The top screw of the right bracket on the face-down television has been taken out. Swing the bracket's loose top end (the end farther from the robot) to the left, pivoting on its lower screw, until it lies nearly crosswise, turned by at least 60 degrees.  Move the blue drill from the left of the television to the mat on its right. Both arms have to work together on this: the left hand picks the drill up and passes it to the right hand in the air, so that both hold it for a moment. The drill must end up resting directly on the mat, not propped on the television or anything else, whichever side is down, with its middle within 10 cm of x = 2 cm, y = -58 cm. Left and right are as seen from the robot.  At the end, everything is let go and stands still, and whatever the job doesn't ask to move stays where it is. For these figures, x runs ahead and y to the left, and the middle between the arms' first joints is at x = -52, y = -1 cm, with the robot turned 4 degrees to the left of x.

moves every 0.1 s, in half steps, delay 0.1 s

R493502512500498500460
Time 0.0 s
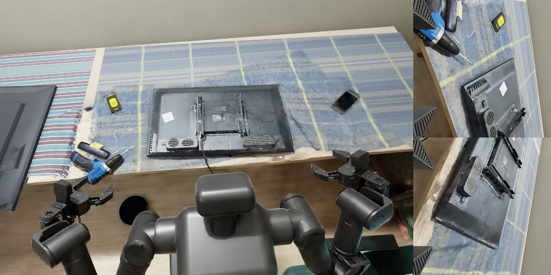C562 R613736353461559570587499550108e609748253 L394739331523560577596501471108e417741224

R486502523500498500460
R467506550500494500460
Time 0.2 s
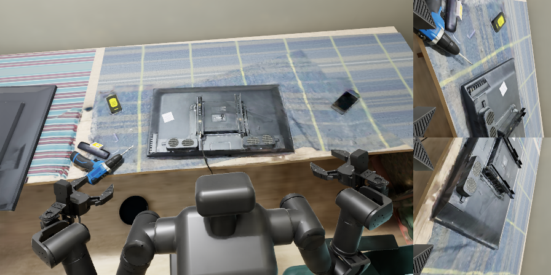C562 R612736355460559570587499550091e610748255 L394739331523560577596501471108e417741224

R451508571500490500460e541488547
R434510592498486500460e547486571
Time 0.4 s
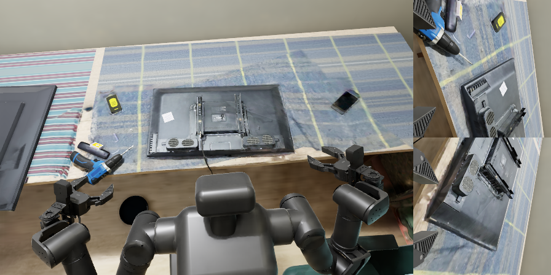C562 R607737362458559569585499552063e613747260 L394739331523560577596501471108e417741224

R431512604498484500460
R422512611500482500460
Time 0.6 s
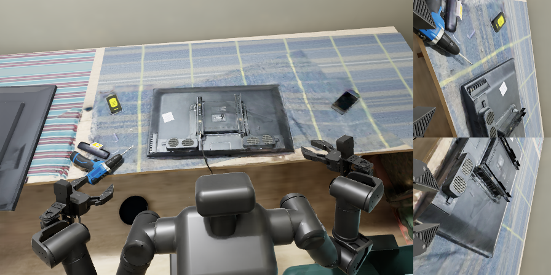C562 R601738372456560567583499556037e617746268 L394739331523560577596501471108e417741224

R420512611498484500462
R420510611498484500475
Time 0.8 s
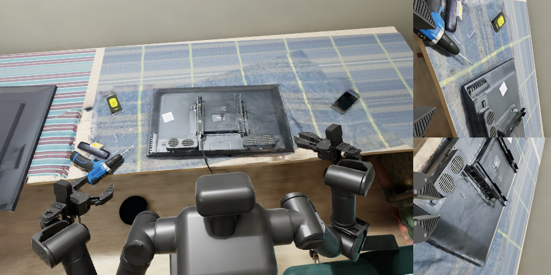C562 R594740383453561564580499560011e619745279 L394739331523560577596501471108e417741224

R422510611500482500489
R422510613500484500500
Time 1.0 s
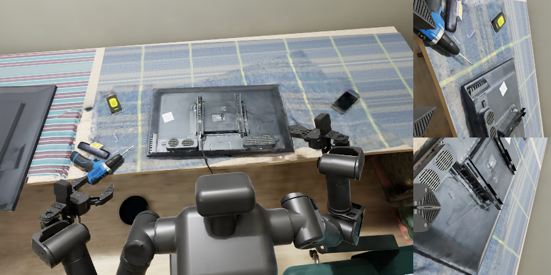C562 R587741395449561561577499564000e620744290 L394739331523560577596501471108e417741224

R422510613500484500500
R422508613500484500500
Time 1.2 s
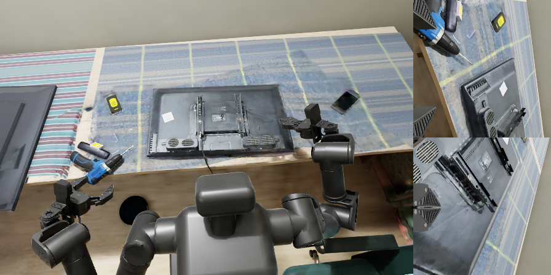C562 R579743406446561558573500568000e618742300 L394739331523560577596501471108e417741224

R424510611498484500500
R426508609500484500500
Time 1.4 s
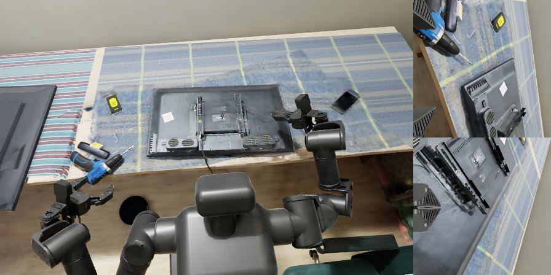C562 R572744417443561555569500572000e616740310 L394739331523560577596501471108e417741224

R431508606500486500500
R440508588500490500500
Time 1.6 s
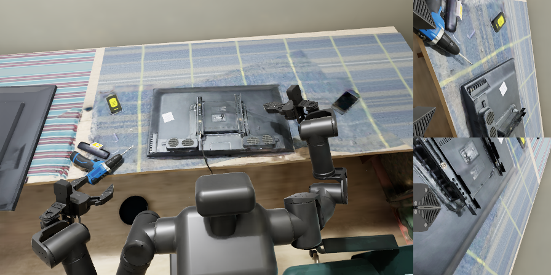C562 R565746428440561552566500575000e612737319 L394739331523560577596501471108e417741224

R449504573500492500500
R467502550500494500500
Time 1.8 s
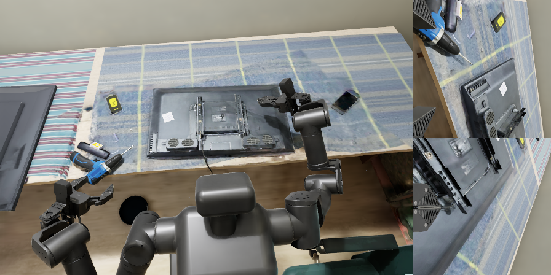C562 R560746435439561550564500577000e609734325 L394739331523560577596501471108e417741224

R478500531
R491498515
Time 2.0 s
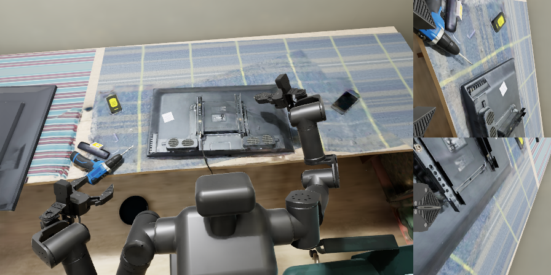C562 R558747439438561549563500578000e607733328 L394739331523560577596501471108e417741224

R496498506
hold
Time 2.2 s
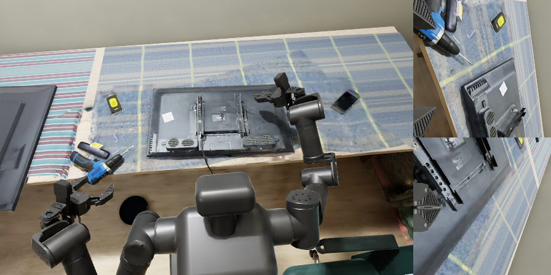C562 R558746439438561549563500578000e606732329 L394739331523560577596501471108e417741224

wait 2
R491508507
R485516513
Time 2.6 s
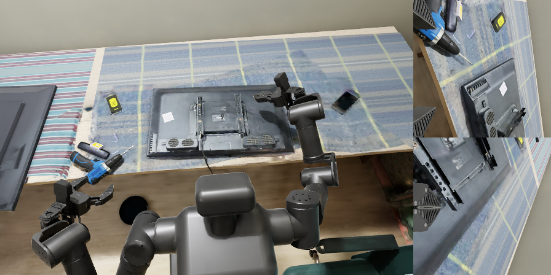C562 R557747440438561550563500578000e605732329 L394739331523560577596501471108e417741224

R470532524
R464542536
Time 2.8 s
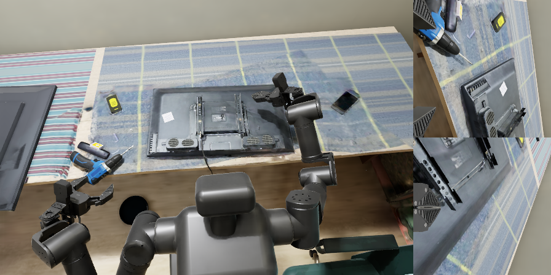C562 R555749442439561550563500578000e603733330 L394739331523560577596501471108e417741224

R457546537
R457544537
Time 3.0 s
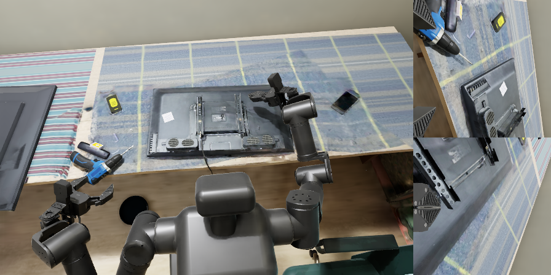C562 R551754446438561550563500578000e599733332 L394739331523560577596501471108e417741224

R452528525498496500500
R447514510
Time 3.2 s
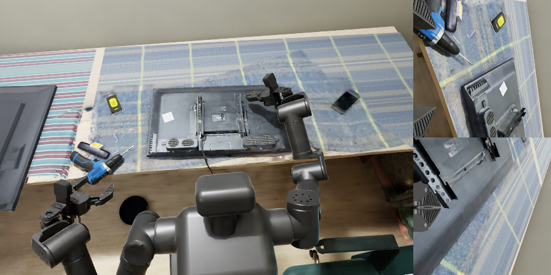C562 R546758449438562549562501578000e596733334 L394739331523560577596501471108e417741224

R438500504500486500500
R428500499500476500500
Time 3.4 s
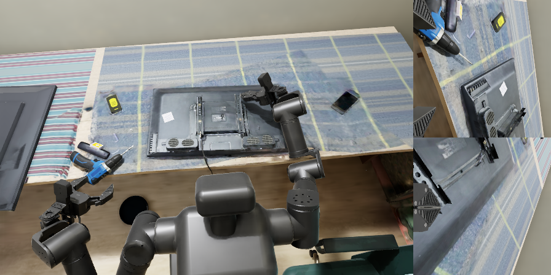C562 R540758449436561546559501581000e593732336 L394739331523560577596501471108e417741224

R426500493500474500500
R427500487500474500500
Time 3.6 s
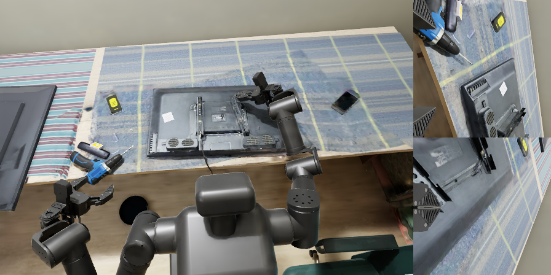C562 R533758449432561540551500586000e590730339 L394739331523560577596501471108e417741224

R427500477500472500500
R432500469500472498500
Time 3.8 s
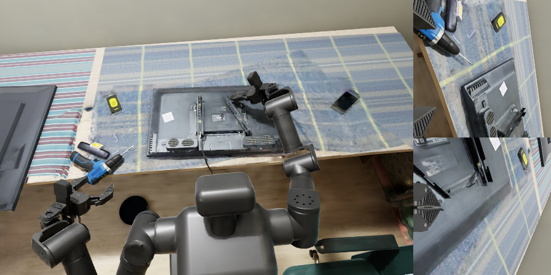C562 R525758446428561533542501591000e588729341 L394739331523560577596501471108e417741224

R436500462500474498500
R439500456500474500500
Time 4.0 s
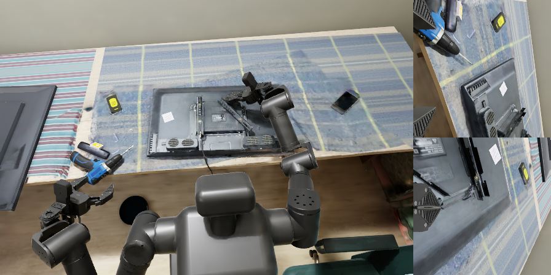C562 R519758443426562526533500594000e586728341 L394739331523560577596501471108e417741224

R445500448500474500500
R450500442500472500500
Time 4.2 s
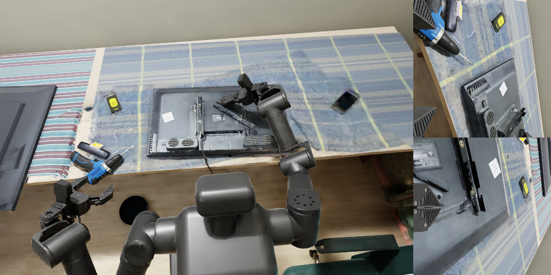C562 R513758438424562519524500597000e585728342 L394739331523560577596501471108e417741224

R458502439500472500500
R464506437500474500500
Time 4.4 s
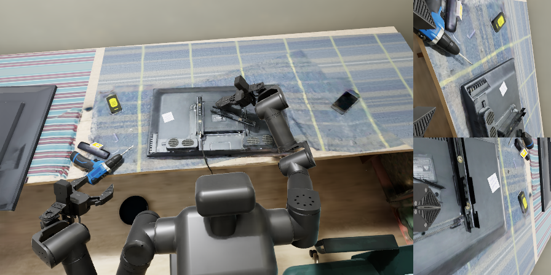C562 R509757432422562511514500599000e585728341 L394739331523560577596501471108e417741224

R477504452500482500500
R490504467500490500500
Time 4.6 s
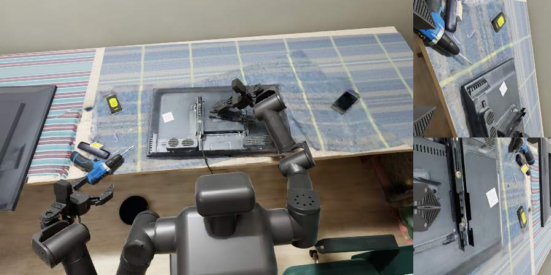C562 R506758426421562505506500600000e585729341 L394739331523560577596501471108e417741224

R497504484
R500504494
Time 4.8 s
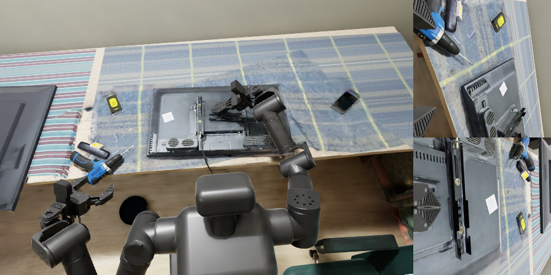C562 R505758425421562504505499600000e586730340 L394739331523560577596501471108e417741224

R502504498
R502504498
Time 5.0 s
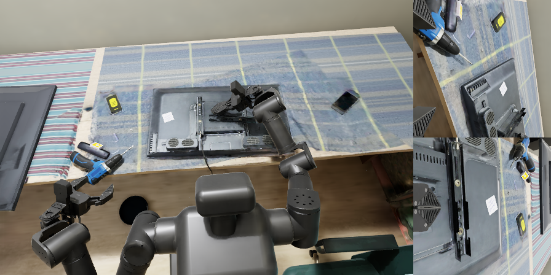C562 R505758425421561504505499600000e586730340 L394739331523560577596501471108e417741224

R502504498
R502504498
R502504498
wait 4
R500496500 L491502509502498500460
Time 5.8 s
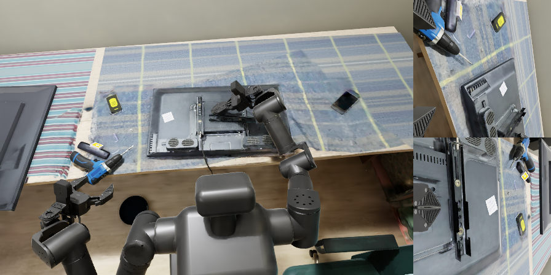C562 R505758425421561504505499600000e586730340 L394739331523560577596501471108e417741224

R500490502 L485502521506496498460
R502472504 L465506546514492495465
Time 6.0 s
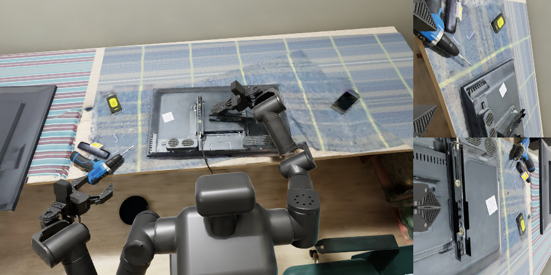C562 R506757425421562504505500600000e586730340 L393739333522559578596501473089e417743226

R501456508 L448510565519488493479
R506434506500500506540 L432516582517472483494
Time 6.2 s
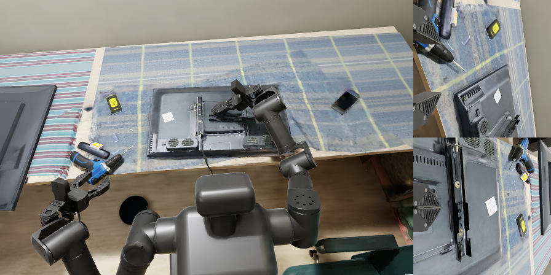C562 R506755424421562503504501600000e586729341 L387740339519553583597501477069e417746230

R512422501497500510540 L422518593516460477500
R527424484495502520540 L426520587506454472500
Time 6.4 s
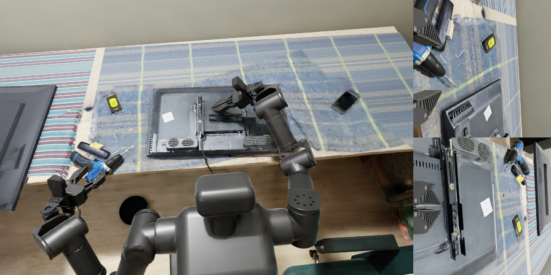C562 R507749424420559501504504600024e587728341 L379742348510547588600494492068e416751239

R536430468492504528540 L429522573496450470500
R549446453488506533540 L438520560488450473500
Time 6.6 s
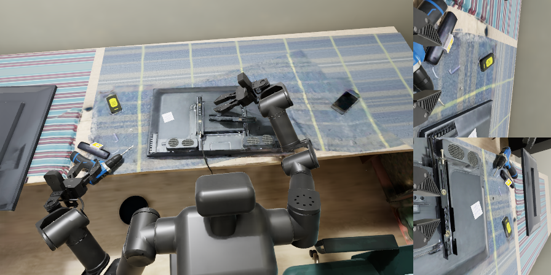C562 R510741420414551500504507600047e590729339 L370746355498549587598483512068e415754249

R552448445485504537534 L442522550482450475500
R554450444485504537521 L434532532470446476500e419448541
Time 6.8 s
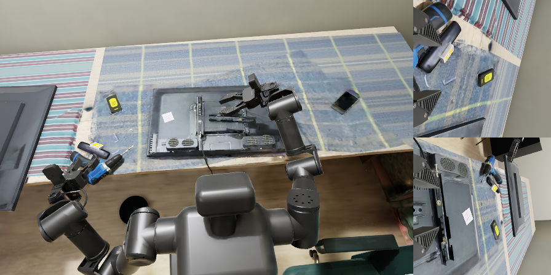C562 R515736414408539498503514599072e594734335 L367747360491552585595478523068e412754256

R554448446485506537509 L422542525458436473500e409432536
R554450446486506535500 L421546519446428470500e392406523
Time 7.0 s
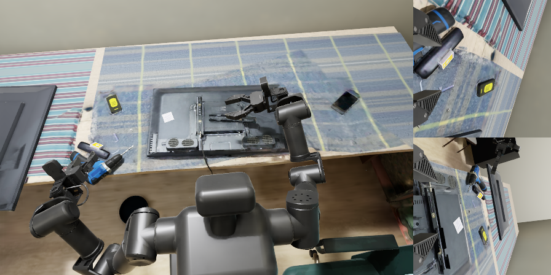C562 R520731408404527497503520598081e597738329 L364749363486556582591476533068e408751257

R554452448488504535500e526536444 L415552508434420465500e378382522
R545458453490504531500e521530449 L412566490420414463500e370356527
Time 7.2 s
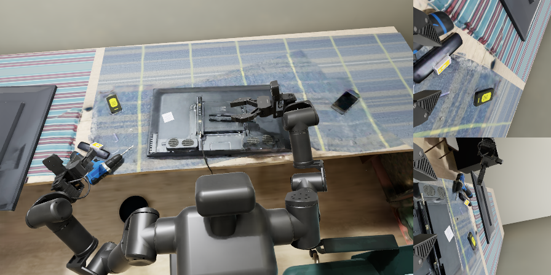C562 R525726402401514496500525597081e599742324 L361748368479559578588476542068e402747258

R543468461488506523500 L412584472407410458500e367332539
R532472470491504519500 L421596455403414457500e379324546
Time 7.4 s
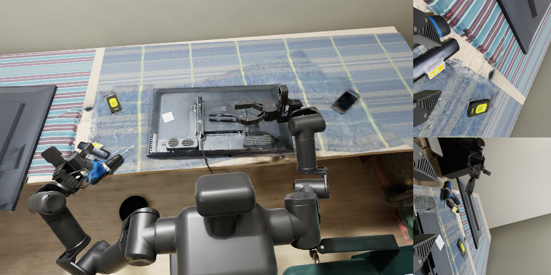C562 R529723397400505498499530595081e601745319 L356748372473567569579475555068e395738260

R524474478495502516500 L430600439404424463500e396324551
R515480485497502512500 L448584438424444475500e429358539
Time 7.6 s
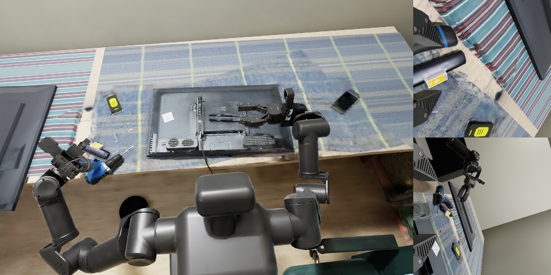C562 R532721395400500498498532595081e601746316 L351755370471586542561483577068e386725263

R511484491499502508500 L467550460457472491500e464410524
R504490496 L489524485486492499500
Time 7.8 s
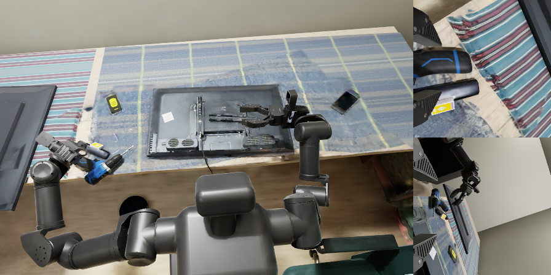C562 R533720394400497498497533594081e601747315 L347760365471593523551495586068e381715266

R502492500 L496508496
R500494502
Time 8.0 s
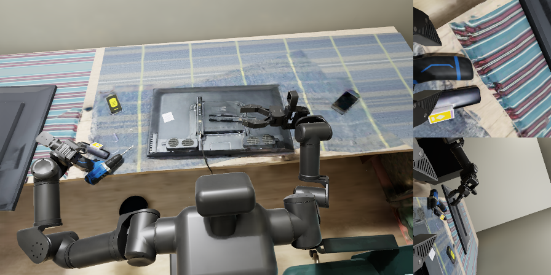C562 R533720393400497499497533594081e601748314 L347761364470593522550496586068e381713267

R500494504
R500494504
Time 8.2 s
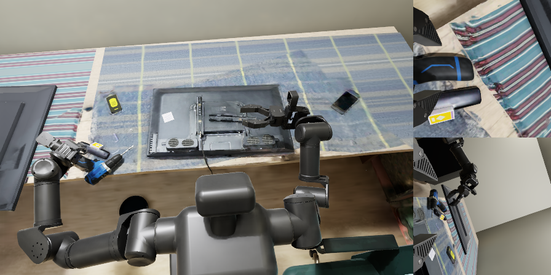C562 R533720393400496499497533594081e601748315 L347761364470593522550496586068e381713266

R500494502
R500496502
hold
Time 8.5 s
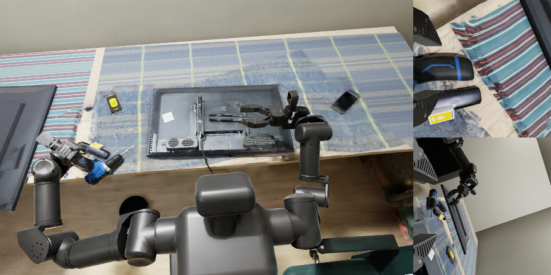C562 R533720394400496499498533595081e601748315 L347761364470593522551496586068e381713266

hold
hold
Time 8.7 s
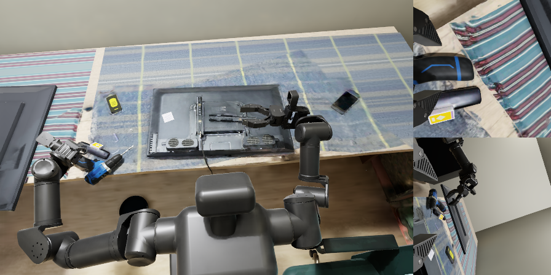C562 R533720394400496499498532595081e601748315 L347761364470593522551496586068e381713266

hold
L496510502
L492520505
L483544507
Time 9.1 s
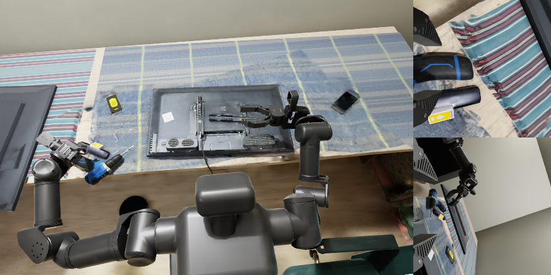C562 R533720394400496499498532595081e601748315 L346763365470593522551496586068e381713267

L477558510e491464509
L477562508e489460511
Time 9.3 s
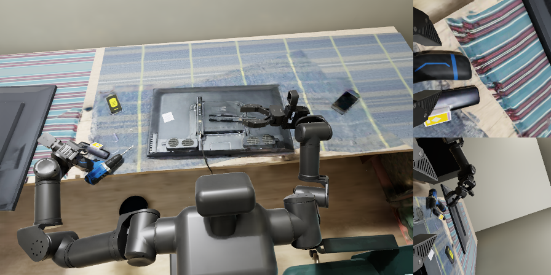C562 R533720394400496499498532595081e601748315 L345768368470593524551494586068e380710268

L480556503
L482554501
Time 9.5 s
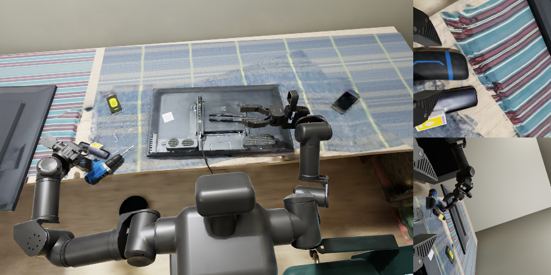C562 R533720394400496499498532595081e601748315 L343774368470593523551495586068e379707269

L482548505
L484538501
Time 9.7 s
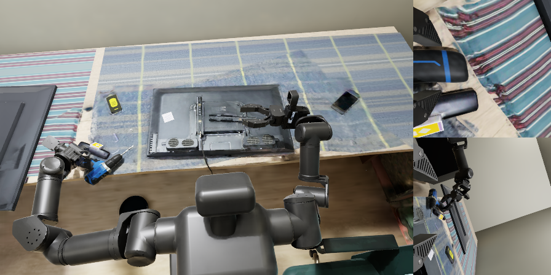C562 R533720394400496499498532595081e601748315 L341778370470593523551495586068e379703271

L488530497
L492516497498500500460
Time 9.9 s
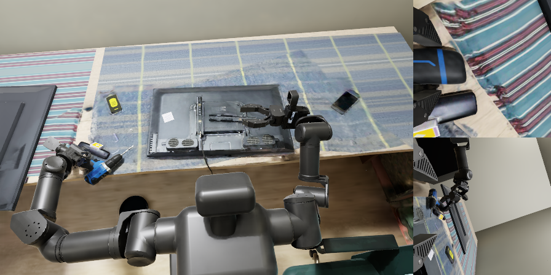C562 R533720394400496499498532595081e601748315 L341781370471593523551494586068e378699272

L492506493496500502460
L496504496498500500460
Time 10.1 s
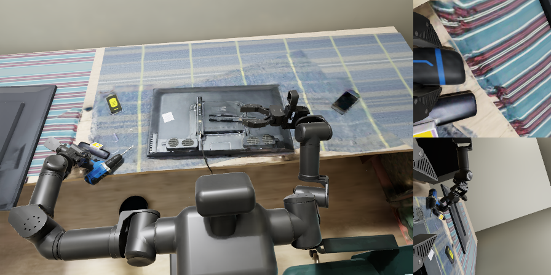C562 R533720394400496499498532595081e601748315 L340781370470593522551496586055e378696274

L498504494498500500460e500506498
L498504494500500500460e500512496
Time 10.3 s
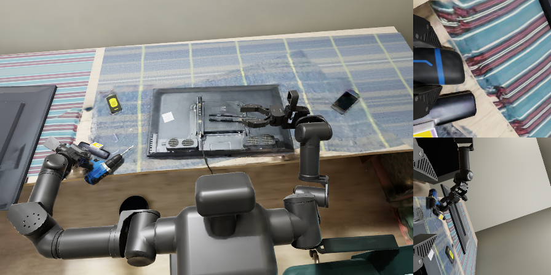C562 R533720394400496499498532595081e601748315 L340781370470593522551496586055e378696274

L498504494500500500460
L498504496
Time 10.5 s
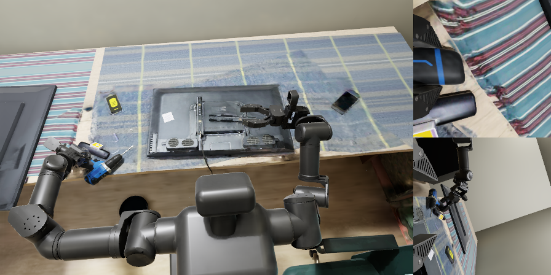C562 R533720394400496499498532595081e601748315 L340781370470593523551495586055e378697273

L498506494e500494504
L498506494
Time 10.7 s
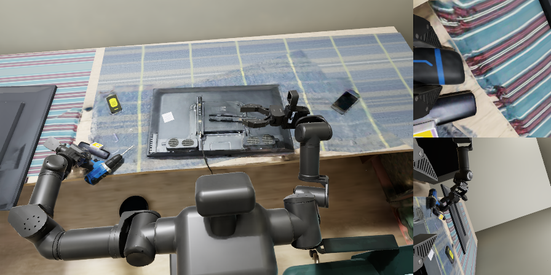C562 R533720394400496499498532595081e601748315 L340781370470593523551495586055e378697273

L498506494
L498504494
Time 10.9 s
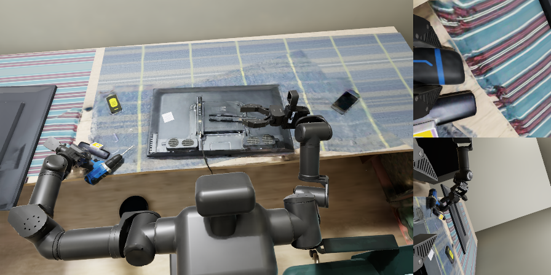C562 R533720394400496499498532595081e601748315 L340781370470593523551495586055e378697273

L498504496
L498504496
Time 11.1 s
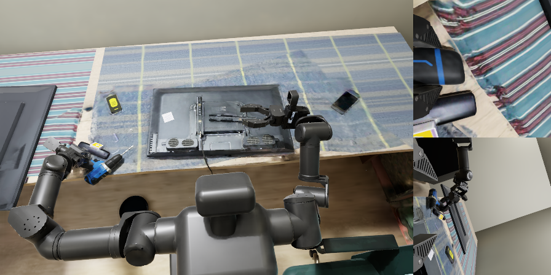C562 R533720394400496499498532595081e601748315 L340781370470593523551495586055e378697273

L498504496
L498504496
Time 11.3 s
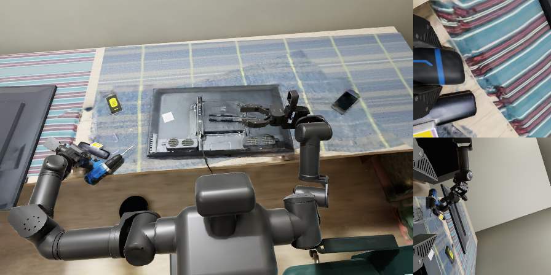C562 R533720394400496499498532595081e601748315 L340781370470593523551495586055e378697273

L498504496
L498504496
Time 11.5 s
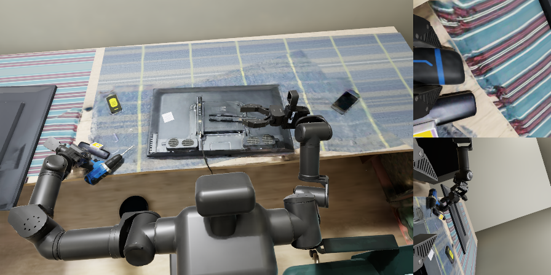C562 R533720394400496499498532595081e601748315 L340781370470593523551495586055e378697273

L498504496
L498504496
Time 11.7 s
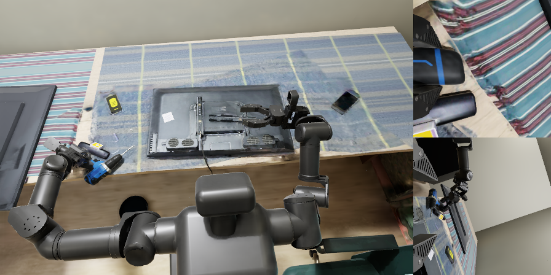C562 R533720394400496499498532595081e601748315 L340781370470593523551495586055e378698273

L498504496
L498504496
L500494496502500504490
L500486494505500510490
L506460496516500523490
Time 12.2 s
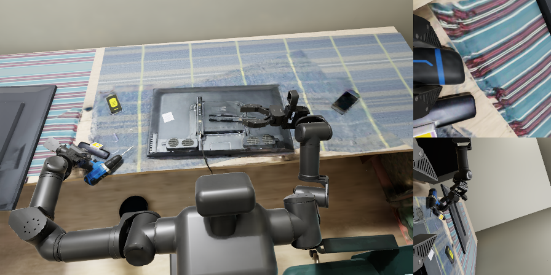C562 R533720394400496499498532595081e601748315 L339781368466591523551497586055e379703269

L514434501528500532490
L526418500540500535490
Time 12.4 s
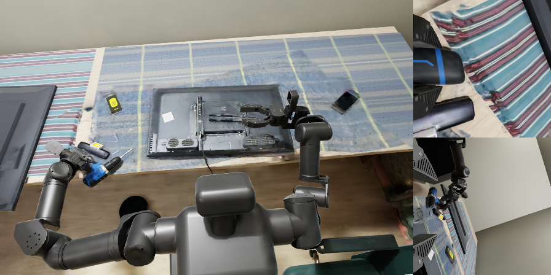C562 R533720394400496499498532595081e601748315 L339776367455584529551497586055e381712261

L530408498543502539490
L537406486545502541490
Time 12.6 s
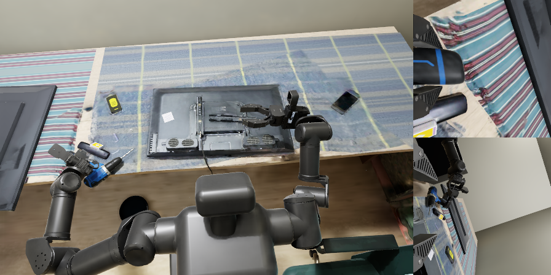C562 R533720394400496499498532595081e601748315 L341769365443572540551493586055e387722251

L541408481547504541490
L548412471547504539490
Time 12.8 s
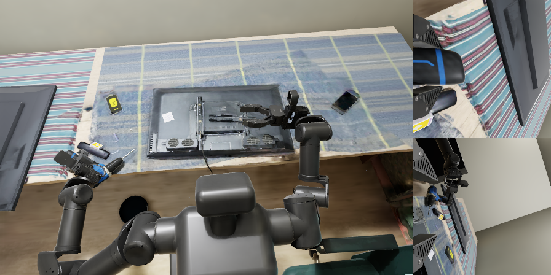C562 R533720394400496499498532595081e601748315 L344761363433554551554488583055e394729242

L553416463545504539490
L559426456543504539490
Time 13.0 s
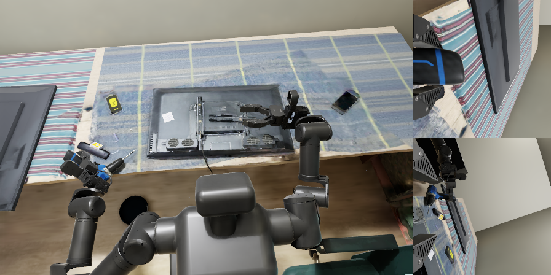C562 R533720394400496499498532595081e601748315 L348753359427535559557483581055e402734233

L561432452545504539490
L560444450544502537490e597544454
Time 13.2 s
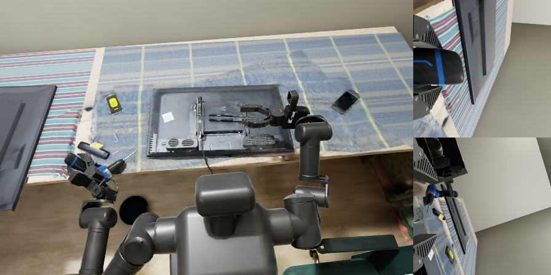C562 R533720394400496499498532595081e601748315 L354746354424514563560480577055e411738226

L558454450540502535490e594546472
L539452463532504526490
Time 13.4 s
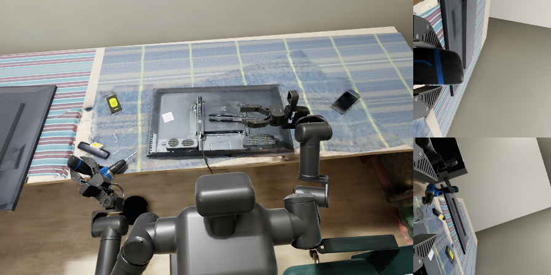C562 R533720394400496499498532595081e601748315 L361742349424495565564478574055e420742223

L524444478525508522490
L502406502519516515490
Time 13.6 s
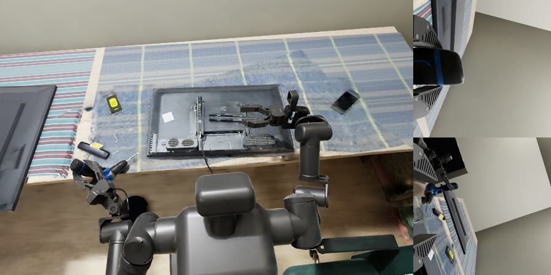C562 R533720394400496499498532595081e601748315 L364740347426486566567477570055e424743221

L487380519513522509490
L506366530511530511490
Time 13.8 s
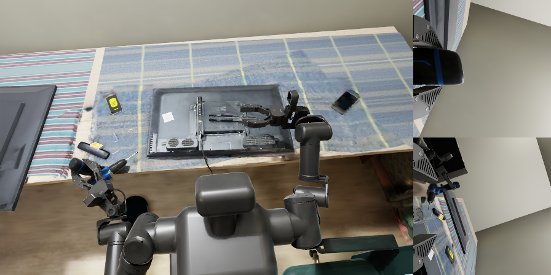C562 R533720394400496499498532595081e601748315 L362733349431484571572475564055e421740220

L533374538511536511490e462462491
L575412545507542509490e478474493
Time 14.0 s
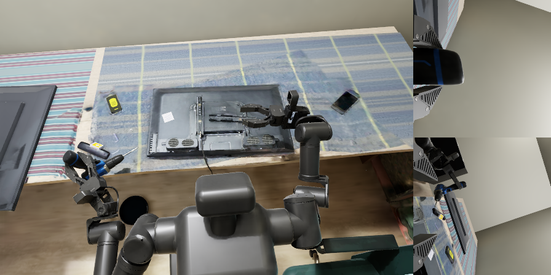C562 R533720394400496499498532595081e601748315 L365723353442482579581475554055e417736219

L605432549508544507490
L625448555506550504490
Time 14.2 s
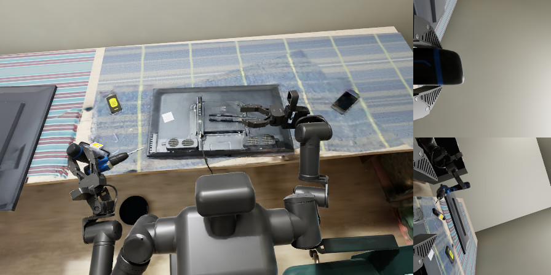C562 R533720394400496499498532595081e601748315 L375719358455480587588476541055e414734219

L627454553506550502490
L629456553506550502490e466492522
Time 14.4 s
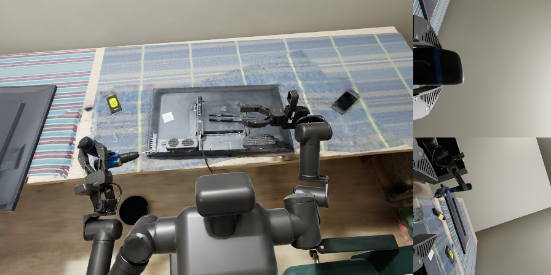C562 R533720394400496499498532595081e601748315 L388717364471480594594476524055e411732220

L629456553506550502490e464498534
L627454551506550502490
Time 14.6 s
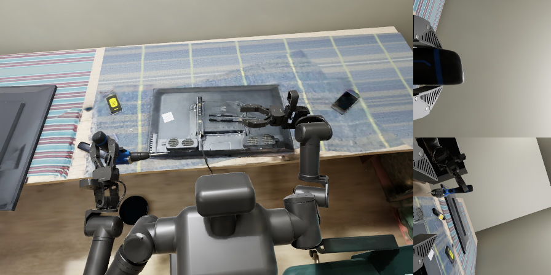C562 R533720394400496499498532595081e601748315 L401716370488481597597475507055e407731223

L629452547506550502490
L631456545506550500490
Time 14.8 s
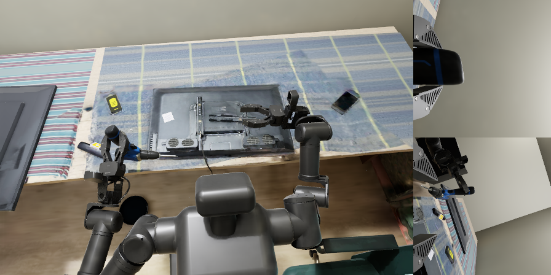C562 R533720394400496499498532595081e601748315 L414714375506482598596475490055e402730229

L631458543508550501490e455506575
L628464541508550501490e458508585
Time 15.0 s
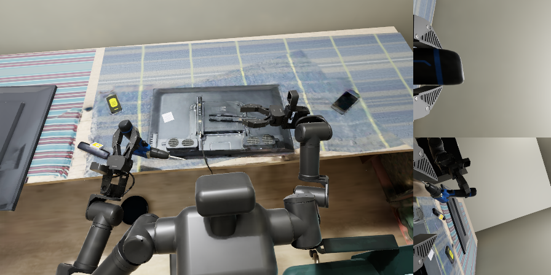C562 R533720394400496499498532595081e601748315 L428712380524481595593475472055e397730236

L626464539506548500490
L628464535506548500490
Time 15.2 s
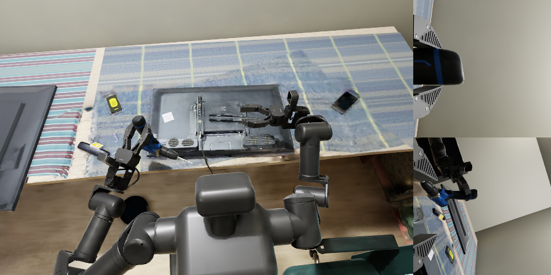C562 R533720394400496499498532595081e601748315 L441711384540481590586475457055e392730246

L630466531506550500490
L628468529506550498490
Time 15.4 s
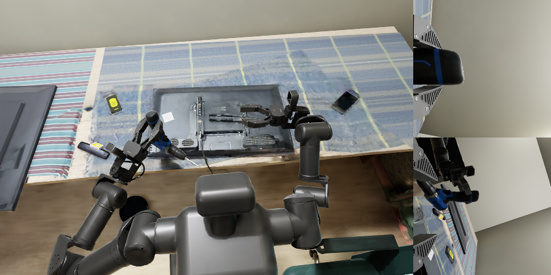C562 R533720394400496499498532595081e601748315 L455711387555481581577474441055e389729257

L628468527506550498490e516538617
L629468525506550498490e542560619
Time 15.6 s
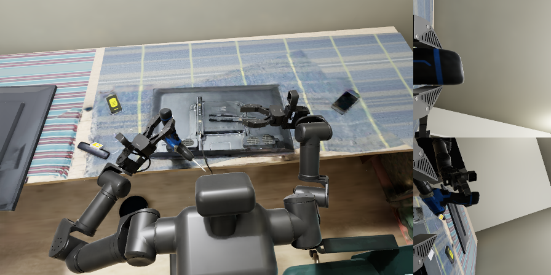C562 R533720394400496499498532595081e601748315 L469711390570482570565474429055e390732268

L629462523508550497490
L627460523508550497490
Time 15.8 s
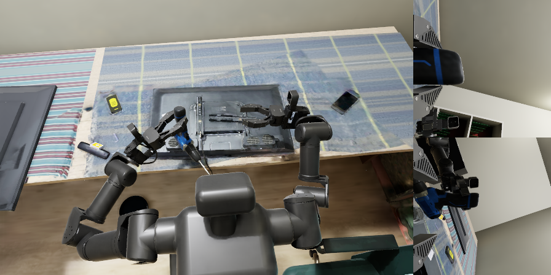C562 R533720394400496499498532595081e601748315 L482711392581482555550474418055e395738281

L625466521506550496490
L621466520506548496490
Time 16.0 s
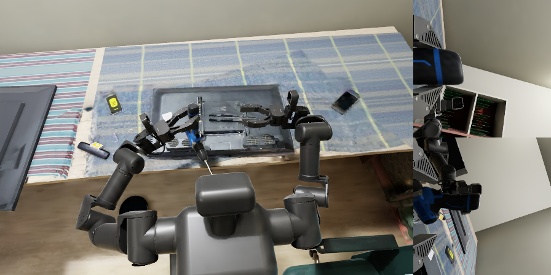C562 R533720394400496499498532595081e601748315 L496711394590481539534474410055e402741294

L617468520506546494490e598508625
L597470519504536494490e591498600
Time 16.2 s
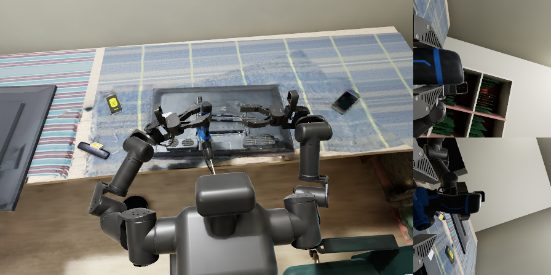C562 R533720394400496499498532595081e601748315 L509710395596481523518475405055e411742306

L577470517502528494490
L543472513504518496490
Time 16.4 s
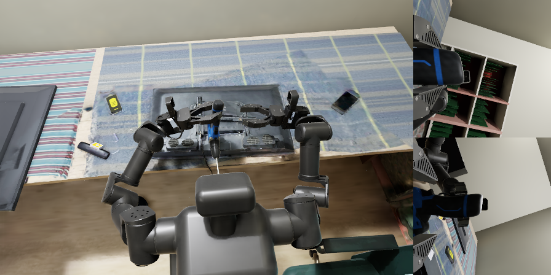C562 R533720394400496499498532595081e601748315 L518710396597481512507474404055e419741314

L525472510504512496490
L506476506502506496490
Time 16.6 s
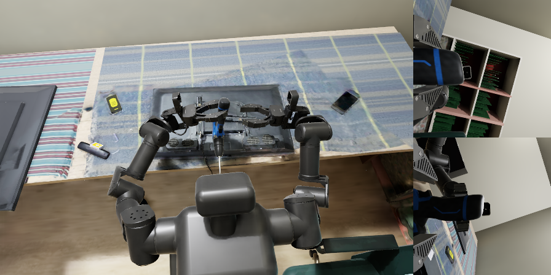C562 R533720394400496499498532595081e601748315 L522710397598481508503475403055e422740318

L498476502
L492474499504500494490
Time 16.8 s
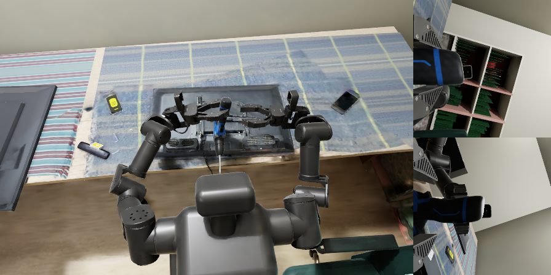C562 R533720394400496499498532595081e601748315 L523710398598481507502474403055e423739319

L490472499504500494490
L490474499504500494490
L492474499502500494490
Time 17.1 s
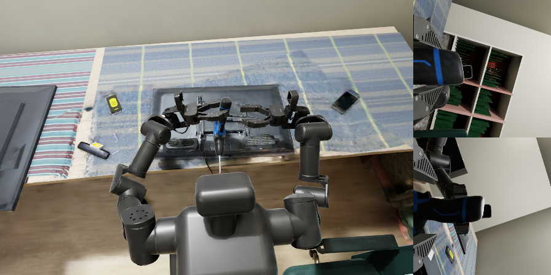C562 R533720394400496499498532595081e601748315 L523709397598481507502475403055e423739319

L492478501
L496486500
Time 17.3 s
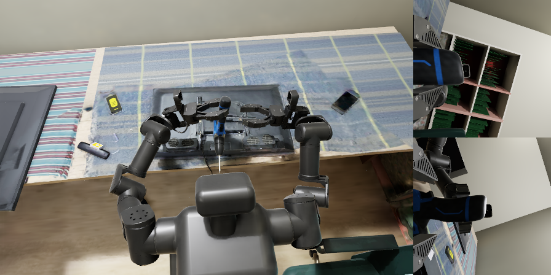C562 R533720394400496499498532595081e601748315 L522708398598480507502475403055e423739320

L498492498
L500494498
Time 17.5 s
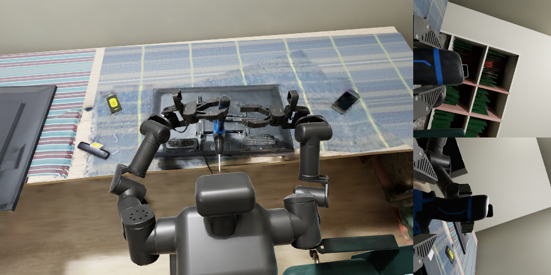C562 R533720394400496499498532595081e601748315 L522707398598479507501475403055e423739320

hold
hold
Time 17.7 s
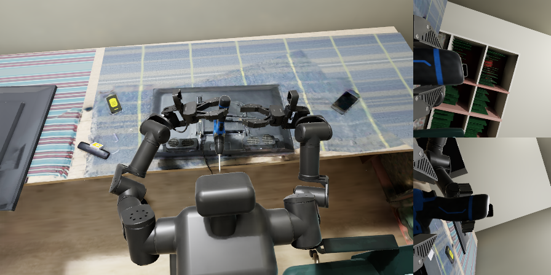C562 R533720394400496499498532595081e601748315 L522707397598479507501475403055e423739320

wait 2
R486498501500500502500
R470498500500502506500
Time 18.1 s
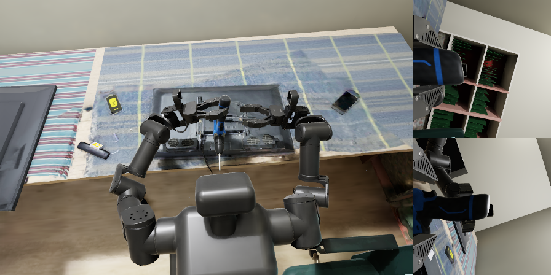C562 R532719394400496499498532595081e600748315 L522707397598479507501475403055e423739320

R442498498499502508500
R424500497499502510500
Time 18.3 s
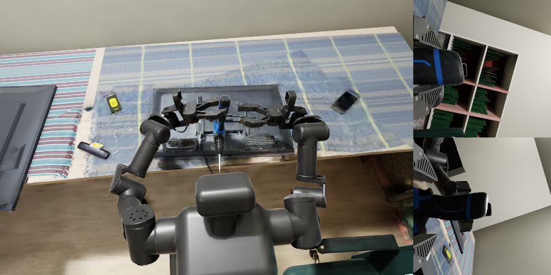C562 R527719395400493501499532595081e596750315 L522707397597479507501475403055e423739320

R422498495497500508500
R430496495
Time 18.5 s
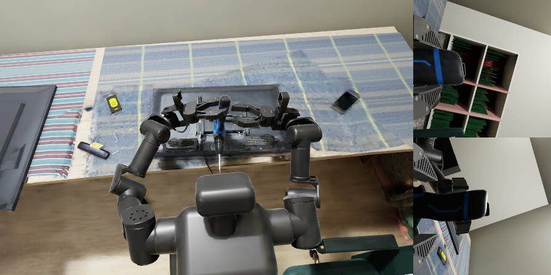C562 R519719394401490502498533594081e591752314 L522707397597479507501475403055e423739320

R448496496
R462494497
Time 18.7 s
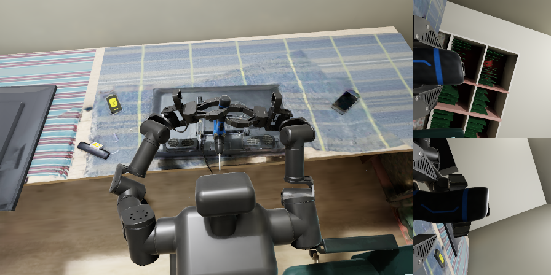C562 R514718394401489501498533594081e588753315 L522707397597479507501475403055e423739320

R480498499500500500460e504498500
R492498497500500500460e510498499
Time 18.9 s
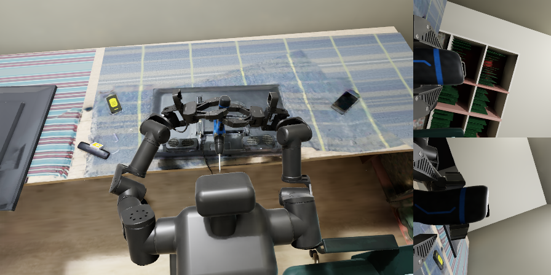C562 R511718394401489501498533594075e587753315 L522707397598479507501475403055e423739320

R502504498500500500460
R500504498500500500460
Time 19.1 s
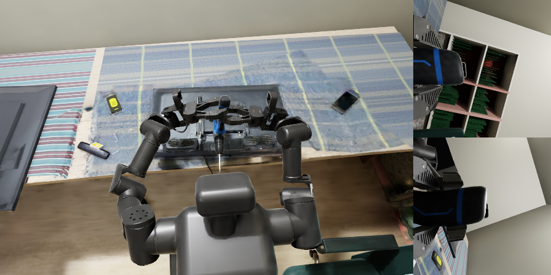C562 R511717394401489501498533594055e588752315 L522707397598479507501475403055e423739320

R500504498500500500460
R500504498500500500460
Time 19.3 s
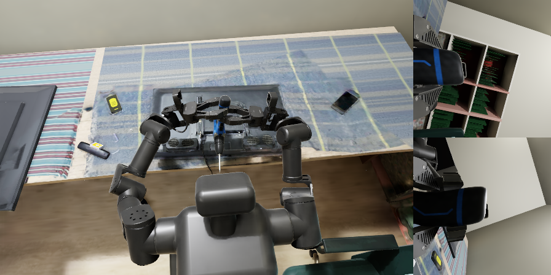C562 R511717394401489501498532595055e588753315 L522707397598479507501475403055e423739320

R500504500500500500460
hold
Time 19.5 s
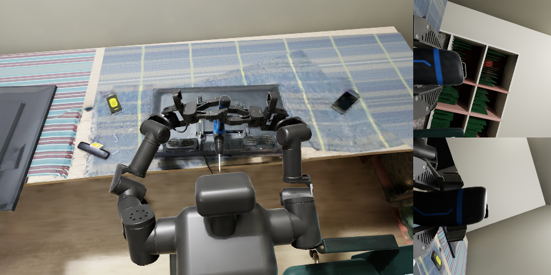C562 R511718394401489501498532595055e588753315 L522707397598479507501475403055e423739320

hold
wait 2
L500500500502498500531
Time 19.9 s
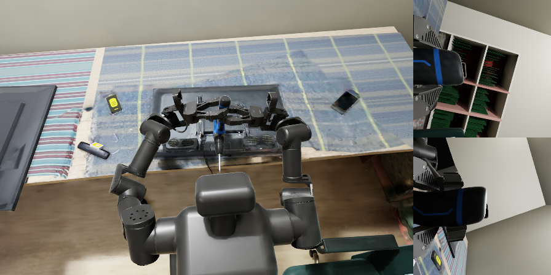C562 R511718394401489501498532595055e588753315 L522707397598479507501475403055e423739320

L500500500502498500531
L500504500500500500527
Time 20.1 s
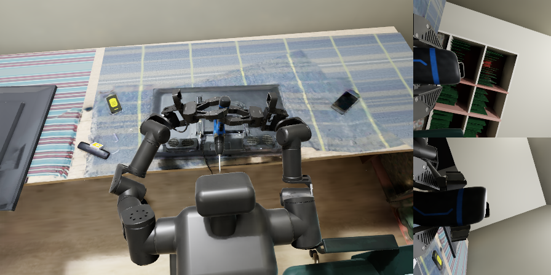C562 R511721394400490502499535594055e588753315 L521704397597477507502478403073e423739320

R502482498 L504522502496500504512
R502480496 L502522502
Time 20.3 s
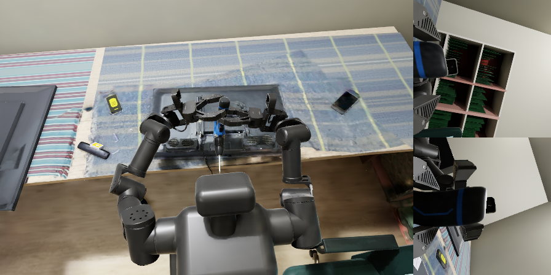C562 R511720394401490502498534594055e588753314 L521704397597477506501477403084e423739320

R502486498 L500514502
R500492500 L500508500
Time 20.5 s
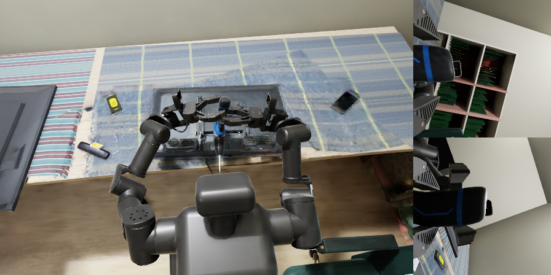C562 R511719394401489502498533594055e588753314 L521706397597478507502476403084e423739319

R500496500
R514498499 L486506499
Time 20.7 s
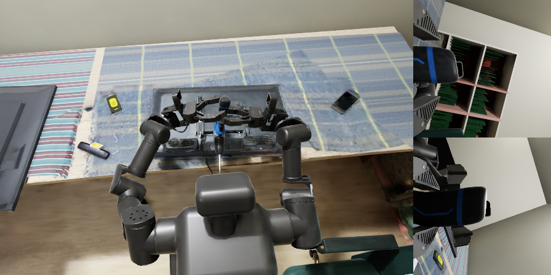C562 R511719394401489502498533594055e588753315 L522706397597478507502476403084e423739319

R528502500 L472508498
R566508502498504498490 L436512498
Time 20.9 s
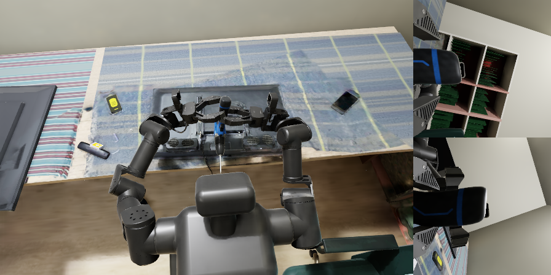C562 R514718394401489501497532595055e590752314 L519707397597479507502476403084e421739318

R592512502498506498490 L410516494
R622512502496516494490 L394522497
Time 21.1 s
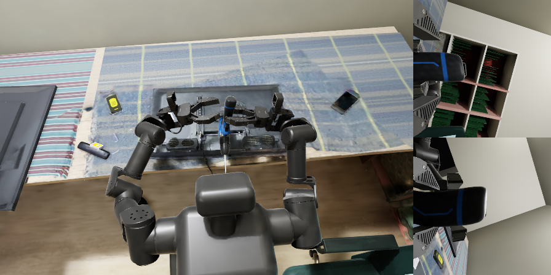C562 R522718394401489502499532595055e594752312 L510709396597479507501476403084e417739316

R634510503497524492490 L392524497
R642508502497528492490 L398522499e472502472
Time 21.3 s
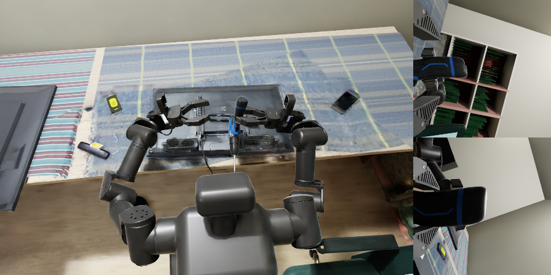C562 R536719394401492510507533594055e600751308 L500711395597479506501476403084e413738312

R640508500495530492490 L406520500e480504477
R640508498495530492490 L436512500
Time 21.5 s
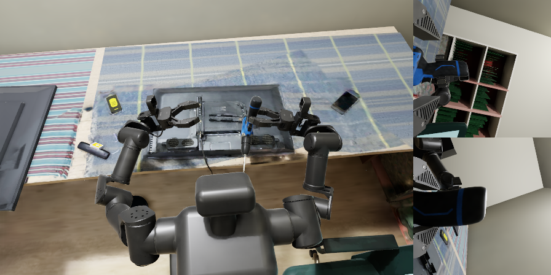C562 R550719394402495520517534592055e605751303 L491713395597478506501476403084e410738310

R642506500497530490490 L458508501
R642508500495530490490 L482502499
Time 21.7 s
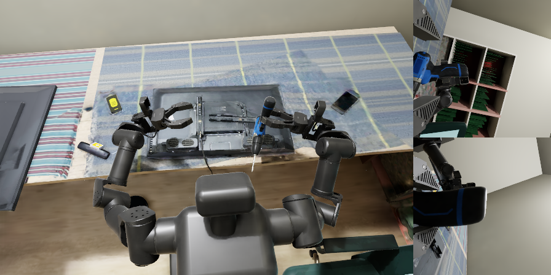C562 R564719394405498530528534590055e609750299 L486714395597479507501476403084e409738309

R642508500495532490490 L490500501
R644514500495532492490 L496498502
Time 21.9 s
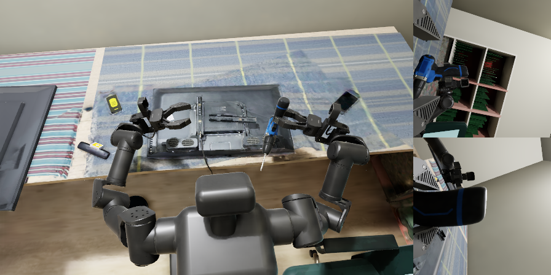C562 R577719394409501540538533586055e613748295 L486714395597479507502476403084e408738308

R644516500495530492490 L496498502
R644522502495530492490
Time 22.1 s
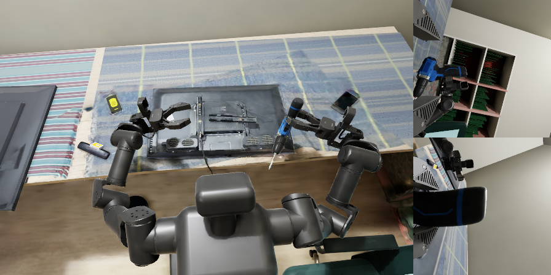C562 R592720394413504550548534581055e616747291 L485715395597479507502476403084e408738308

R644524502495528492490
R642534500494528494490
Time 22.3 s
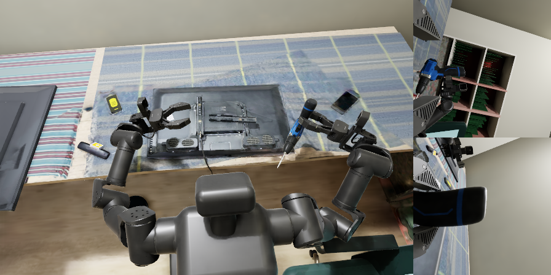C562 R606722394419507558556533576055e619745289 L485714395597478507502476403084e408738308

R642536500494528494490e521482485
R638542499492526495490
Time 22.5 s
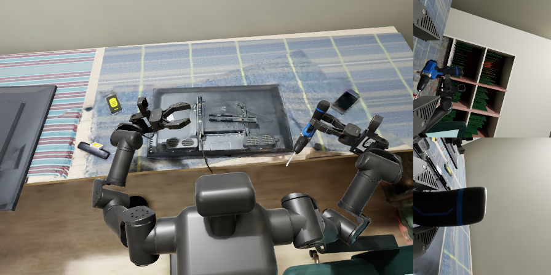C562 R620726394425509565564533569055e621743287 L485714395597478507502476403084e408738308

R636542499494524496490
R636550499494524496490
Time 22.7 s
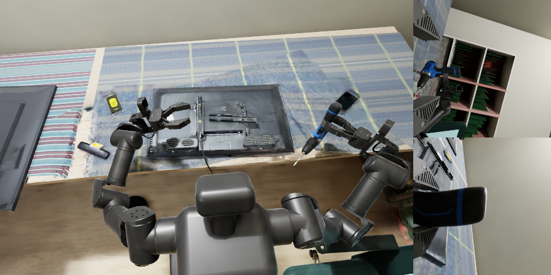C562 R633730395430511571570533564055e623741286 L485714395597478507502476403084e408738308

R636554499492524495490
R632554499492524495490
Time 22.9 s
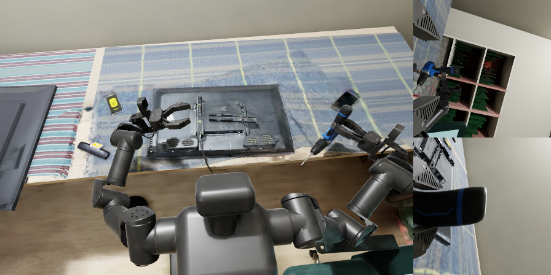C562 R646736395437514576575533557055e626739287 L485714395597478507502476403084e408738308

R632552501494524496490
R616546504494520496490
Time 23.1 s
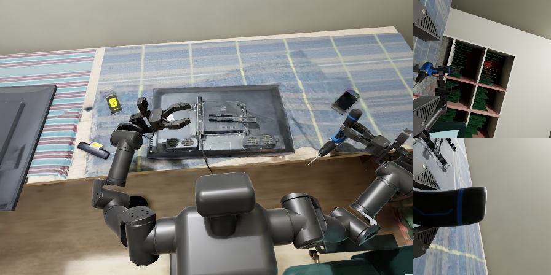C562 R660741395444516581581533550055e628736288 L485714395597478507502476403084e408738308

R598542509492518495490
R554540532483514491490
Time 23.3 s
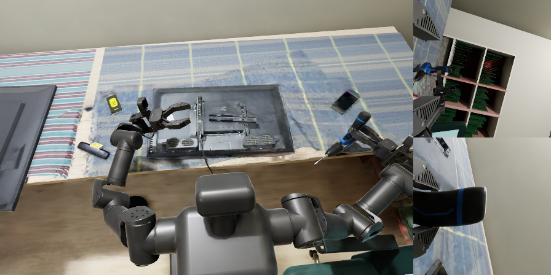C562 R670746395449519584584532544055e630732291 L485714395597478507502476403084e408738308

R520540554473512486490
R483536569469508482490
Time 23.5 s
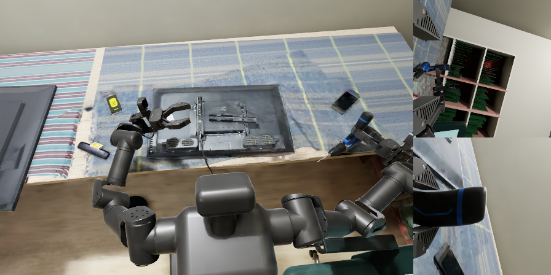C562 R672752400454529584587533536055e631730294 L485714395597478507502476403084e408738308

R467534578467506478490
R459536579468504476490
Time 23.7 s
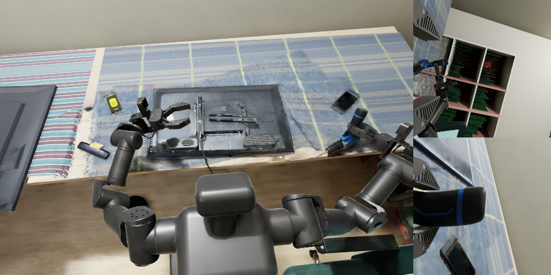C562 R669756408459542581591530530055e631728297 L485714395597478507502476403084e408738308

R461540578466506476490
R465554570464508473490
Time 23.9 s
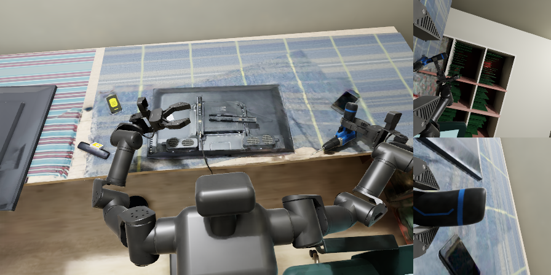C562 R666760416466554577594526524055e631726303 L485714395597478507502476403084e408738308

R466562564462506471490
R473564550464504469490
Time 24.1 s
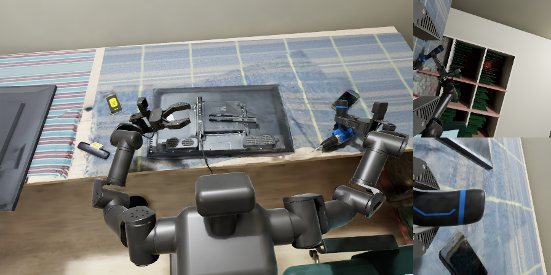C562 R663766423474567570596519518055e629724309 L485714395597478507502476403084e408738308

R479564539466504472490
R488560525470504474490
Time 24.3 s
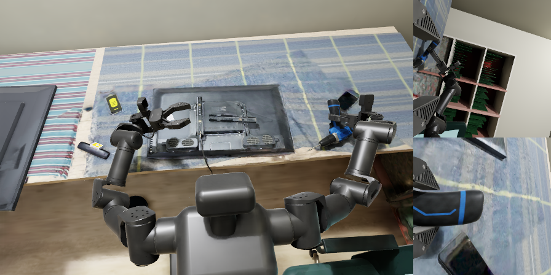C562 R661772427482576562598511515055e627721316 L485714395597478507502476403084e408738308

R491556517473502478490
R495544508479502485490
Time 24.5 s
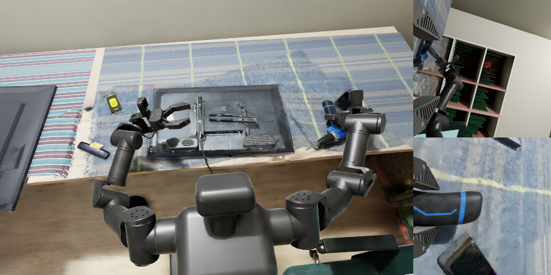C562 R659777430488583555599504514055e624719322 L485714395597478507502476403084e408738308

R498532502485502487490
R502518498490502493490
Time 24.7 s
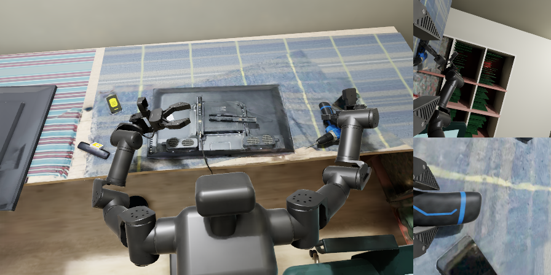C562 R659779430492585551599501514055e622718325 L485714395597478507502476403084e408738308

R504512494
R507506492
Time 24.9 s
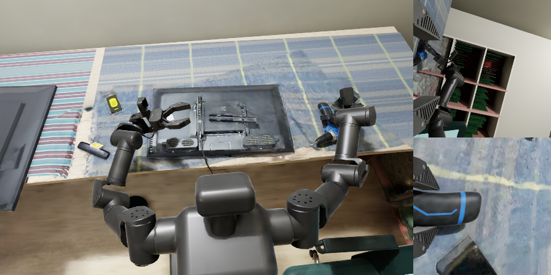C562 R658780431492586550599502514055e621718327 L485714395597478507502476403084e408738308

R509506493
R509506493
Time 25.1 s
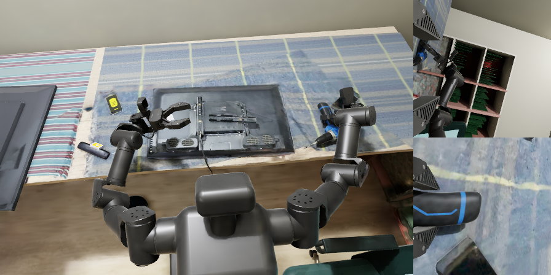C562 R658780431492586550599501514055e621718327 L485714395597478507502476403084e408738308

R509508493
R509506493
R506506494
R506504494
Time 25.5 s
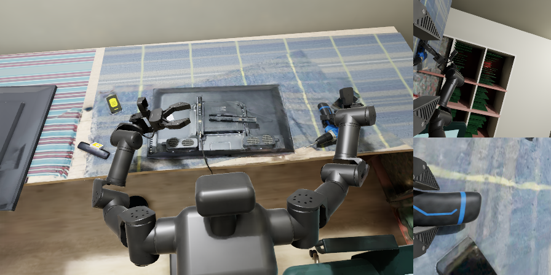C562 R658780430492586550599501514055e621718327 L485714395597478507502476403084e408738308

R504504496
R504502496
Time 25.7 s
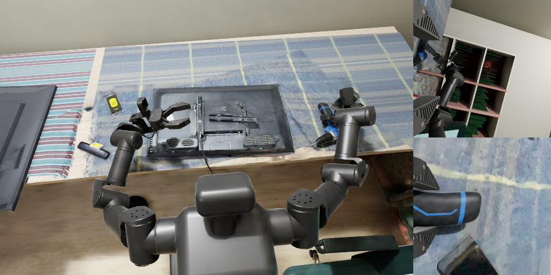C562 R659780430493587549599501514055e621718327 L485714395597478507502476403084e408738308

R502502496
hold
hold
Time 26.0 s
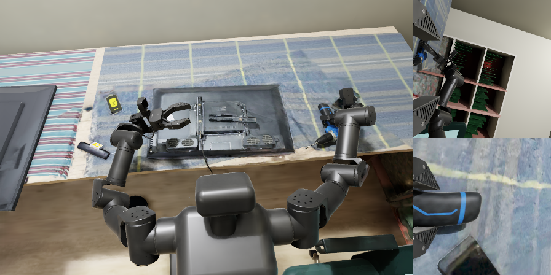C562 R659781430493587549599500514055e621718327 L485714395597478507502476403084e408738308

hold
hold
R500500500500500500526
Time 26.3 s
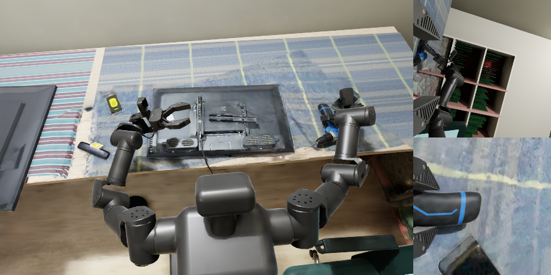C562 R659781430493587549599501513055e621718327 L485714395597478507502476403084e408738308

R500500502500500500526
R500500502500500500523
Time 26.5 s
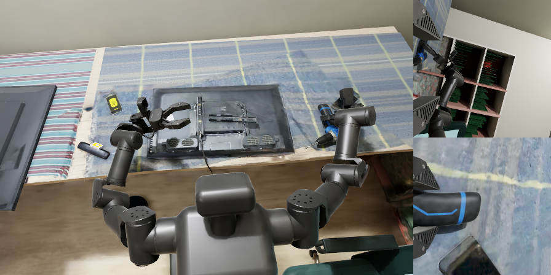C562 R659781430493587549599500513068e621718327 L485714395597478507502476403084e408738308

R496500502500498500511
R496502502
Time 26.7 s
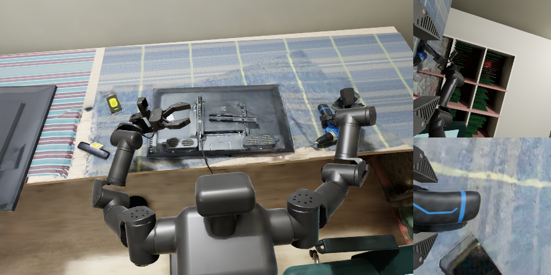C562 R659780430493587549599501513079e621717327 L485714395597478507502476403084e408738308

hold
hold
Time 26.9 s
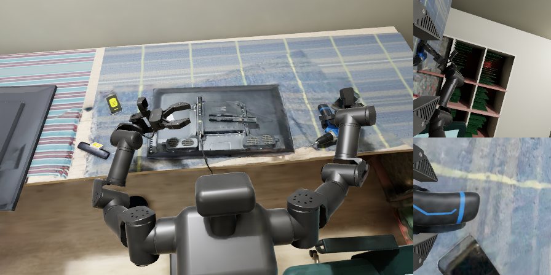C562 R659781430493587549599500514079e621717327 L485714395597478507502476403084e408738308

hold
R500492496
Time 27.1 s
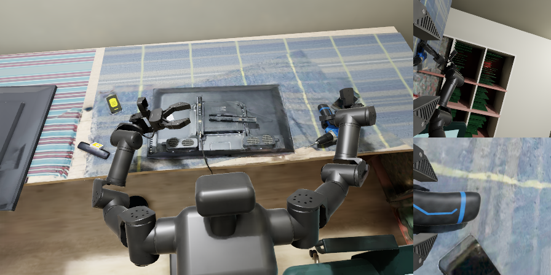C562 R659781430493587549599500514079e621717327 L485714395597478507502476403084e408738308

R501482490
R506460476
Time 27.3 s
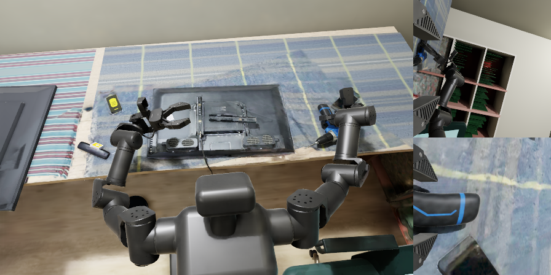C562 R659779429493587549599500514079e622718325 L485714395597478507502476403084e408738308

R506444464
R511428459
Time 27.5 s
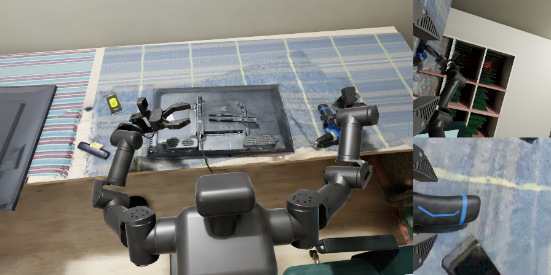C562 R659773426492587549599501514079e625717322 L485714395597478507502476403084e408738308

R511424455
R511432461
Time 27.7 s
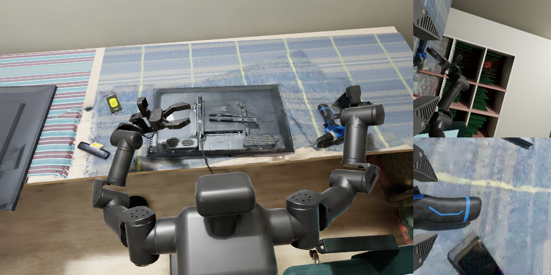C562 R660766422492587549599501514079e628716319 L485714395597478507502476403084e408738308

R508442466
R504464476
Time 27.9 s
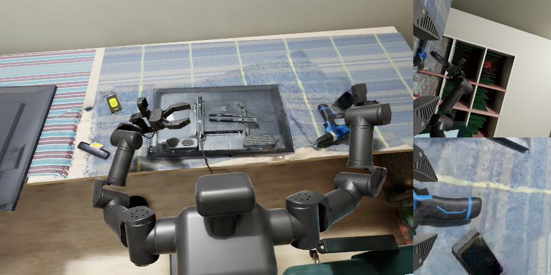C562 R660760418492587549599501514079e630714316 L485714395597478507502476403084e408738308

R505476484
R503492492
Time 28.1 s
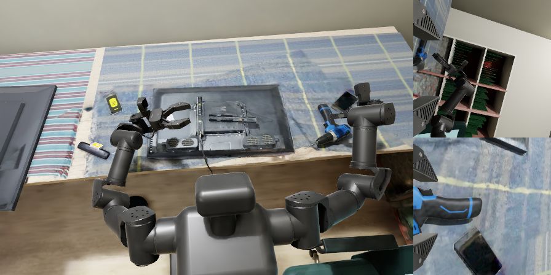C562 R661757417493587549599500514079e632713315 L485714395597478507502476403084e408738308

R502496496
hold
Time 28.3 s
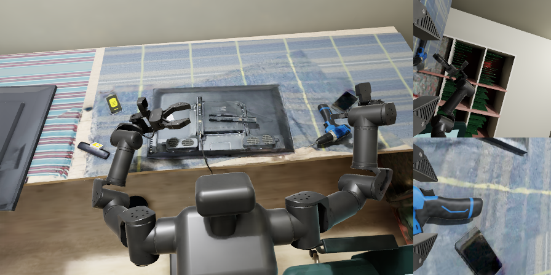C562 R661757417493587549599500514079e632713314 L485714395597478507502476403084e408738308

hold
hold
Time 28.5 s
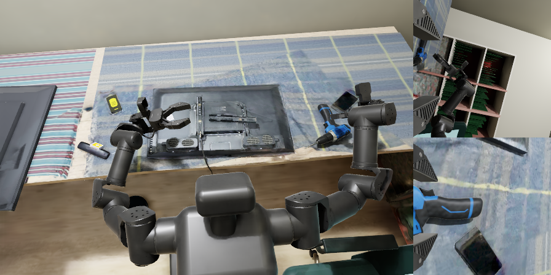C562 R661757417493587549599500514079e632713314 L485714395597478507502476403084e408738308

hold
hold
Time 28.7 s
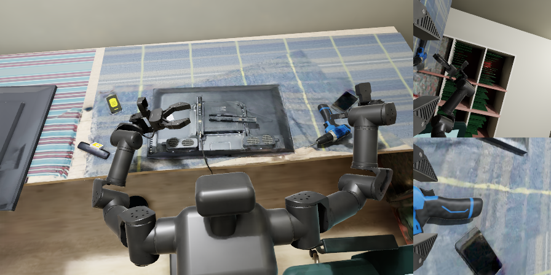C562 R661757416493587549599500514079e632713314 L485714395597478507502476403084e408738308

hold
hold
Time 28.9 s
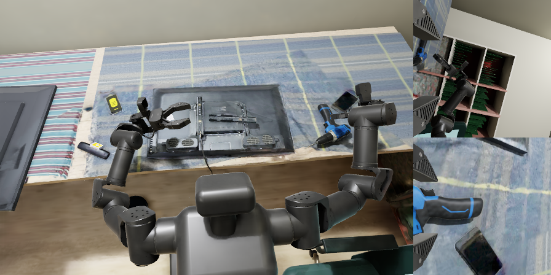C562 R661757416493587549599500514079e632713314 L485714395597478507502476403084e408738308

hold
hold
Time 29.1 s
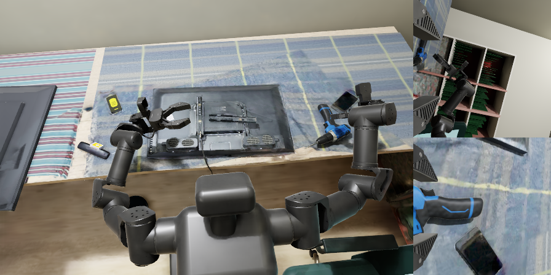C562 R661757416493587549599500514079e632713314 L485714395597478507502476403084e408738308

hold
hold
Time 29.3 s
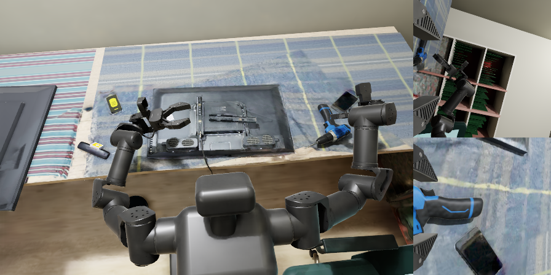C562 R661757416493587549599500514079e632713314 L485714395597478507502476403084e408738308

hold
hold
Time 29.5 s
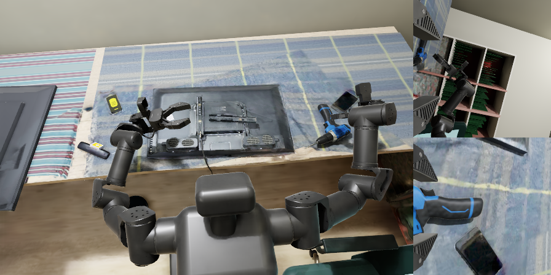C562 R661757416493587549599500514079e632713314 L485714395597478507502476403084e408738308

done
